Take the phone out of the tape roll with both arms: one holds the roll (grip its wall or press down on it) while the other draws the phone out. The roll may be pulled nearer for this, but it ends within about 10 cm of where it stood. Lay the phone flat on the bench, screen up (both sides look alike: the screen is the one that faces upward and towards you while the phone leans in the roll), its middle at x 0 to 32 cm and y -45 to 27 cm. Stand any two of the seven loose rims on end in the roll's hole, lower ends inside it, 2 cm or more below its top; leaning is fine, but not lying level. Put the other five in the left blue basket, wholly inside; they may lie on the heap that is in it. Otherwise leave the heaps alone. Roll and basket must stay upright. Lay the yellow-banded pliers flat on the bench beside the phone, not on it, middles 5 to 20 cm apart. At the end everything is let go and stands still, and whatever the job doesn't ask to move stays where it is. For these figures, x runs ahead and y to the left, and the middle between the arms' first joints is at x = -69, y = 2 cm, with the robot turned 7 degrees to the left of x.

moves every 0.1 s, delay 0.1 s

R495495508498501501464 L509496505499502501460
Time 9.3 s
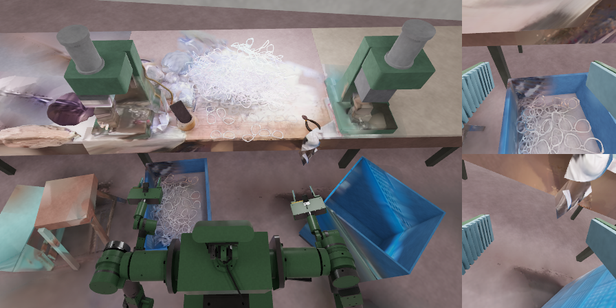C559 R596817386497536593595471514086e620815245 L398816402499538593600501500086e396826263

R491489518496503502464 L515492509497504502460
R483480532494505504479 L529485517495508503460
R477474542492506505495 L540480524494511504477
R472466550492507506500 L547475529493512504490
R470464554491508507500 L550473530493513504500
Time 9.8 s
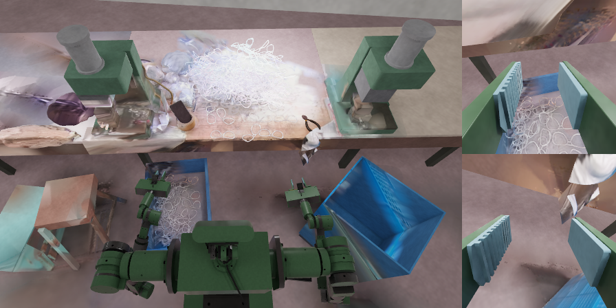C559 R589810399502547588597479509053e605824271 L414810410511545588599503486032e394827281

R469463554490507507500 L550472530493513504500
R468462554490507507500 L550473530493513504500
R469462554490508506500 L551472531493513504500
R468462553490507506500 L551473531492513504500
R469462552490507507500 L551473532492513504500
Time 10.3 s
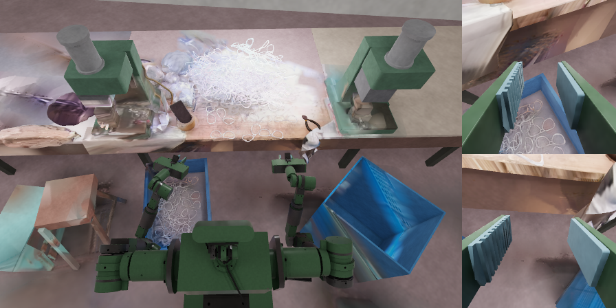C559 R572792428509567574600492496052e574814329 L446796427531560574591505458031e400816327

R469463552490508507500 L550473533493513504500
R472469547491507505500 L550475533493513504500
R475475543492505505500 L550476534493513504500
R486494526495503503500 L550476535493513504500
R496509510e508500504 L550477535492512504500
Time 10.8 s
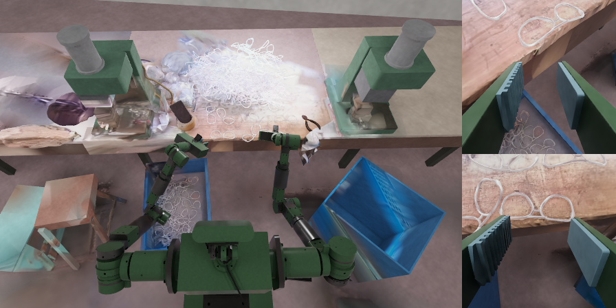C559 R559781449509578562599500485052e561792355 L472786443542572556578504437031e412796355

R501508502e512506500 L545483532493511503500
R502502502 L541487529494510502500
R500498501 L522503518496505501500
R500497501 L505514508e495496503
R500497501 L497510503e490502501
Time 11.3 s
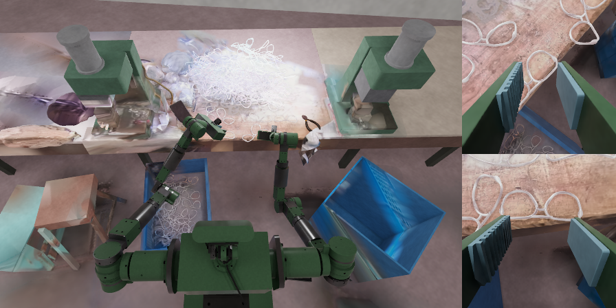C559 R558785450509579561599501484052e563792355 L493781456548578542566500425031e424774370

R500497501 L495504502
L496500502
L495501501
L495501501
L496500502
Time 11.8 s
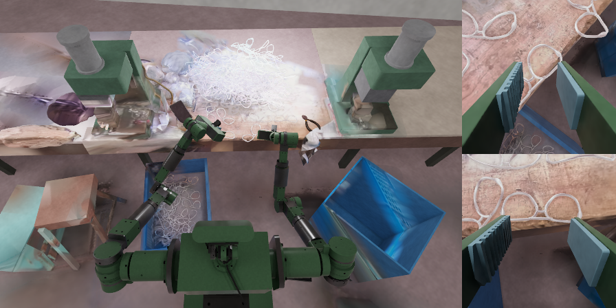C559 R558784450509579561599501484052e563792356 L493784456547578541566500425031e421775369

L497500501
L498500500
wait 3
R501504507 L503505506
R502508515 L506509513
R504513524 L510514520
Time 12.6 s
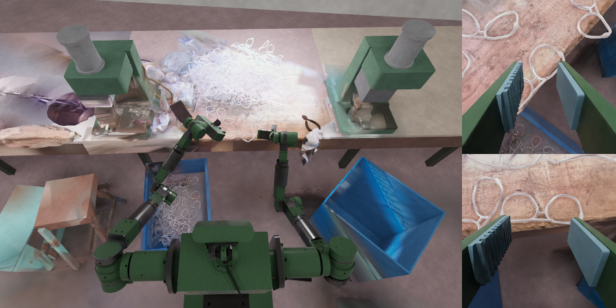C559 R558786452509579561599500485052e563792356 L493786458547578541567499425031e422774370

R505517529 L513518524500499500500
R504522522 L511522518
R503525514500501500500 L507524511e498499501
R502520507 L504520505e494502501
R501516502 L502515502
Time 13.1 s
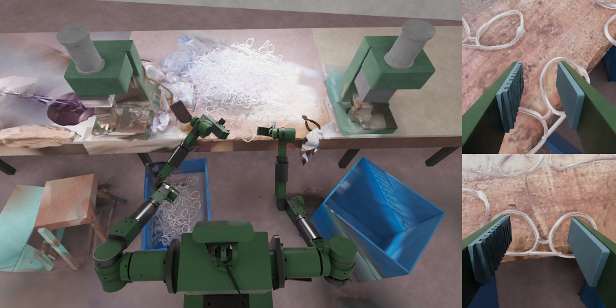C559 R560795463510578561599500485052e566792357 L498796467546578542567500426031e424771371

R500508501500500500460 L500507501500499500469
R500502500500500500460 L500502500500499500469
R500500500500500500464 L500500500501500500485
R500500500500500500479
R500500500500500500479
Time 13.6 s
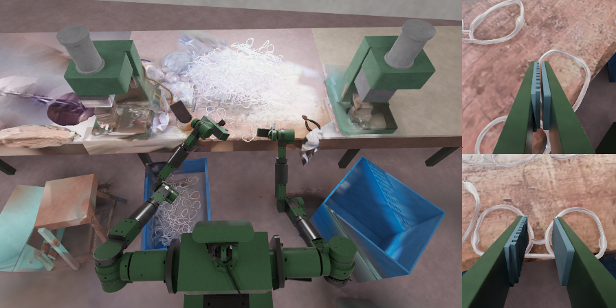C559 R560798464510578561599500484023e566793356 L498798467546578542568500426002e424772371

R500500500500500500479
hold
Re505501501
Re505501501
hold
hold
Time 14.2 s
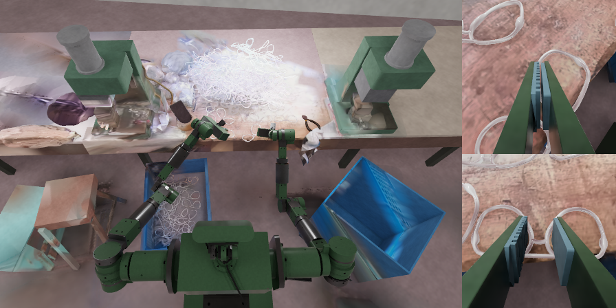C559 R560798464509578562599501484023e567793356 L498798467546578542568500426002e423772371

hold
R500489498 L499490499
R500477497 L497479497
R488474483501496500490 L486472488
R476475470502492499490 L475469480499499500499
R463494459502487499490 L460486471499497501499
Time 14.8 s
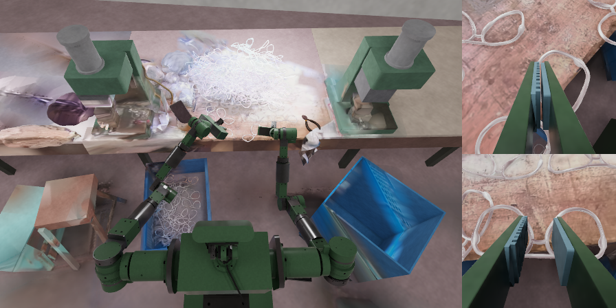C559 R557788457507577563599500489023e566794354 L492788462545578542568500427002e418775369

R456510452502483499490 L451502463500497501499
R452524452501482499490 L447515460499497501499
R452528455502482498490e502532464 L448517461499496501499
R452534460502483498490e507531463 L452529465499496501499
R453538464502483498490 L456540469498496501499
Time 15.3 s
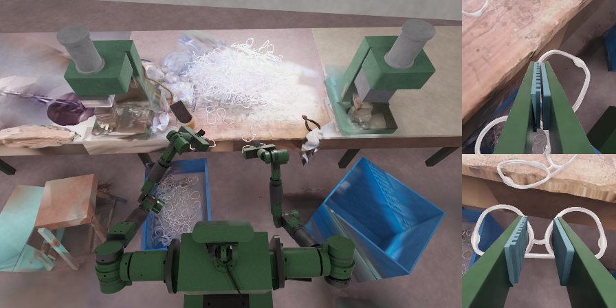C559 R534797435490575565598497519023e562806340 L470791444543579544572501430002e403789361

R452541465501482499490 L464552477498496501499
R452541465501482499490 L471559483499496501499
R452541466502483498490 L477563487499496501499
R452542466502483498490e513517468 L481565491499497501499
R452542465502483499490e514515473 L482565492499497500499
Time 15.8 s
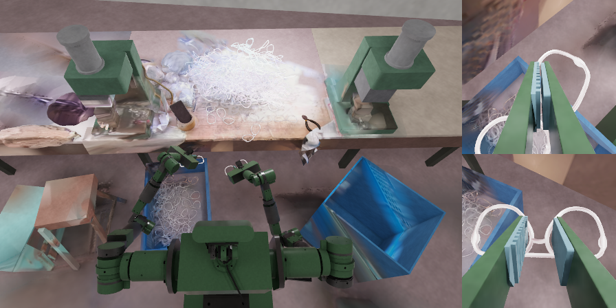C559 R509817417471573562587493548022e565818320 L454819435538580546577500436002e391807342

R454542465502483498490 L482565491498496500499
R453541465502482498490 L482566491498496501498
R453540466501482499490 L482565492499497501498
R453541465501483499490 L482564492499497501498
R453541465502483498490 L482564491499497501498
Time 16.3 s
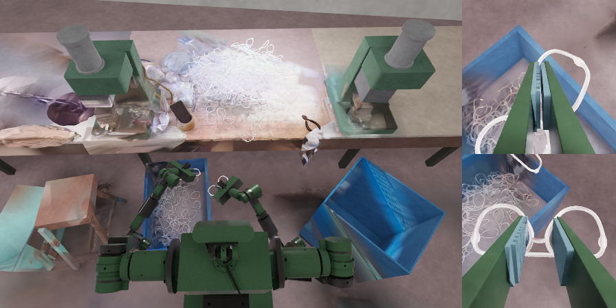C559 R481839397453571552565488575022e569823308 L444856431535581547581500441002e387818323

R453540465502483498490 L483564491499497500498
R453540466502483499490 L482565491499496500498
R453540466502483499490 L484562493499497501498
R453540465502483498490 L487560494499498501498
R453539465502483498490 L493552496
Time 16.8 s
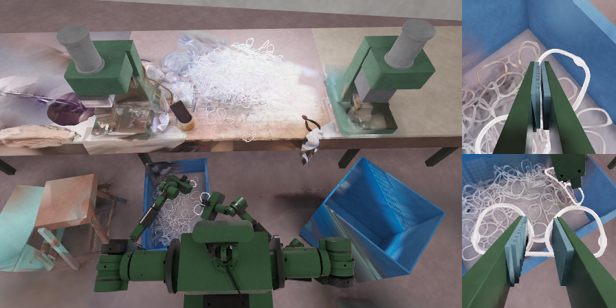C559 R457862379441571538537482591022e568823306 L435890428531582548584500446002e387821314

R452538466502483499490 L497547497
R458541470501485499490 L500534499
R464543474501487499490 L500524500
R477544483501491499490 L501512500
R487544491500495499490 L501502501
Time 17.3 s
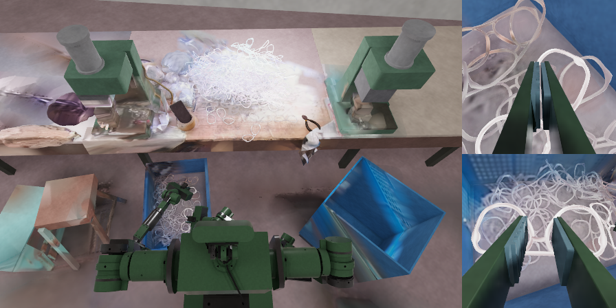C559 R438881365434571525514479597023e560821309 L433907426530583547584500446002e390822315

R495543497
R499541499
R500533499e484494497
R500525500e484494496
R499512499499501501528 L500500500500499500528
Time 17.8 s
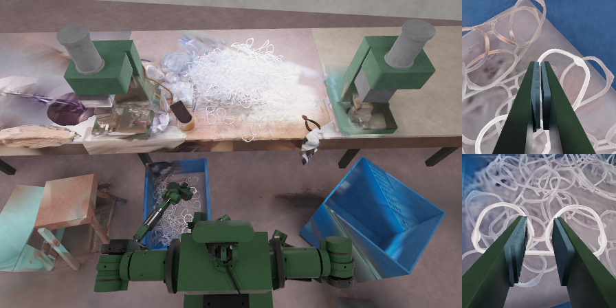C559 R437902364435572523510478597023e553817311 L434907426530583548584500446002e390822315

R500503500500501501528 L500500500500499500528
R501501500500500500520 L500500500500500500516
hold
hold
hold
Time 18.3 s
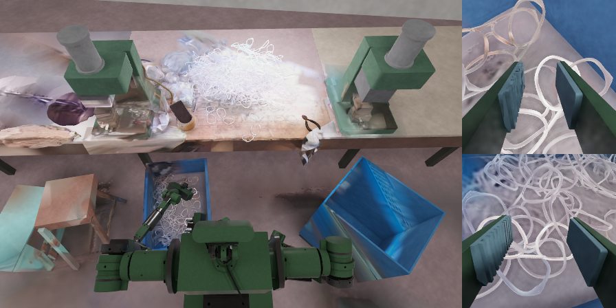C559 R436904363434571523511479597050e551816310 L434907427530583548584500447029e390822315

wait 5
R500488500 L499489498
R500477500 L498478497
R502461501 L500462496
R503449500 L502450495
R513445509500504500500 L512444499501502499500
R522446515499507500500 L522442504502503499500
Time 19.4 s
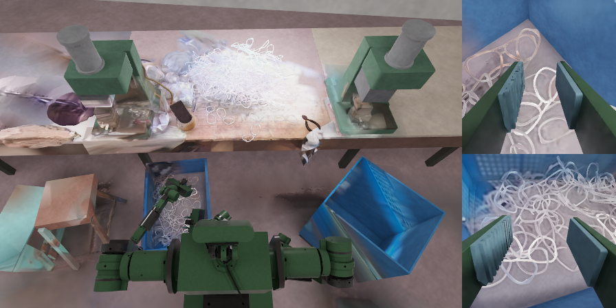C559 R436884364434571524512479597050e557820308 L435888426531582548584500446029e388822312

R536452524499510501500 L527441507502502499500
R544457530499513501500 L529439508502502499500
R548460533498514501500 L530439508502502498500
R547459533498514501500 L530439508502503498500
R548459533498514501500 L530440508502503499500
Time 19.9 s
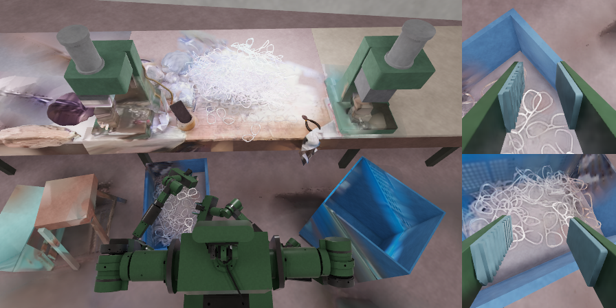C559 R458857380439571536535483592050e567823306 L450855428535580548582499442029e392819321

R548459532499514501500 L530439509502502499500
R547459532499514501500 L531439509502502499500
R547458533498514501500e508498515 L531438509502503499500
R547458533498514501500e506496519 L531438508502503498500
R547457533499514501500 L531438508502502498500
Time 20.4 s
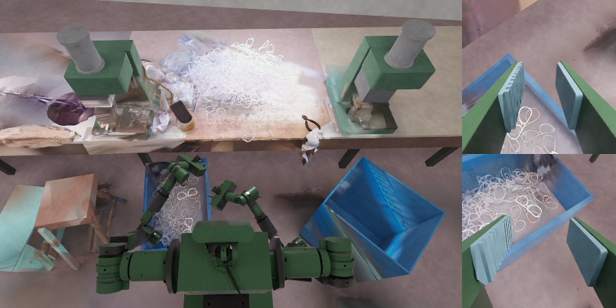C559 R480837395448571547555487582050e571823310 L464826432538578549579499439029e401813336

R547457533499514502500 L530438509502502499500
R547457533499514502500 L530438509502503499500
R547457533498514501500 L532440515502503499500
R547457533498514501500 L533443521502503498500
R547458535499514501500 L533454535502503498500
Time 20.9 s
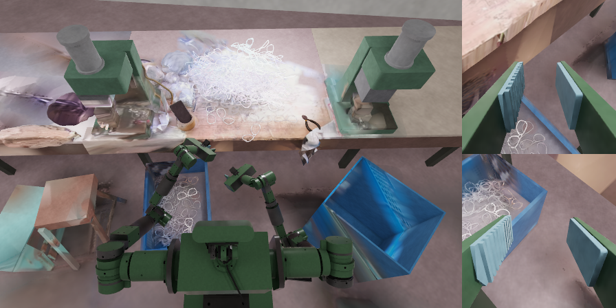C559 R505815413460572556575491566050e571818323 L481795438542576550576500435029e414797354

R548460536499514501500 L531465547502503499500
R549463537498515501500 L528477556503503499500
R550466539498515502500 L526486560503502498500
R551470541499514502500 L522496556501502498500
R552472542499514501500 L520500550e512454519
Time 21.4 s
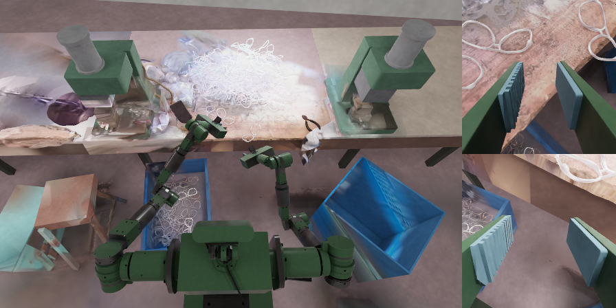C559 R530796433474573563590495544050e573808342 L495783465547573550573500432029e424775369

R552476543498515501500 L513508530e505474511
R553479544498515501500 L506514511
R553483545498514501500 L503509502
R553484546499514501500 L501504500
R553485547499514501500
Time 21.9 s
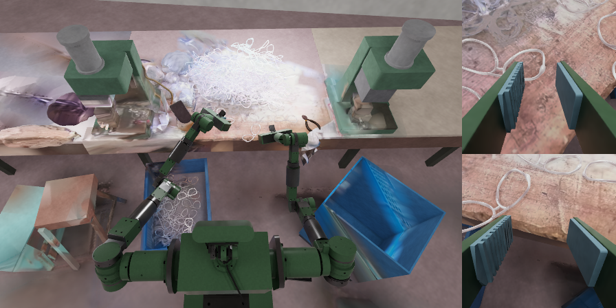C559 R557786456489576564598498519050e580794358 L499787476548573549573499431029e427765373

R553486547498514501500 Le492499502
R549490543499513501500 Le491499503
R545493540499512501500
R526506524499507501500e502486508
R508516510e496503498
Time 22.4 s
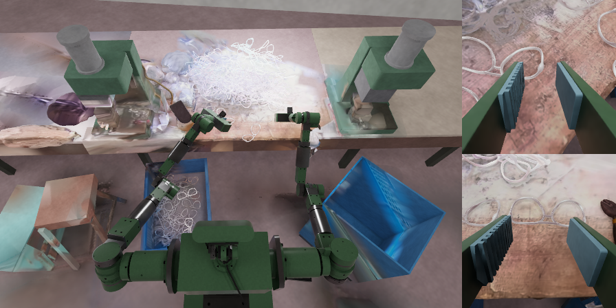C559 R582782479503577564600500495050e587780370 L500788476548573549572499431029e425765373

R500514502
R500505500
hold
hold
hold
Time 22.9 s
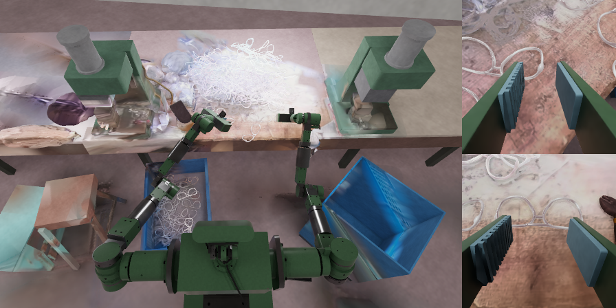C559 R584787480504578563600500494050e587781369 L500788476548573549572499431029e426764373

hold
R500504510 L508504507
R499509520 L515508515
R499518523 L519514517
R500524522 L521521517
R500523513 L514521511
R500518505 L507515505
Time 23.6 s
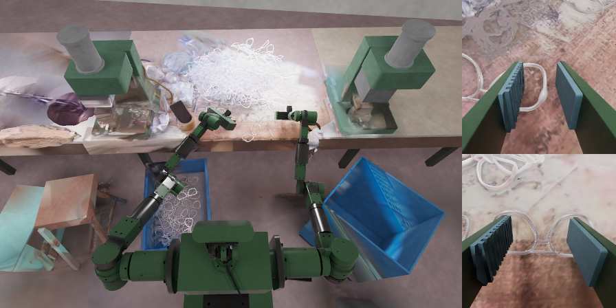C559 R583795490503578563600500495050e587778371 L507796483547573549573500431029e433756375

R500510502500500500460 L502508502501500500470e498501501
R500503500500500500460 L500502500501500500470e495503501
R500500500500501500465 L500500500500500500486
R500500500500500500480
R500500500500500500480
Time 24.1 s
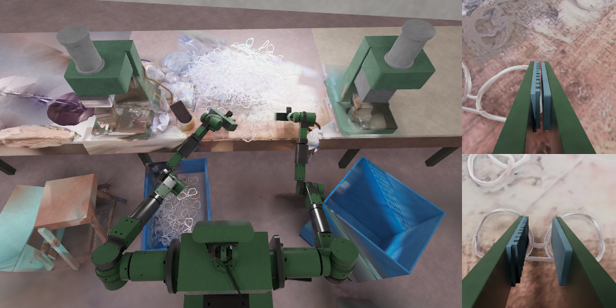C559 R583797491504577564600500494021e587778371 L508798485547572550572500431002e435754375

R500500500500500500480
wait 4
R500489498
R500478496
R488469485500498500490
R477463475500495500490
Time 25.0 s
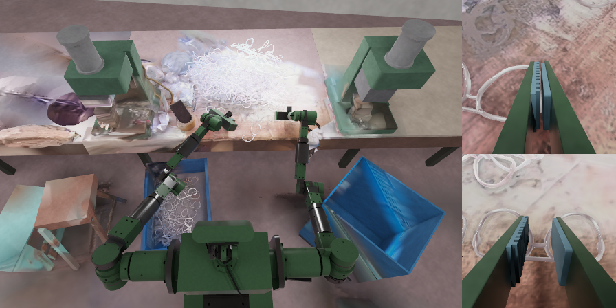C559 R583792489503578563600500494021e586778371 L508798485547572550572500431002e434754375

R463475464501491501490
R453488456501489501490
R448495453500488500490 L495490495503500497498
R448493453501488500490 L491481490506500495498e465537498
R448495453501488501490e472519481 L480477479508500493498e452550492
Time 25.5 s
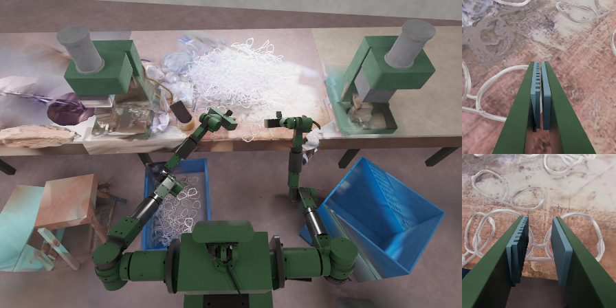C559 R561781468492576564599501512021e578785365 L508793483550568553572500431002e430759374

R448499453500487501490e472518480 L474470469509499492498
R447504454500487501490 L468483455504497496498
R448509454501487501490 L466497443498497501498
R448517455501487501490 L466502439497497502498
R449523457500487500490 L466500440497496502498
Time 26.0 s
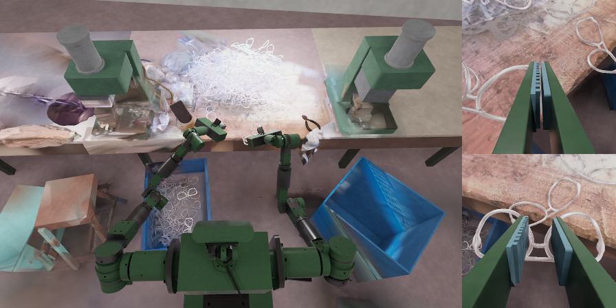C559 R535782443476575561594502535021e566796353 L494783461553561559575499434002e409783366

R450530460500487500490 L465504440497496502498
R451534461501487501490 L465504440497496502498
R454540463500487501490e503527466 L463513443496495503498e482529473
R456544465500488500490e508525468 L461520446496495503498e482530469
R459546468501488500490 L460534454496495503498
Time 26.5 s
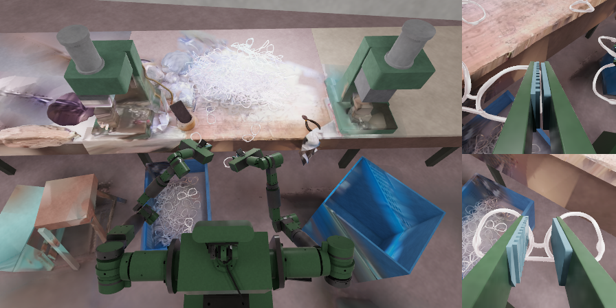C559 R506802420460574553581502558021e561809334 L474788427545568559581498441002e395800351

R459546468500488501490 L460543462496495503498
R458546467500488501490 L462554475496495502498
R458546467500488500490 L464560484496495502498
R458547467500488500490e508513475 L467565492496496503498
R458546467500488500490e510511479 L469565498496496503498
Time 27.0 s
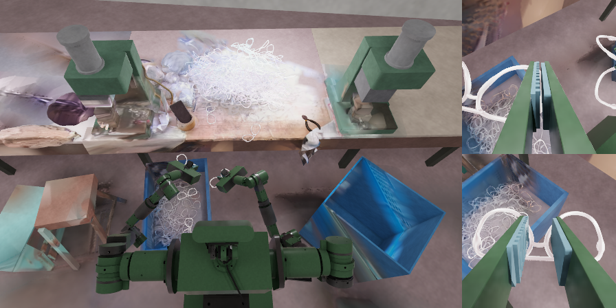C559 R486823405449573546568502573021e563818318 L457811415538572558585498447002e383813331

R460547467500488500490 L470565500496496502498
R459546468501489501490 L471565500497496502498e487512461
R459546467501489501490 L471565501497496502498e491510464
R458546467500488500490 L471565500496496502498
R458545467500488500490e498501496 L471564501497496502498
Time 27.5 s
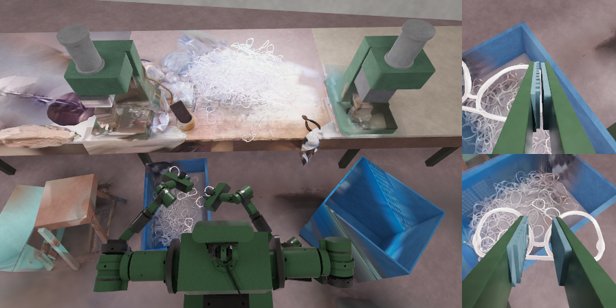C559 R465847388440572535551501586021e564822308 L442845416531577556589498454002e374819312

R458544467500488501490e496499500 L471565501497496502498
R459545468501488500490 L471565501497496502498
R458544469501488500490 L471563501497496502498
R463544472500490501490 L473562501497496502498
R470545477500492501490 L475561501497496502498
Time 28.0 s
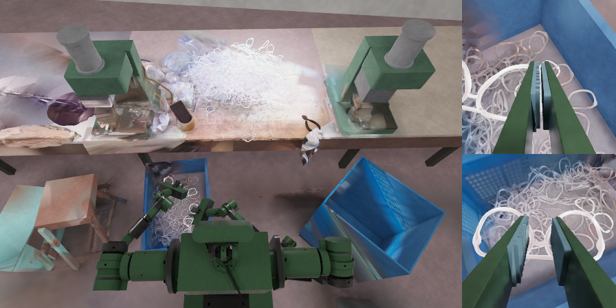C559 R444872371434572521531501595020e560821307 L426879417524581554592499461002e372820303

R481545485500495500490 L485555500498498501498
R488544492500497500490 L494550500
R495542497e491493512 L499537500
R498540499e489492512 L500526500
R500532501 L501513500
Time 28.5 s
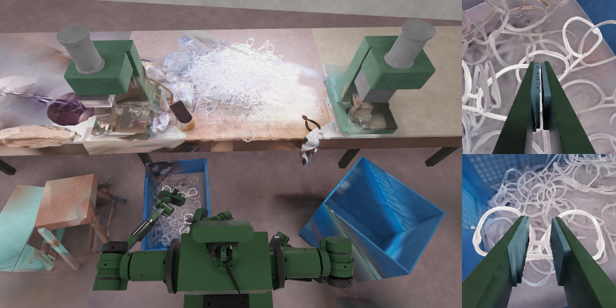C559 R436896365432572516523501597020e553817310 L420906415521583552593499464002e376822303

R499524500 L501503501e506502499
R499512501500501500532 L500500500500499500528
R498501500500501500532 L500500500500499500528
R500499500500500500522 L500500500500500500516
hold
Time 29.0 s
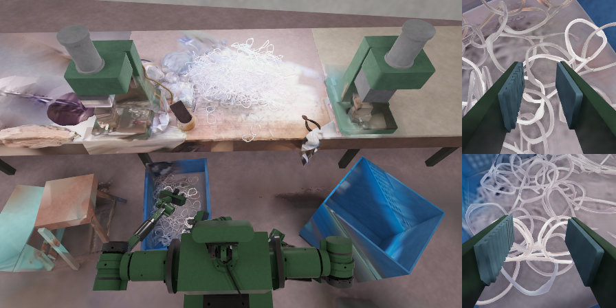C559 R436904365433572516524500597049e548815312 L420907417521583553593500464029e379823303

hold
hold
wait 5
R500489500 L500489498
R500479500 L499478496
R501464500 L500462495
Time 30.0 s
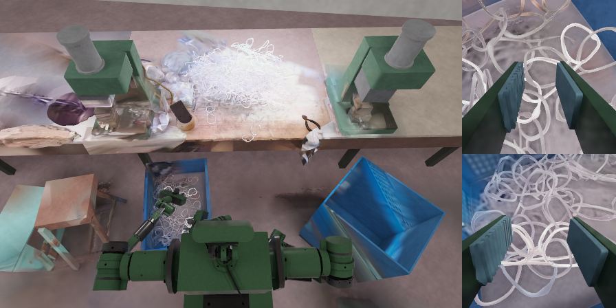C559 R435898365432571517524500597051e551816311 L421902417521582553593500463029e378822302

R502452500 L501449495500499500500
R510447506501502500500 L510442503501497500500
R518446510501504501500 L517439510501495500500
R531450516501508501500 L521437513501494500500
R540454521501511501500 L524437515501494500500
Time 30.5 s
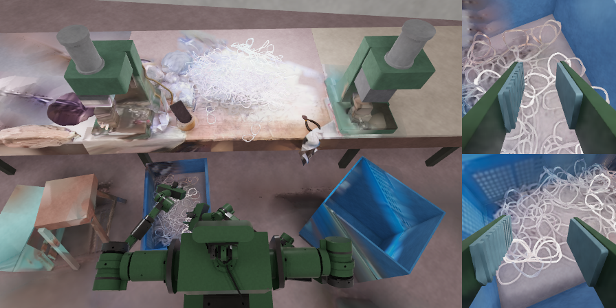C559 R442870369432570521530500595051e561821309 L426873418517582554595500470029e379822304

R544457523502511501500e529509497 L525438515501494500500
R545456523502511501500e526507499 L524436515502495499500
R545456524501512501500 L524436514502495499500
R544455524501512501500 L524437515501494500500e538492536
R544455524501512501500 L525436515501494500500e541488539
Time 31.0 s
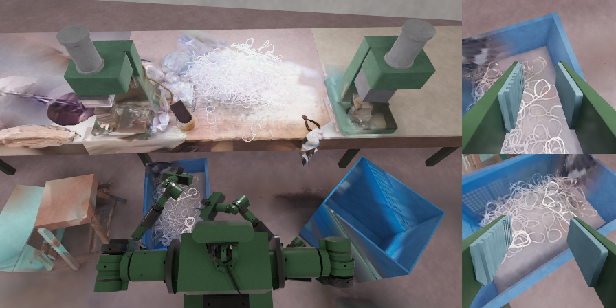C559 R464846381437568537550499587051e572824307 L438840425511582557598500481029e394819320

R544456524501512501500 L525436515502494499500
R544455524502512501500 L525435515502495500500
R545454524502512501500 L525435515502495500500
R545454524501512501500 L524435516502494500500
R544454524501512501500 L524437517501494500500
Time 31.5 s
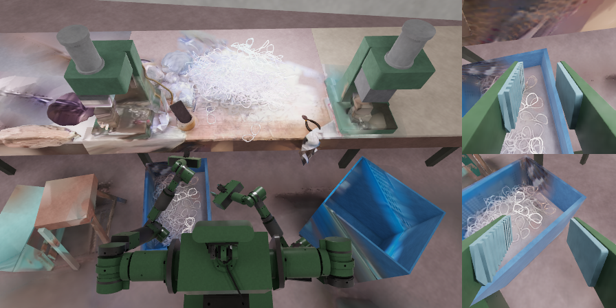C559 R488823394445566551568499574051e576824311 L450807433505580560600500491029e413807342

R543454524502512502500 L526442527501494499500
R543454524502512502500 L527446537502494499500
R544454524502512501500 L525458548502493500500
R544453524502512501500 L523469556502493500500
R543452524501512502500 L521481562502494500500e510449531
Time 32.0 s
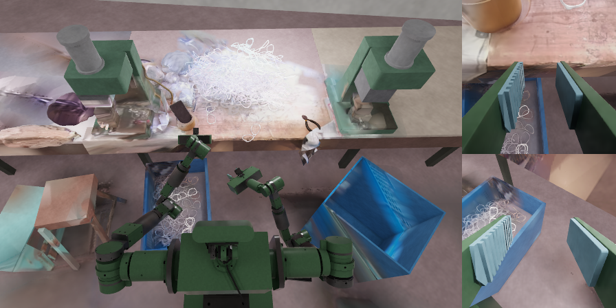C559 R508802405455564563581499559051e576820322 L462785451498579561600500502029e427787360

R543452524501512502500 L519488565502495500500e507445530
R540457522502511501500 L515495559501495500500
R536461520502509501500 L514497553501495500500
R526471515501507501500e496484522 L509506531
R518479510501505501500e495488516 L503514512
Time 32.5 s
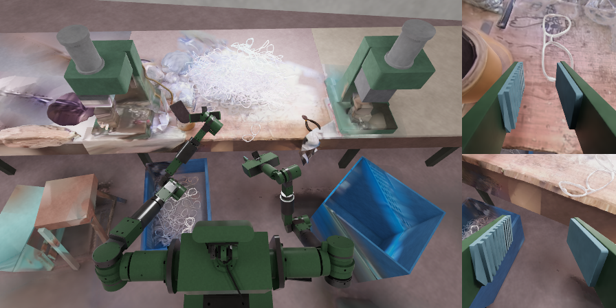C559 R531778418468561572592500540051e575811339 L470781482492577564599500512029e434762372

R509490504 L501510503e493503502
R502497502 L499505500e492501502
hold
hold
hold
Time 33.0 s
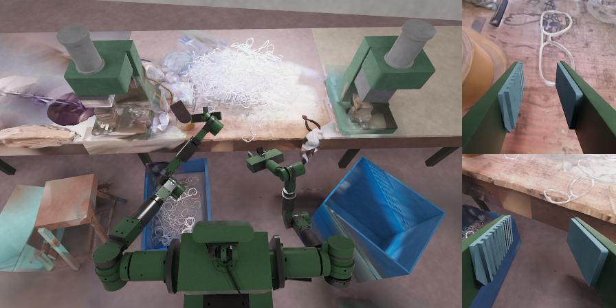C559 R533776419469561573592501539051e575809342 L470787482492578562599500512029e433760373

L499505509
L498511518
L497520521
L496525522
L498523513
L499517505
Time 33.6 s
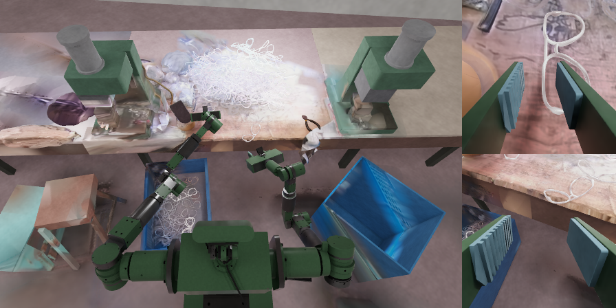C559 R533776419469561573592501539051e575809342 L468796491492578562599501513029e435755374

L500509501500500500470e496501501
L501503500500500500470e495500502
L501500500500500500485
hold
hold
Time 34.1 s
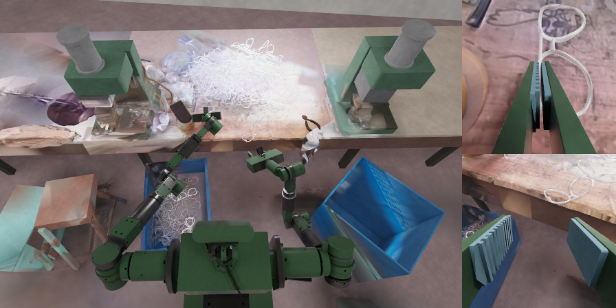C559 R533776419469561573592501539051e575809342 L470798492493578563599500512003e434754375

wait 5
L500489498
L500477496
L496469481
L493464466
L485478449
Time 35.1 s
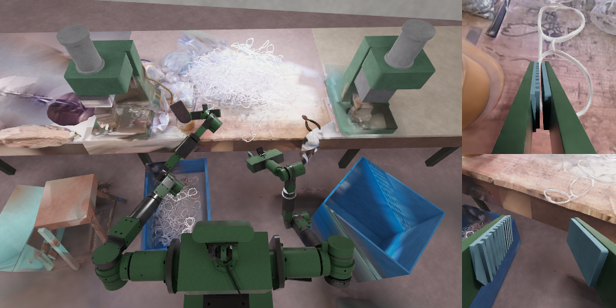C559 R533776419469561573592501539051e575809342 L469786486493577563599499512003e431757374

L481491437499500500498
L480496433e472544486
L480495434498501500498e476536486
L480497433
L481497434
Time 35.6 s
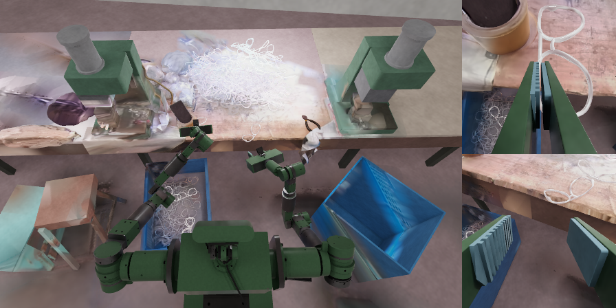C559 R533776419469561573592501539051e575809342 L460780453493578562599499512003e419779368

L480506435
L479514436499500500498
L478529441498500500498
L478539446
L479551456498500500498
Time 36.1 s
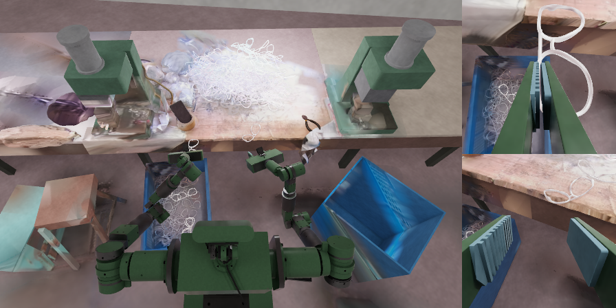C559 R533776419469561573592501539051e575809342 L450787420494579561599499511003e411797355

L480558464
L481564473498501500498
L483567479e471536440
L484568483e475531438
L485569484498500500498
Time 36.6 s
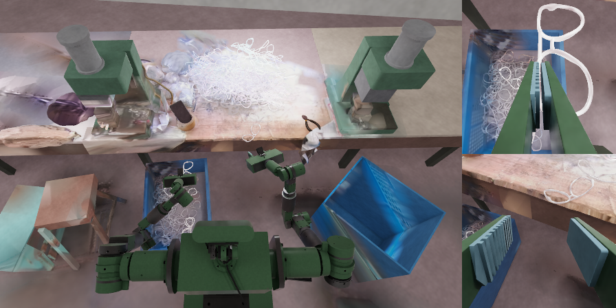C559 R533776419469561573592501539051e575809342 L441819405495580559600499510003e395816329

L484569485
L484569485
L484569485
L484569485498500500498e483505455
L485568485e488504459
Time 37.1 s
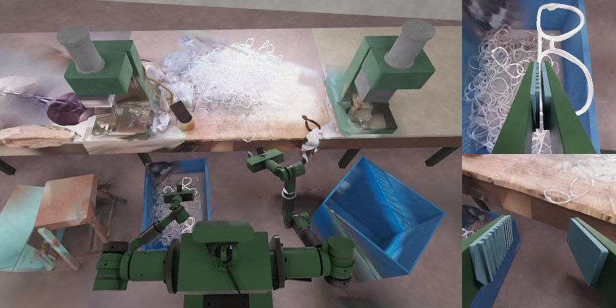C559 R533776419469561573592501539051e575809342 L433855398496581558599498510003e381823303

L485568484
L486566485499501501498
L486564487
L492557492
L496552495e512504490
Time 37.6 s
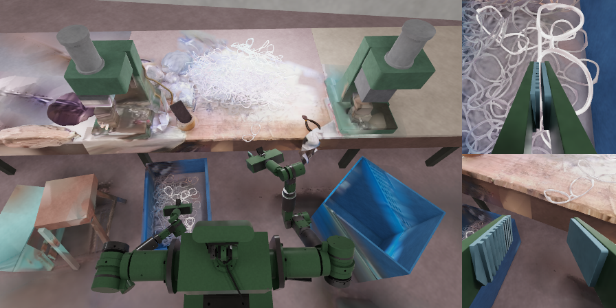C559 R533776419469561573592501539051e575809342 L426892391495582556600499510003e377824287

L499537499e514504494
L501526500
L500513500499500500528
L501503500499500500528
L500500500500500500516
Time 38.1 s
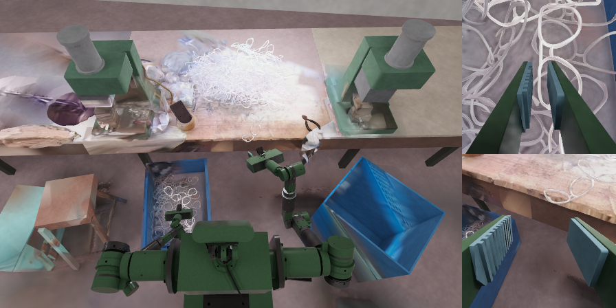C559 R533776419469561573592501539051e575809342 L425905390495583555600500510029e380825285

hold
hold
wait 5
L500489498
L500477496
L501461497
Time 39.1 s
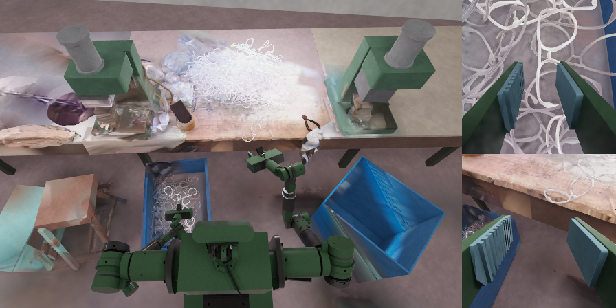C559 R533776419469561573592501539051e575809342 L426899391495582556599499510029e379825286

L502449499500501500500
L505442512501504499500
L506440524501506499500
L508438531502507499500e498496532
L508439532502508500500e501496536
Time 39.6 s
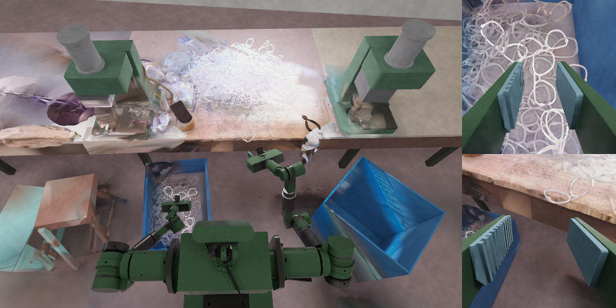C559 R533776419469561573592501539051e575809342 L428874395499582557600499503030e375823292

L508439531502507500500
L508438532502507500500
L508438533502507499500
L508438533502507499500
L508437532502508500500
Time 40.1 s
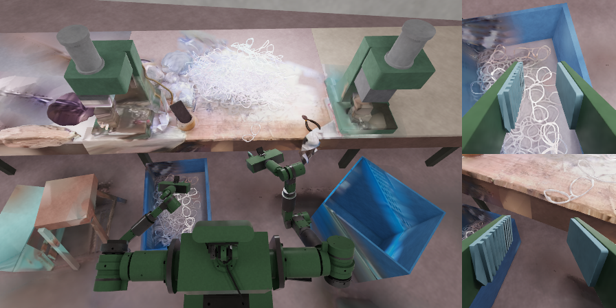C559 R533776419469561573592501539051e575809342 L432842411508581558599499489030e375818314

L508437533502508500500
L508437533502507499500e512476549
L508437532502507499500e514473548
L509438533502507499500
L508439535502507500500
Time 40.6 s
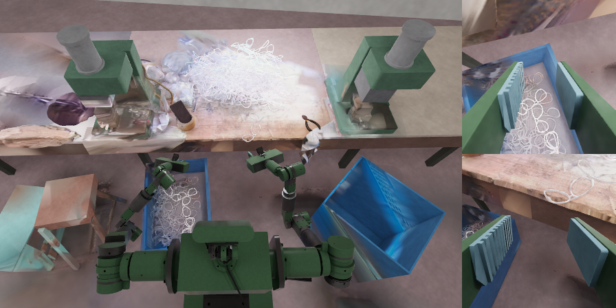C559 R533776419469561573592501539051e575809342 L436810428517579559597499475029e378804340

L509442541502508500500
L510446545502508499500
L510452550502507499500
L510456554502507500500
L510464553501506499500
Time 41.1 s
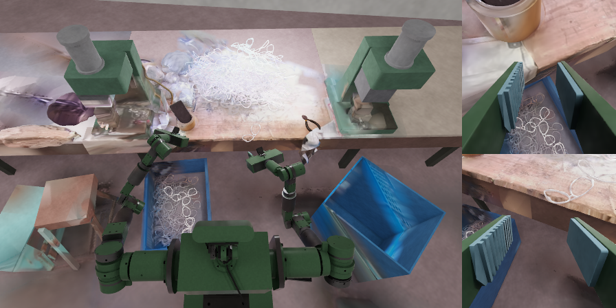C559 R533776419469561573592501539051e575809342 L440783451525577558592500461029e382784362

L510470550501506499500
L509490533501504500500
L508507518e514499503
L503508508e510505499
L502504501
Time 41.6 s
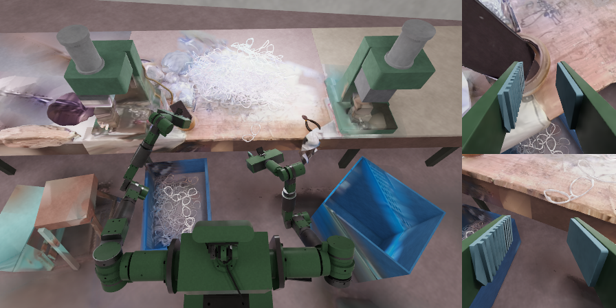C559 R533776419469561573592501539051e575809342 L444776470529576558589500455029e389770371

hold
hold
hold
L504506504500499500500
L507511508
L509516512500499500500
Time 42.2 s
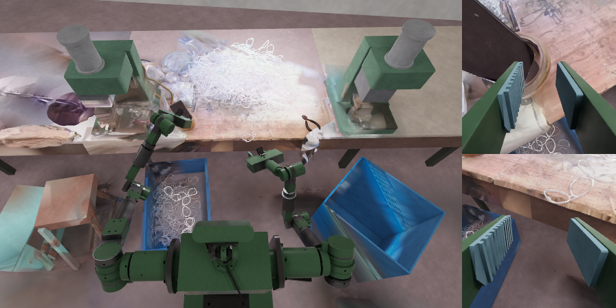C559 R533776419469561573592501539051e575809342 L445778472529576558590500456029e391771371

L511520514500498500500
L509518512
L507515511
L505513510
L504511508
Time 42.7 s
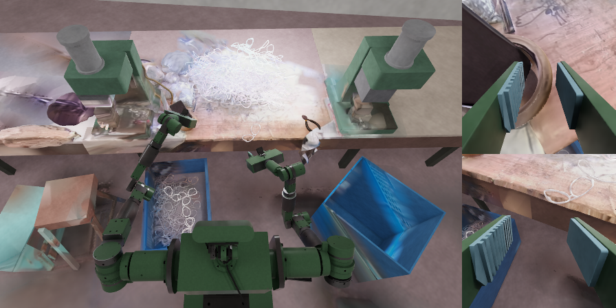C559 R533776419469561573592501539051e575809342 L449786478528576559591500458029e395772372

L502506504500500500470
L501501501500500500470
L500500500500501500485
L500500500500500500490
L500500500500500500490
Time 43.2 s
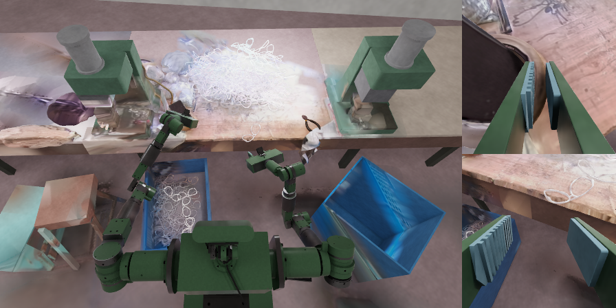C559 R533776419469561573592501539051e575809342 L450788480528576559590500457010e396772372

L500500500500500500490
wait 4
L506500489500506500490
L512499479500512500490
L516500471500516500490
L517500466500519500490
L514501471500516499490
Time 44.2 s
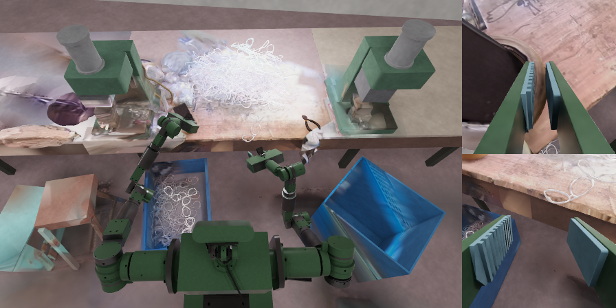C559 R533776419469561573592501539051e575809342 L455788470538576552581500441010e393775370

L511501478500512499490
L506501488500507500518
L501500497500502500518
L500500500500500500510
hold
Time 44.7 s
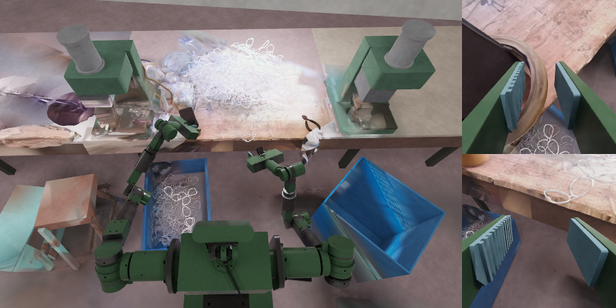C559 R533776419469561573592501539051e574809342 L459788463546576546571500430027e390777368

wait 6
R491500505 L495492495
R482501510501499500500 L490485491
R467501517503497501500 L485472488500497500500
R456501524503496502500 L481460485500494500500
R448502527503495502500 L487466495502483499540
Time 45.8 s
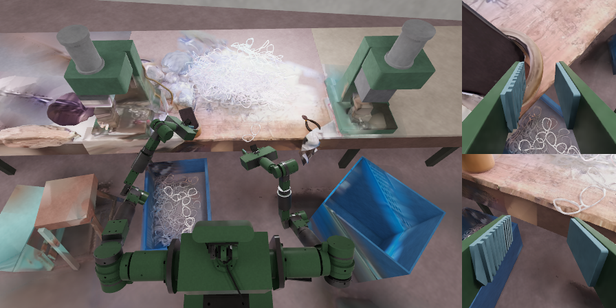C559 R523777425467559574591500541051e571807342 L455781458544577547573500431027e388776368

R444501530504495502500 L493476505502473499540
R443502530504495502500 L497482509503470499540
R443501530504494502500 L499485510503470498522
R443501530504494503500e488483514 L499487511502470498507
R444501530504495503500e490481517 L499487510502470499500
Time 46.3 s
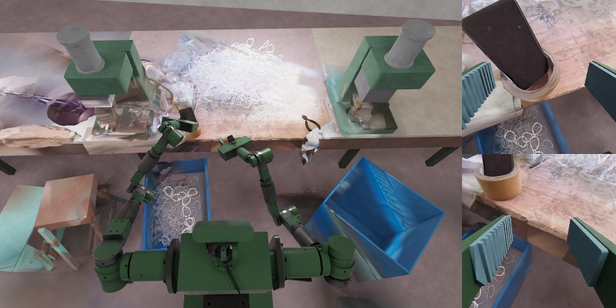C559 R494778440457552574587501549051e560802345 L451769461518573566597498476084e397774371

R444501531504495502500 L499486510503470499500
R443500530504495502500 L500485510503470499500e545485506
R448500527503495502500 L499489511502473499500e542484504
R453500524503496501500e486473517 L500494512502477498500
R466499518503497501500e492479514 L498503513501488499500
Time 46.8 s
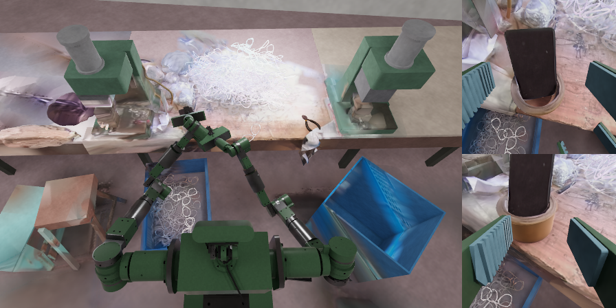C559 R463780457448545573582501558051e552790352 L450763467480570568594495533085e416767374

R478498512502498501500 L497510513500497500500
R490499505 L497507508
R497499501 L499502502
hold
hold
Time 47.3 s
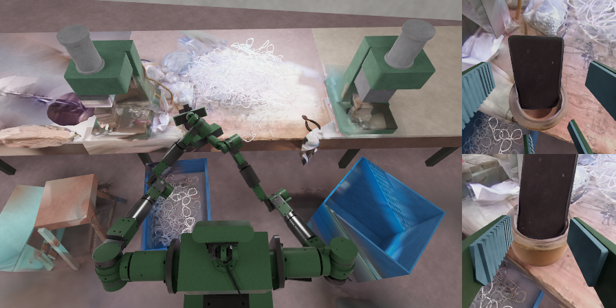C559 R457780460447544572581500559051e550785355 L448766471478570567593495536085e419765375

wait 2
R494503507 L497506505500499500500
R489506513 L495512511500497500500
R491511510 L492518517500496501500
R495515505 L490520520500497501500
R498516502 L492518517
R499515501 L494515514
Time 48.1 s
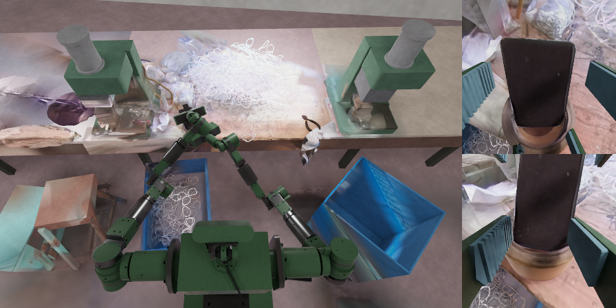C559 R454783464447543573581501559051e548782356 L446773478475570567592495540085e419764375

R500509500 L495512511
R500503500 L496510509
L498505505500499500475
Re504500503 L499502501500499500475
Re504500503 L500500500500500500488
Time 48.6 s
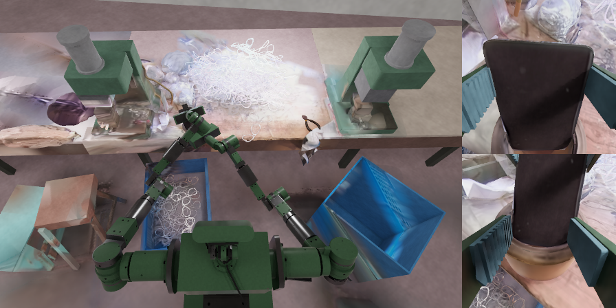C559 R452786464446542573580501559051e548783356 L444778482474570566591495541072e419764375

L500500500500500500488
L500500500500500500488
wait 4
L499495502
L498489503
L497481505
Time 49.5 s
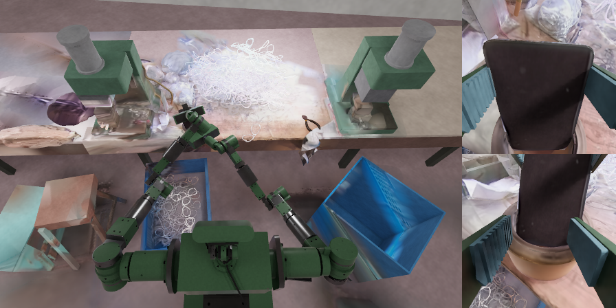C559 R452786464446542573580501559051e548783356 L443777483474571565591495541072e419762375

L496476507
L496474508
L496473508
R502490498 L497475506
R503481496 L497479505
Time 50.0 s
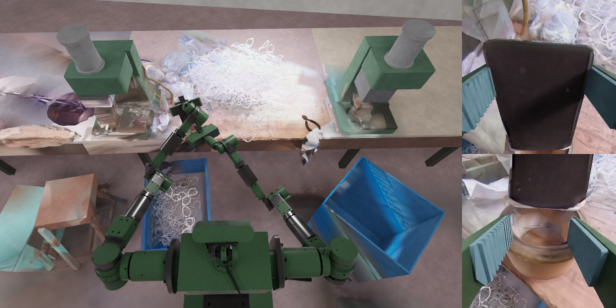C559 R452786463446543572580501559051e549783356 L440766486473571565591496542072e419754378

R517477486 L498482505
R530475477 L498481506e508485502
R543482471 L515490502499506500490e512492500
R550487467 L533499499498511500490
R553493468498503499500 L549513495497516501490
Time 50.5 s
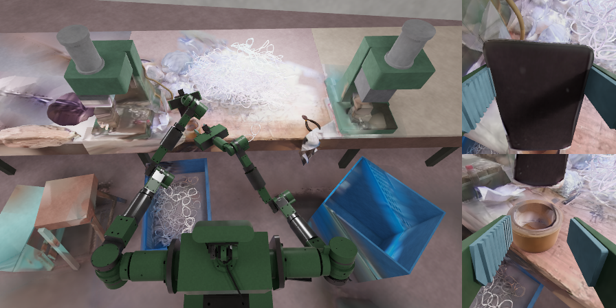C559 R466774453446543572580500560051e556790355 L443759488477572566593496537072e423748379

R555497469496505498500e529520493 L558523491497519501490
R556501470496505497500e528517494 L562528490496520500490
R557504472496506497500 L562529490496520501490
R557505472495507497500 L558525491497518501490
R557504472495507497500 L553523491497516501490
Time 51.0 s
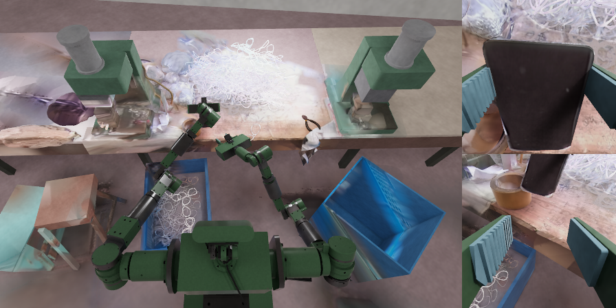C559 R495773437454550574585501552051e570801350 L474771484499576565600499503072e431752376

R557504471495507497500 L538517493498512500490
R557504471495507497500 L525510496499508500490
R552503475495506498500 L512504499500504500490
R546503477496505498500 L502501500
R533503484497504498500 Le495496503
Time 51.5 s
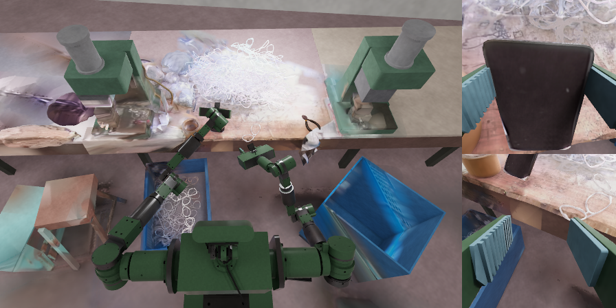C559 R524775423466559574591500542051e581805348 L488778482509577563599499487072e436753375

R522502489498503499500 Le494494503
R510500495e500502497
R503500499
hold
hold
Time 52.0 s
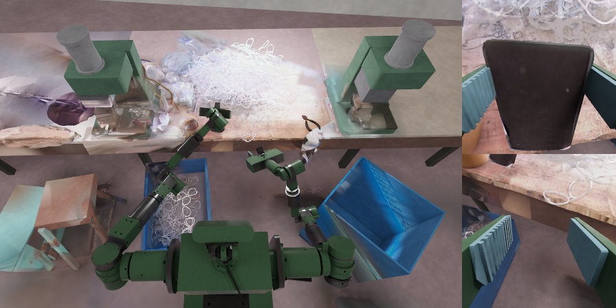C559 R533776419470561573592500538051e585806347 L488778482509577563599500486072e434752375

hold
hold
hold
hold
R503501509499500500480 L501511499
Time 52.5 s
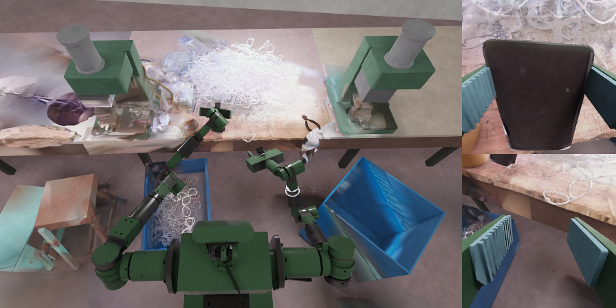C559 R533776419470561573592500538051e585806348 L489778482509577563599499486072e434752375

R506501518498500499480 L502521499
R511503533495500498492 L501523503
R515503544494499498500 L501524505
R519502552493499497500 L501521509
R520502557493500497500 L502520512
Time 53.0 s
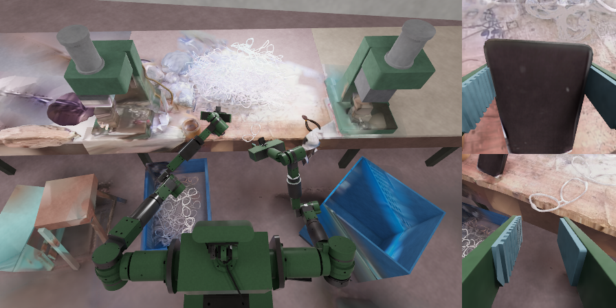C559 R537778434471568567592500540033e586800354 L489787484510577563599499486072e435756374

R520501559493500497500 L502520511
R520502557492500497500 L502520509e505490501
R517506550493500498500e496469522 L501520507e504492501
R513509543495500498500e493476516 L500518506
R506513524 L501510503
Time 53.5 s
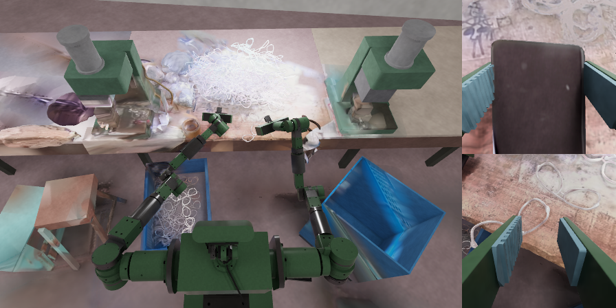C559 R548782466475578557592500539033e588784367 L490797490510576564599498487072e437752374

R501516508 L501503500
R499510501 L500501500499500500515
R500504500 L500500500499500500515
L500500499500500500507
hold
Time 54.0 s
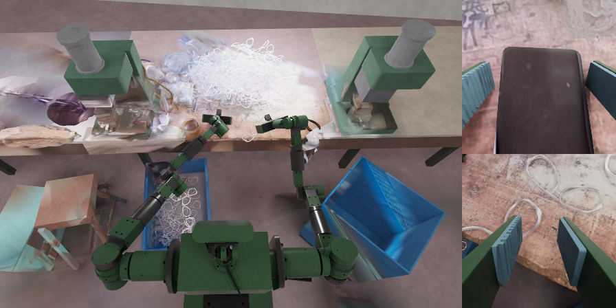C559 R548786468476579557592500539033e588784368 L490799489509577563599499486085e438752374

hold
hold
hold
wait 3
R496505508 L499490495
R492511515 L498481489
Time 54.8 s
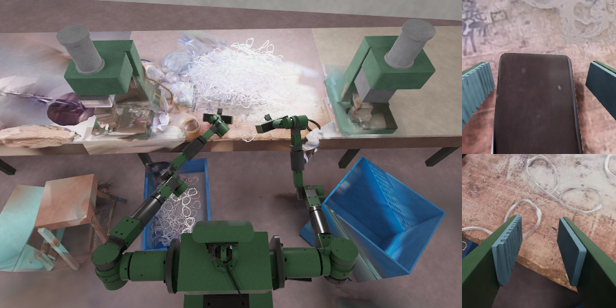C559 R548786468475578557592501539033e587784368 L491797489510577563599499486085e437753374

R491521517 L490473475
R491528517500501500500 L483468463501501500500
R494525509e489506495 L472477453502503500500
R498519503e490508494 L466485447502504500500
R499510501500500500468 L462490444501503500500
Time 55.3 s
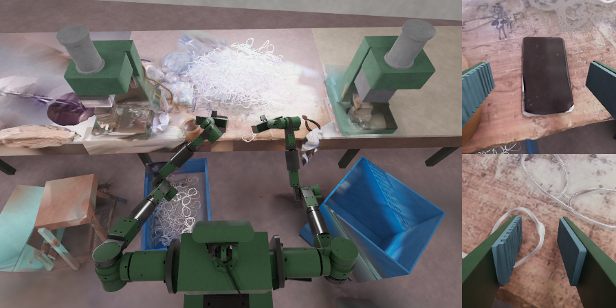C559 R544797475476578557592500539033e584784367 L483783471512575565598499483085e422767373

R499502500500500500468 L463488444502503500500
R500500500500500500484 L462488445502503500500
L462489446502504500500
L460492446502504500500
L458496447502503499500
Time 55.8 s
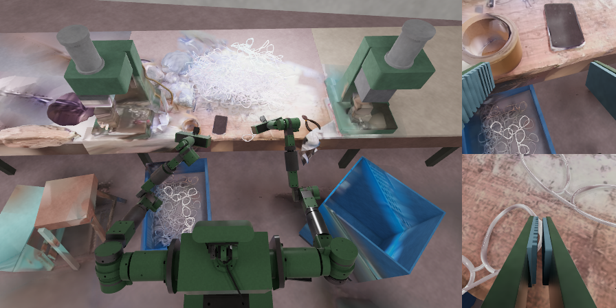C559 R544798475476578557592500539004e583785366 L463776441517572567597500476085e402784366

L459499452502503499500
Re492501498 L461502457501503500500
Re491501498 L471502469e480515484
L481501480501501500500e487510489
L492501491
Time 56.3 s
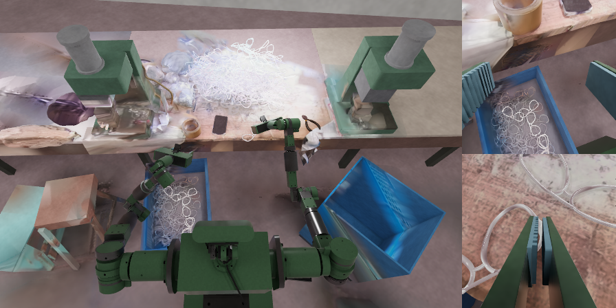C559 R544798476476578557592500539004e581785366 L446775419521570568596500471085e388793357

L497501498
hold
hold
hold
hold
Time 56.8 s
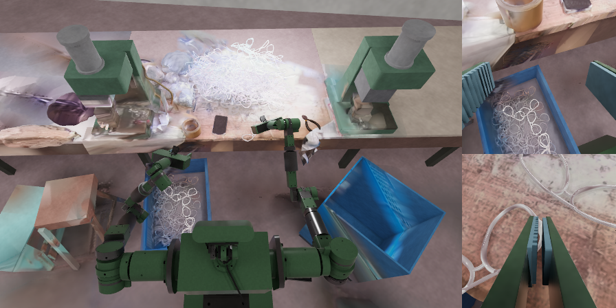C559 R544798476476578557592500538004e581785366 L444775418521570568596500471085e386794356

hold
R501488498
R501476496
R489461498505498499497
R476451499510495497497
R457453501516491495497
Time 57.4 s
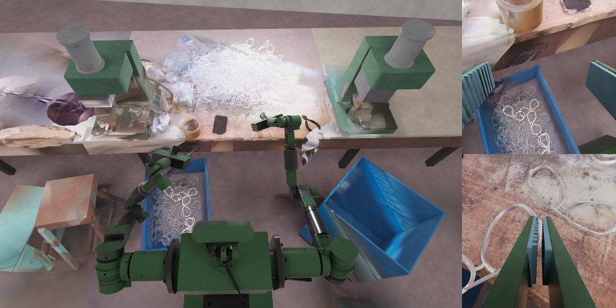C559 R540784475475575562591496541004e577783367 L444775418521570568596500471085e386794356

R444458504521488494497
R439461505522487494497e470503491
R440461505521487494497e470501492
R436465504522487494497
R435469505523488493497
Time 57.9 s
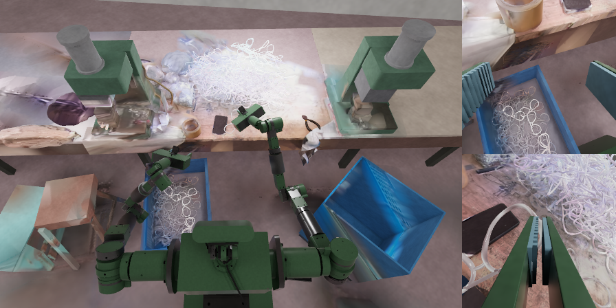C559 R512765476467552579579469553004e567782365 L444775418521570568596500471085e386794356

R433476505523488493497
R430482504522487493498
R430489504522487493498
R429494505522487493498
R433498504520488494498
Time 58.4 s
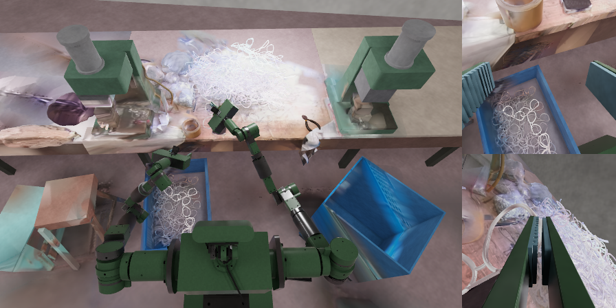C559 R473755479450519585558435548004e558780363 L444775418521570568596500471085e386794356

R437499503519489495498
R455498502514492496498
R471498502509495497498
R486498501504498499498e493492501
R497499500e495499498
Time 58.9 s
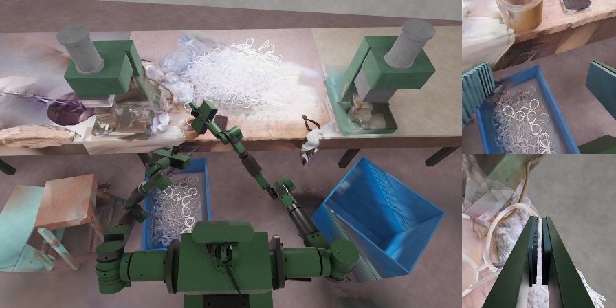C559 R452754480441504580548422539004e554774365 L444775418521570568596500471085e386794356

hold
hold
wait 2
R500508498498500502498
R501516496497500505498
R501524495497500504498
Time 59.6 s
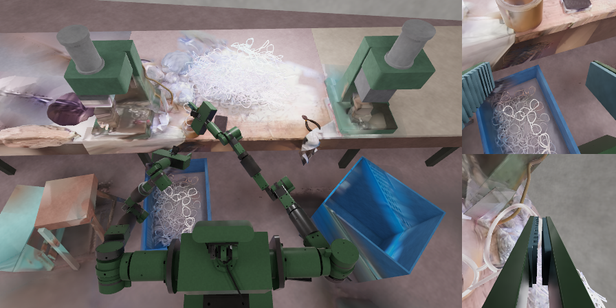C559 R452756480440503580549423540004e553775364 L444775418521570568596500471085e386794356

R501529494498500503498
R501527494
R501525495
R500519498
R500515500
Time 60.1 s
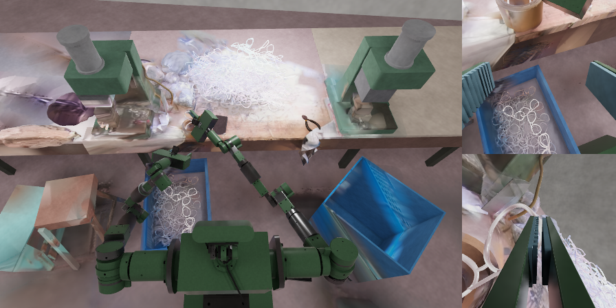C559 R451768476440502580553426542004e553782360 L444775418521570568596500471085e386794356

R500507500500500500520
R501502500500500500520
R501500500500500500510
hold
hold
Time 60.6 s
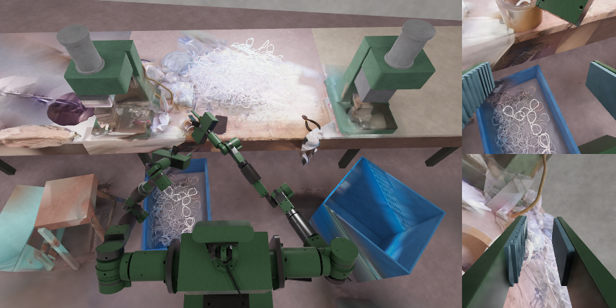C559 R452771477440503580553426542023e554783359 L444775418521570568596500471085e386794356

hold
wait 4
R506500491
R512499482
R520498472
R526495466
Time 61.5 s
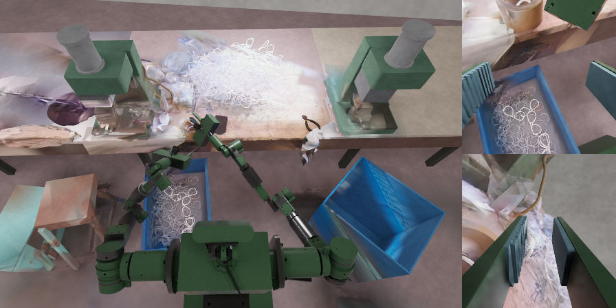C559 R455770471440502580553426542023e555789355 L444775418521570568596500471085e386794356

R544496472494506503508
R559496479489512506508
R567503495484518510500
R569509509480522513500e482504481
R569511513479523513500e487495496
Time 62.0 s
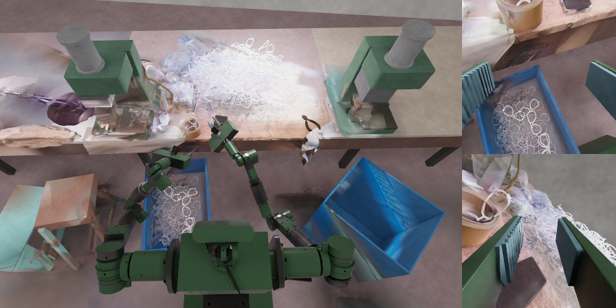C559 R483769463456513589569441542030e554803339 L444775418521570568596500471085e386794356

R570508514481523512500
R569508514480523512500
R568508512480522513500e503482524
R568506513481522513500e516480534
R572506515481523511500
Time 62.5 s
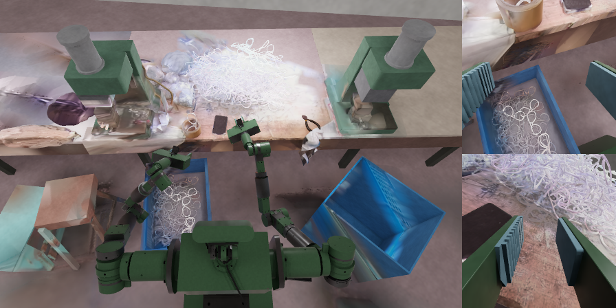C559 R519775470489542590594474524030e549796344 L444775418521570568596500471085e386794356

R570506514480523512500
R569506513480522513500e523464541
R564508512482520512500e530467539
R560510512484519510500
R534515509491511505500
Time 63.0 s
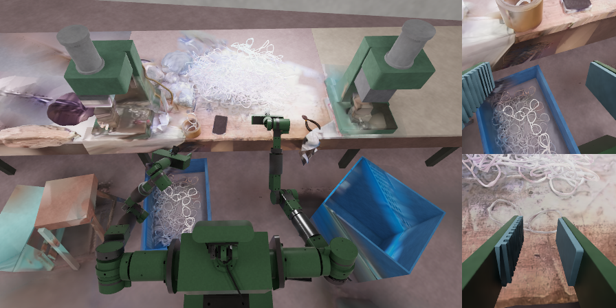C559 R555780478509572569599498489030e558781362 L444775418521570568596500471085e386794356

R511518507498503501500
R503513503
R500505500
hold
hold
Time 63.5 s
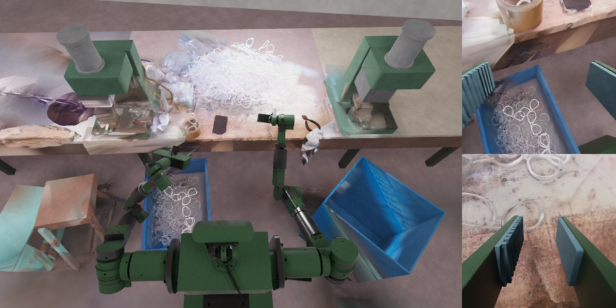C559 R561787480512576564598500482030e562778365 L444775418521570568596500471085e386794356

hold
R501505510
R502510520500502500500
R503518524
R504524525500502500500
R503523515
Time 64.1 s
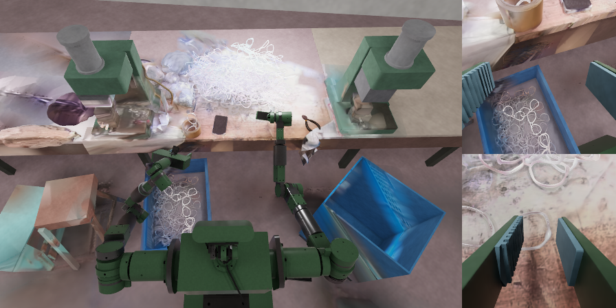C559 R561794489513576564598500480030e563775368 L444775418521570568596500471085e386794356

R502519506
R501510502500500500470
R501502500500500500470
R500500499500500500485
hold
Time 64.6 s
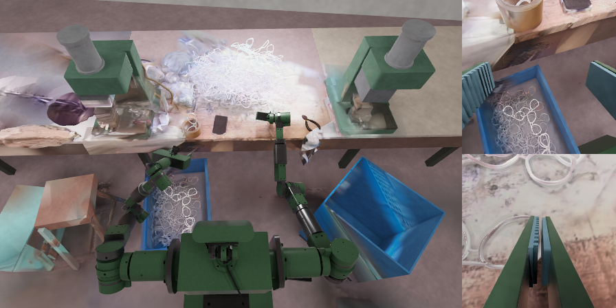C559 R561797491513575565598500480003e565775368 L444775418521570568596500471085e386794356

hold
hold
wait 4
R499489499
R499478497
R489464495502496497498
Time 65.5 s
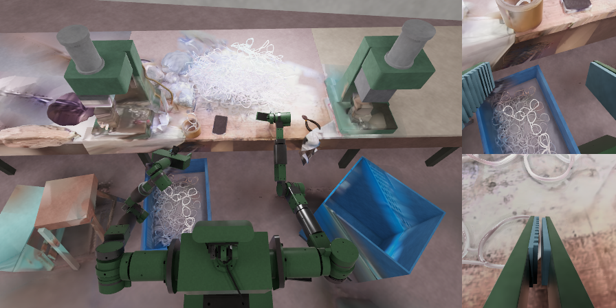C559 R562795490513576564598500479003e563774368 L444775418521570568596500471085e386794356

R479452494505492493498
R462453494510486488498
R449457494513481484498
R443461494513479482498
R443460494513478482498e494508494
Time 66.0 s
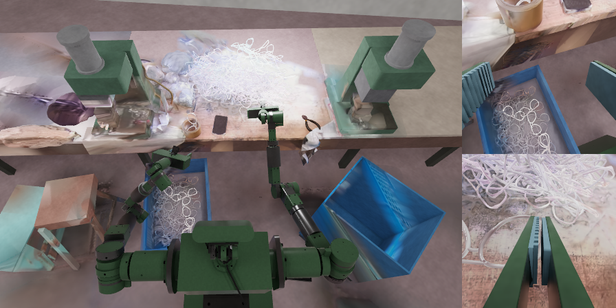C559 R545772487511562578598482501003e558774366 L444775418521570568596500471085e386794356

R443460494513478483498e499505497
R444461495513479482498
R442466494514479482498
R438469493514478482498
R435477493514477481498
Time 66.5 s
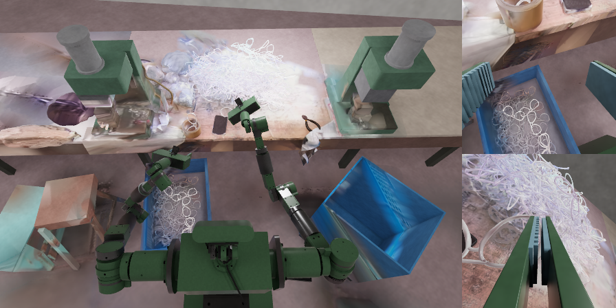C559 R515753484493540592579447529003e555777364 L444775418521570568596500471085e386794356

R434483492515477481498
R433491492514478482498
R432498492513478482498
R432504492513478482498
R433507492514479482498
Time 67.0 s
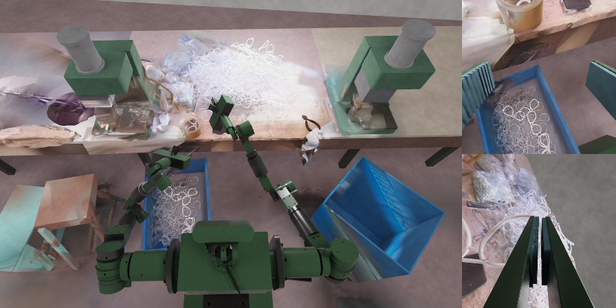C559 R479748479464523591540416537003e555776364 L444775418521570568596500471085e386794356

R438507493513481484498
R443506493511482486498
R459503495508487490498
R473501497505492493498e485491497
R486500498502496497498
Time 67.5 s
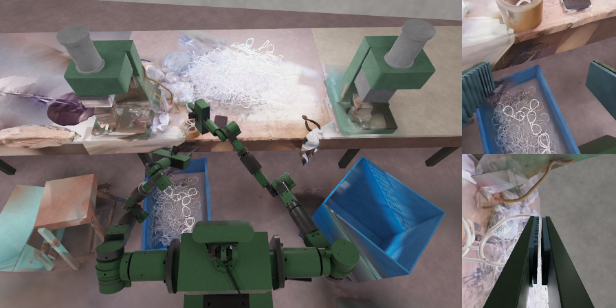C559 R450751475442518580504403524003e552770367 L444775418521570568596500471085e386794356

R495500498
hold
hold
hold
R501507498
R502516495
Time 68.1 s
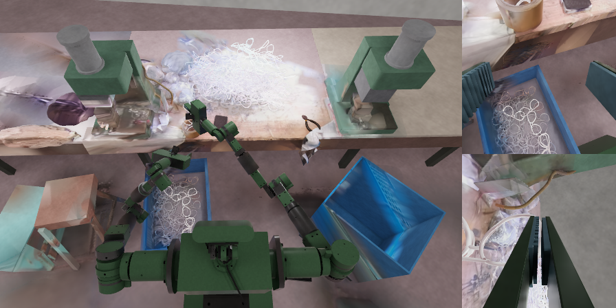C559 R448751474441517579504403524003e550770365 L444775418521570568596500471085e386794356

R501524493
R500528493
R500527494
R500526495
R500519497e497512491
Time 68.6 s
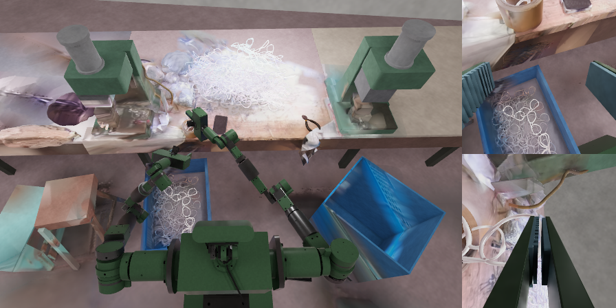C559 R449764471441517579504403524003e551778361 L444775418521570568596500471085e386794356

R500515499e496508493
R499507500500500500520
R499502500500500500520
R500500500500500500510
hold
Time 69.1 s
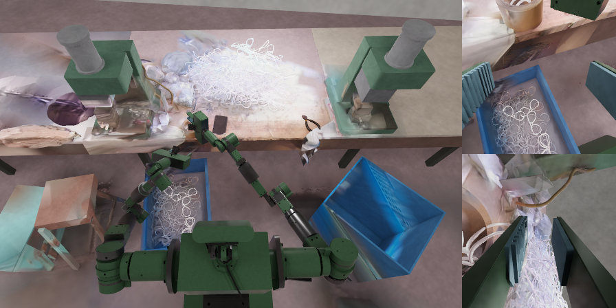C559 R449768471441517579504403524022e551780359 L444775418521570568596500471085e386794356

hold
hold
hold
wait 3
R506498491
R512496483
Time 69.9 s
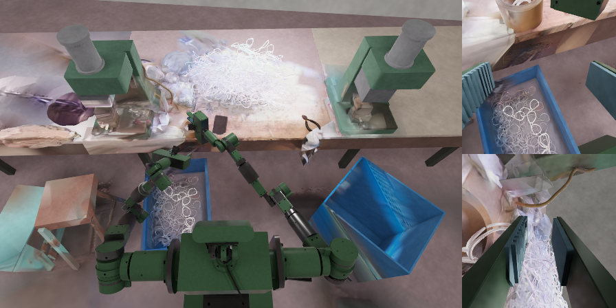C559 R449767470441517579504403524022e552783358 L444775418521570568596500471085e386794356

R519493474
R525491469
R539489469497502502540
R552489473494504504540
R563498488490507506540
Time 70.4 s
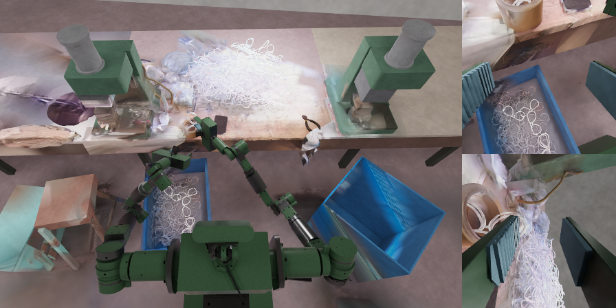C559 R463762456442518579506404526048e559794353 L444775418521570568596500471085e386794356

R568507501487509508529
R570511506486510508513e527511499
R569510506486510508500e527508501
R570508507486510508500
R570508506486510509500
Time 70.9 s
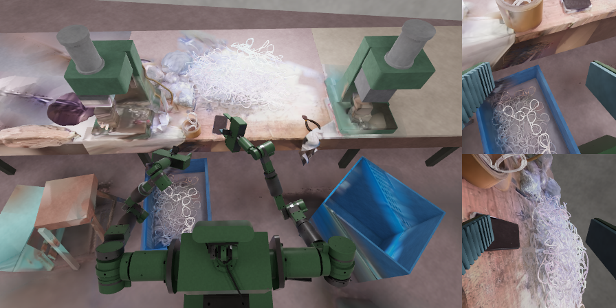C559 R499764457452530582525415546086e571801351 L444775418521570568596500471085e386794356

R569509506487509509500
R569508506487509508500
R569508506486510508500
R569508505486510509500
R569508505487510509500
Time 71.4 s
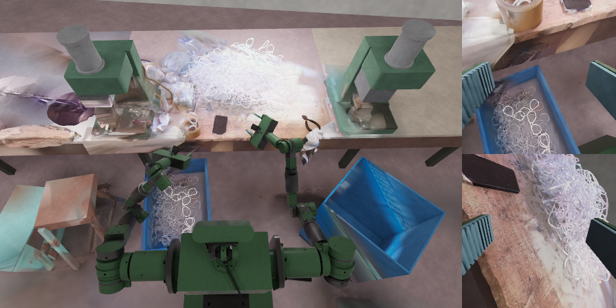C559 R535770460460545580546435560086e583801353 L444775418521570568596500471085e386794356

R570508506487510508500
R569507506486509508500e532488512
R569507505486509509500
R570506505487510509500
R569507505487510508500
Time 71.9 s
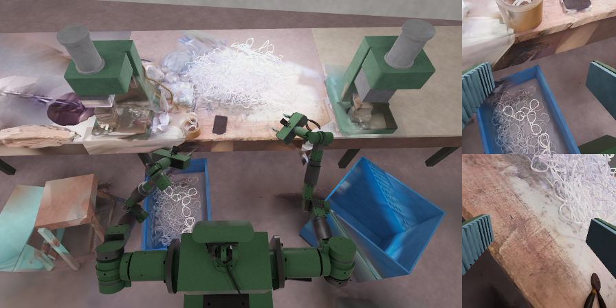C559 R571774463466559573565459564086e598795358 L444775418521570568596500471085e386794356

R569507505486510508500
R570506505486510509500
R570506505487510509500
R569506505487510508500
R562508506488509508500
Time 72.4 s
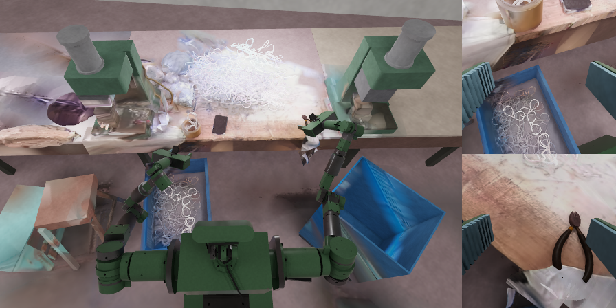C559 R611780467468573561582489556086e614783364 L444775418521570568596500471085e386794356

R556508508489508507500
R529512510494505504500
R505513512
R497509507
R498503501
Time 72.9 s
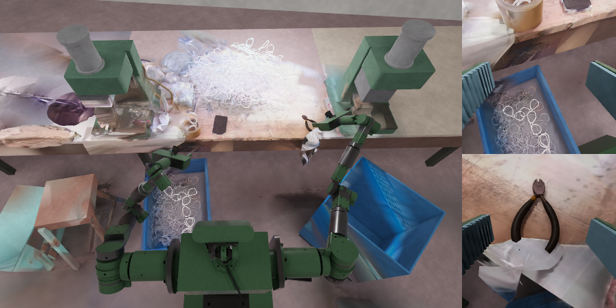C559 R625784471468576556587500550086e622775367 L444775418521570568596500471085e386794356

hold
hold
R495509505499501500500
R489518510500502500500
R485526516
R485531520500502500500
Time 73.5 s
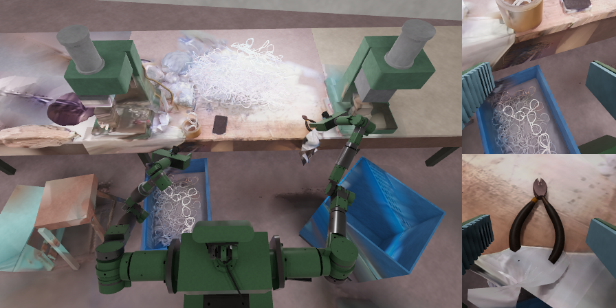C559 R621791476469576557588500548086e620776367 L444775418521570568596500471085e386794356

R489524516
R493517511
R497508506499500500460
R499502501499500500460
R500500500500500500470
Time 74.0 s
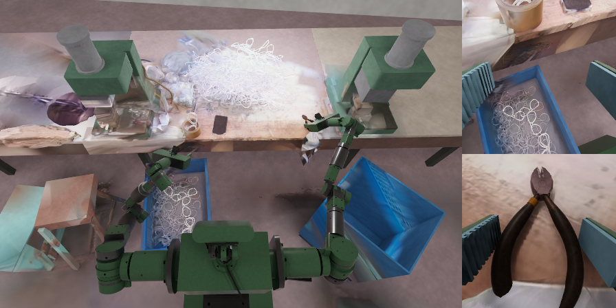C559 R618799481470577557588500547059e617777368 L444775418521570568596500471085e386794356

R500500500500500500482
R500500500500500500482
R500500500500500500482
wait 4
R501489498
R502478497
R487468497501502500490
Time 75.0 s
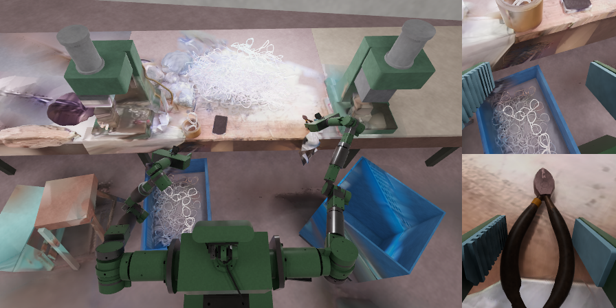C559 R617796480469577555588501548059e614777368 L444775418521570568596500471085e386794356

R472462497501504500490
R450473500500506500490
R437485503500509500490
R430491503500509500490
R430493502500509500490
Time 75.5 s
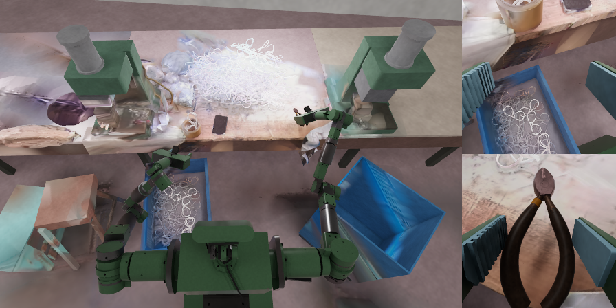C559 R596783480476577559593501536059e603776371 L444775418521570568596500471085e386794356

R430495502501509500490
R430498502500509499490
R430501502500509499490
R430503503501508500490
R430508502500508500490
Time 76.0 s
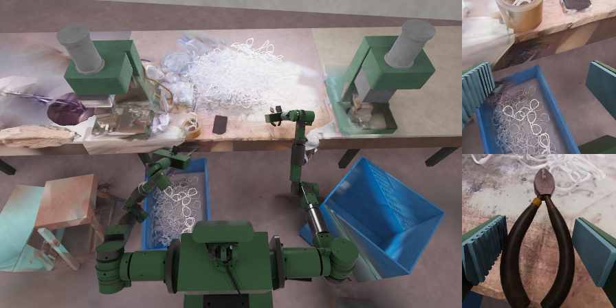C559 R557783480489577563599501517059e577777370 L444775418521570568596500471085e386794356

R431510502500509500490
R431511502500509499490
R431512502500509499490
R448519501501506500490
R466527501501503500490
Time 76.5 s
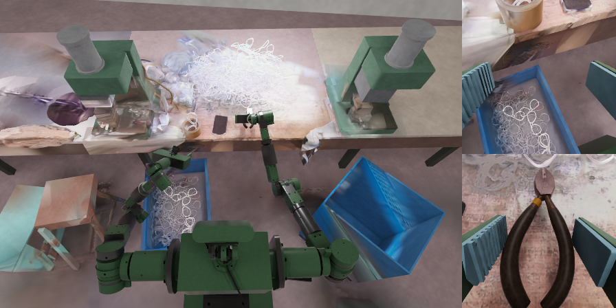C559 R522790481499577564600500501059e558772367 L444775418521570568596500471085e386794356

R485527500
R496521499
R500511500500500500528
R500503500500500500528
R500500500500500500517
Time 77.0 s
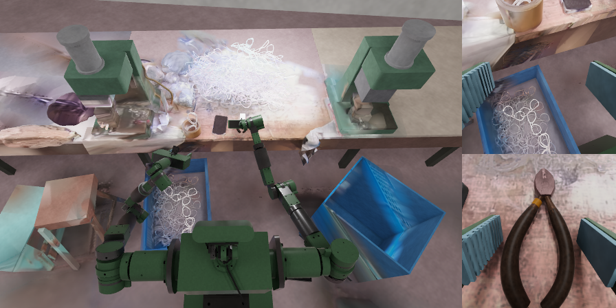C559 R520799481500577564600501499086e554773365 L444775418521570568596500471085e386794356

hold
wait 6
R500491495
R500483489
R501475477501499500500
R502469466502497500500
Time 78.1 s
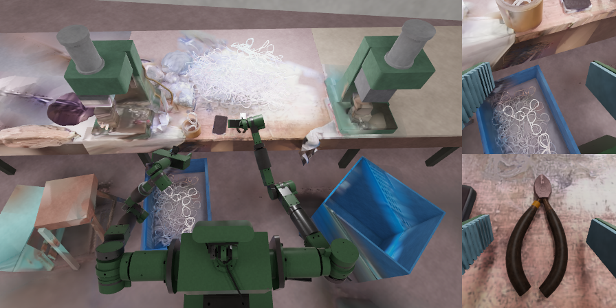C559 R520793478500576565600501499087e555775364 L444775418521570568596500471085e386794356

R507477453504493501500
R512484444505489501500
R514490440505488501500e522546474
R514490441506488501500e527541476
R515491440507488501500
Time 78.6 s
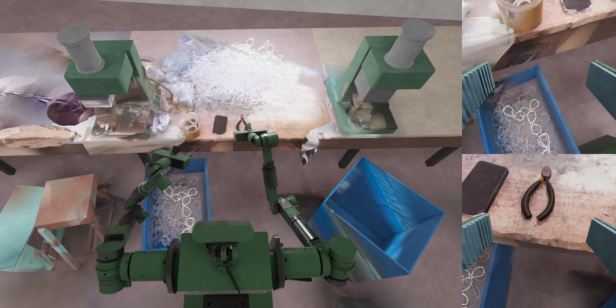C559 R525781451487570570599502516087e559793353 L444775418521570568596500471085e386794356

R514491440506488501500
R513491446505489501500
R512491452505491501500
R509495466504494501500
R505497478502495501500e512508493
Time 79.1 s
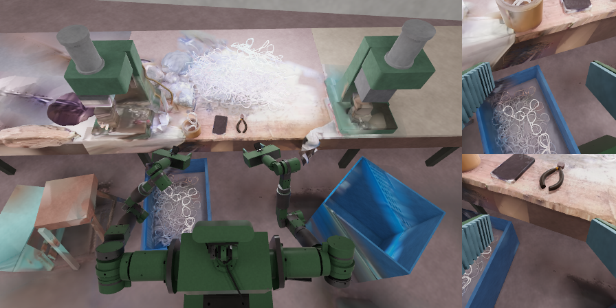C559 R531776423472562573593501536087e567806342 L444775418521570568596500471085e386794356

R503499489e508503499
R502500497
hold
hold
hold
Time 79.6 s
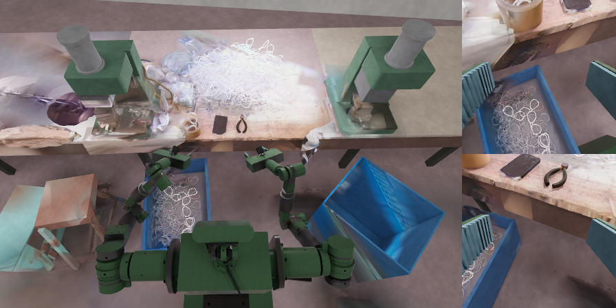C559 R532775419469561573592501539087e570808340 L444775418521570568596500471085e386794356

hold
hold
hold
hold
hold
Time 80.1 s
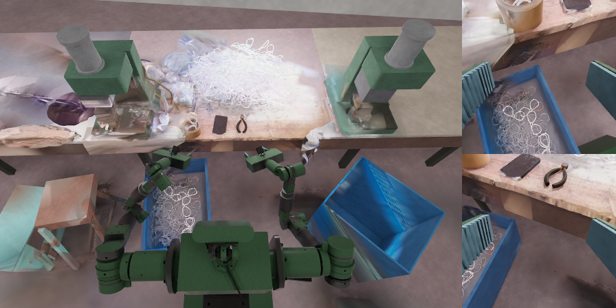C559 R532775419469561573592501539087e570808340 L444775418521570568596500471085e386794356

hold
hold
hold
hold
hold
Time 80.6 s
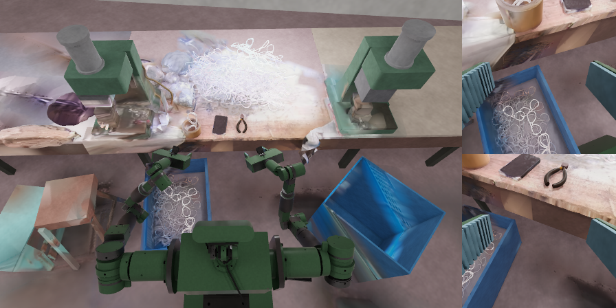C559 R532775419469561573592501539087e570808340 L444775418521570568596500471085e386794356

done
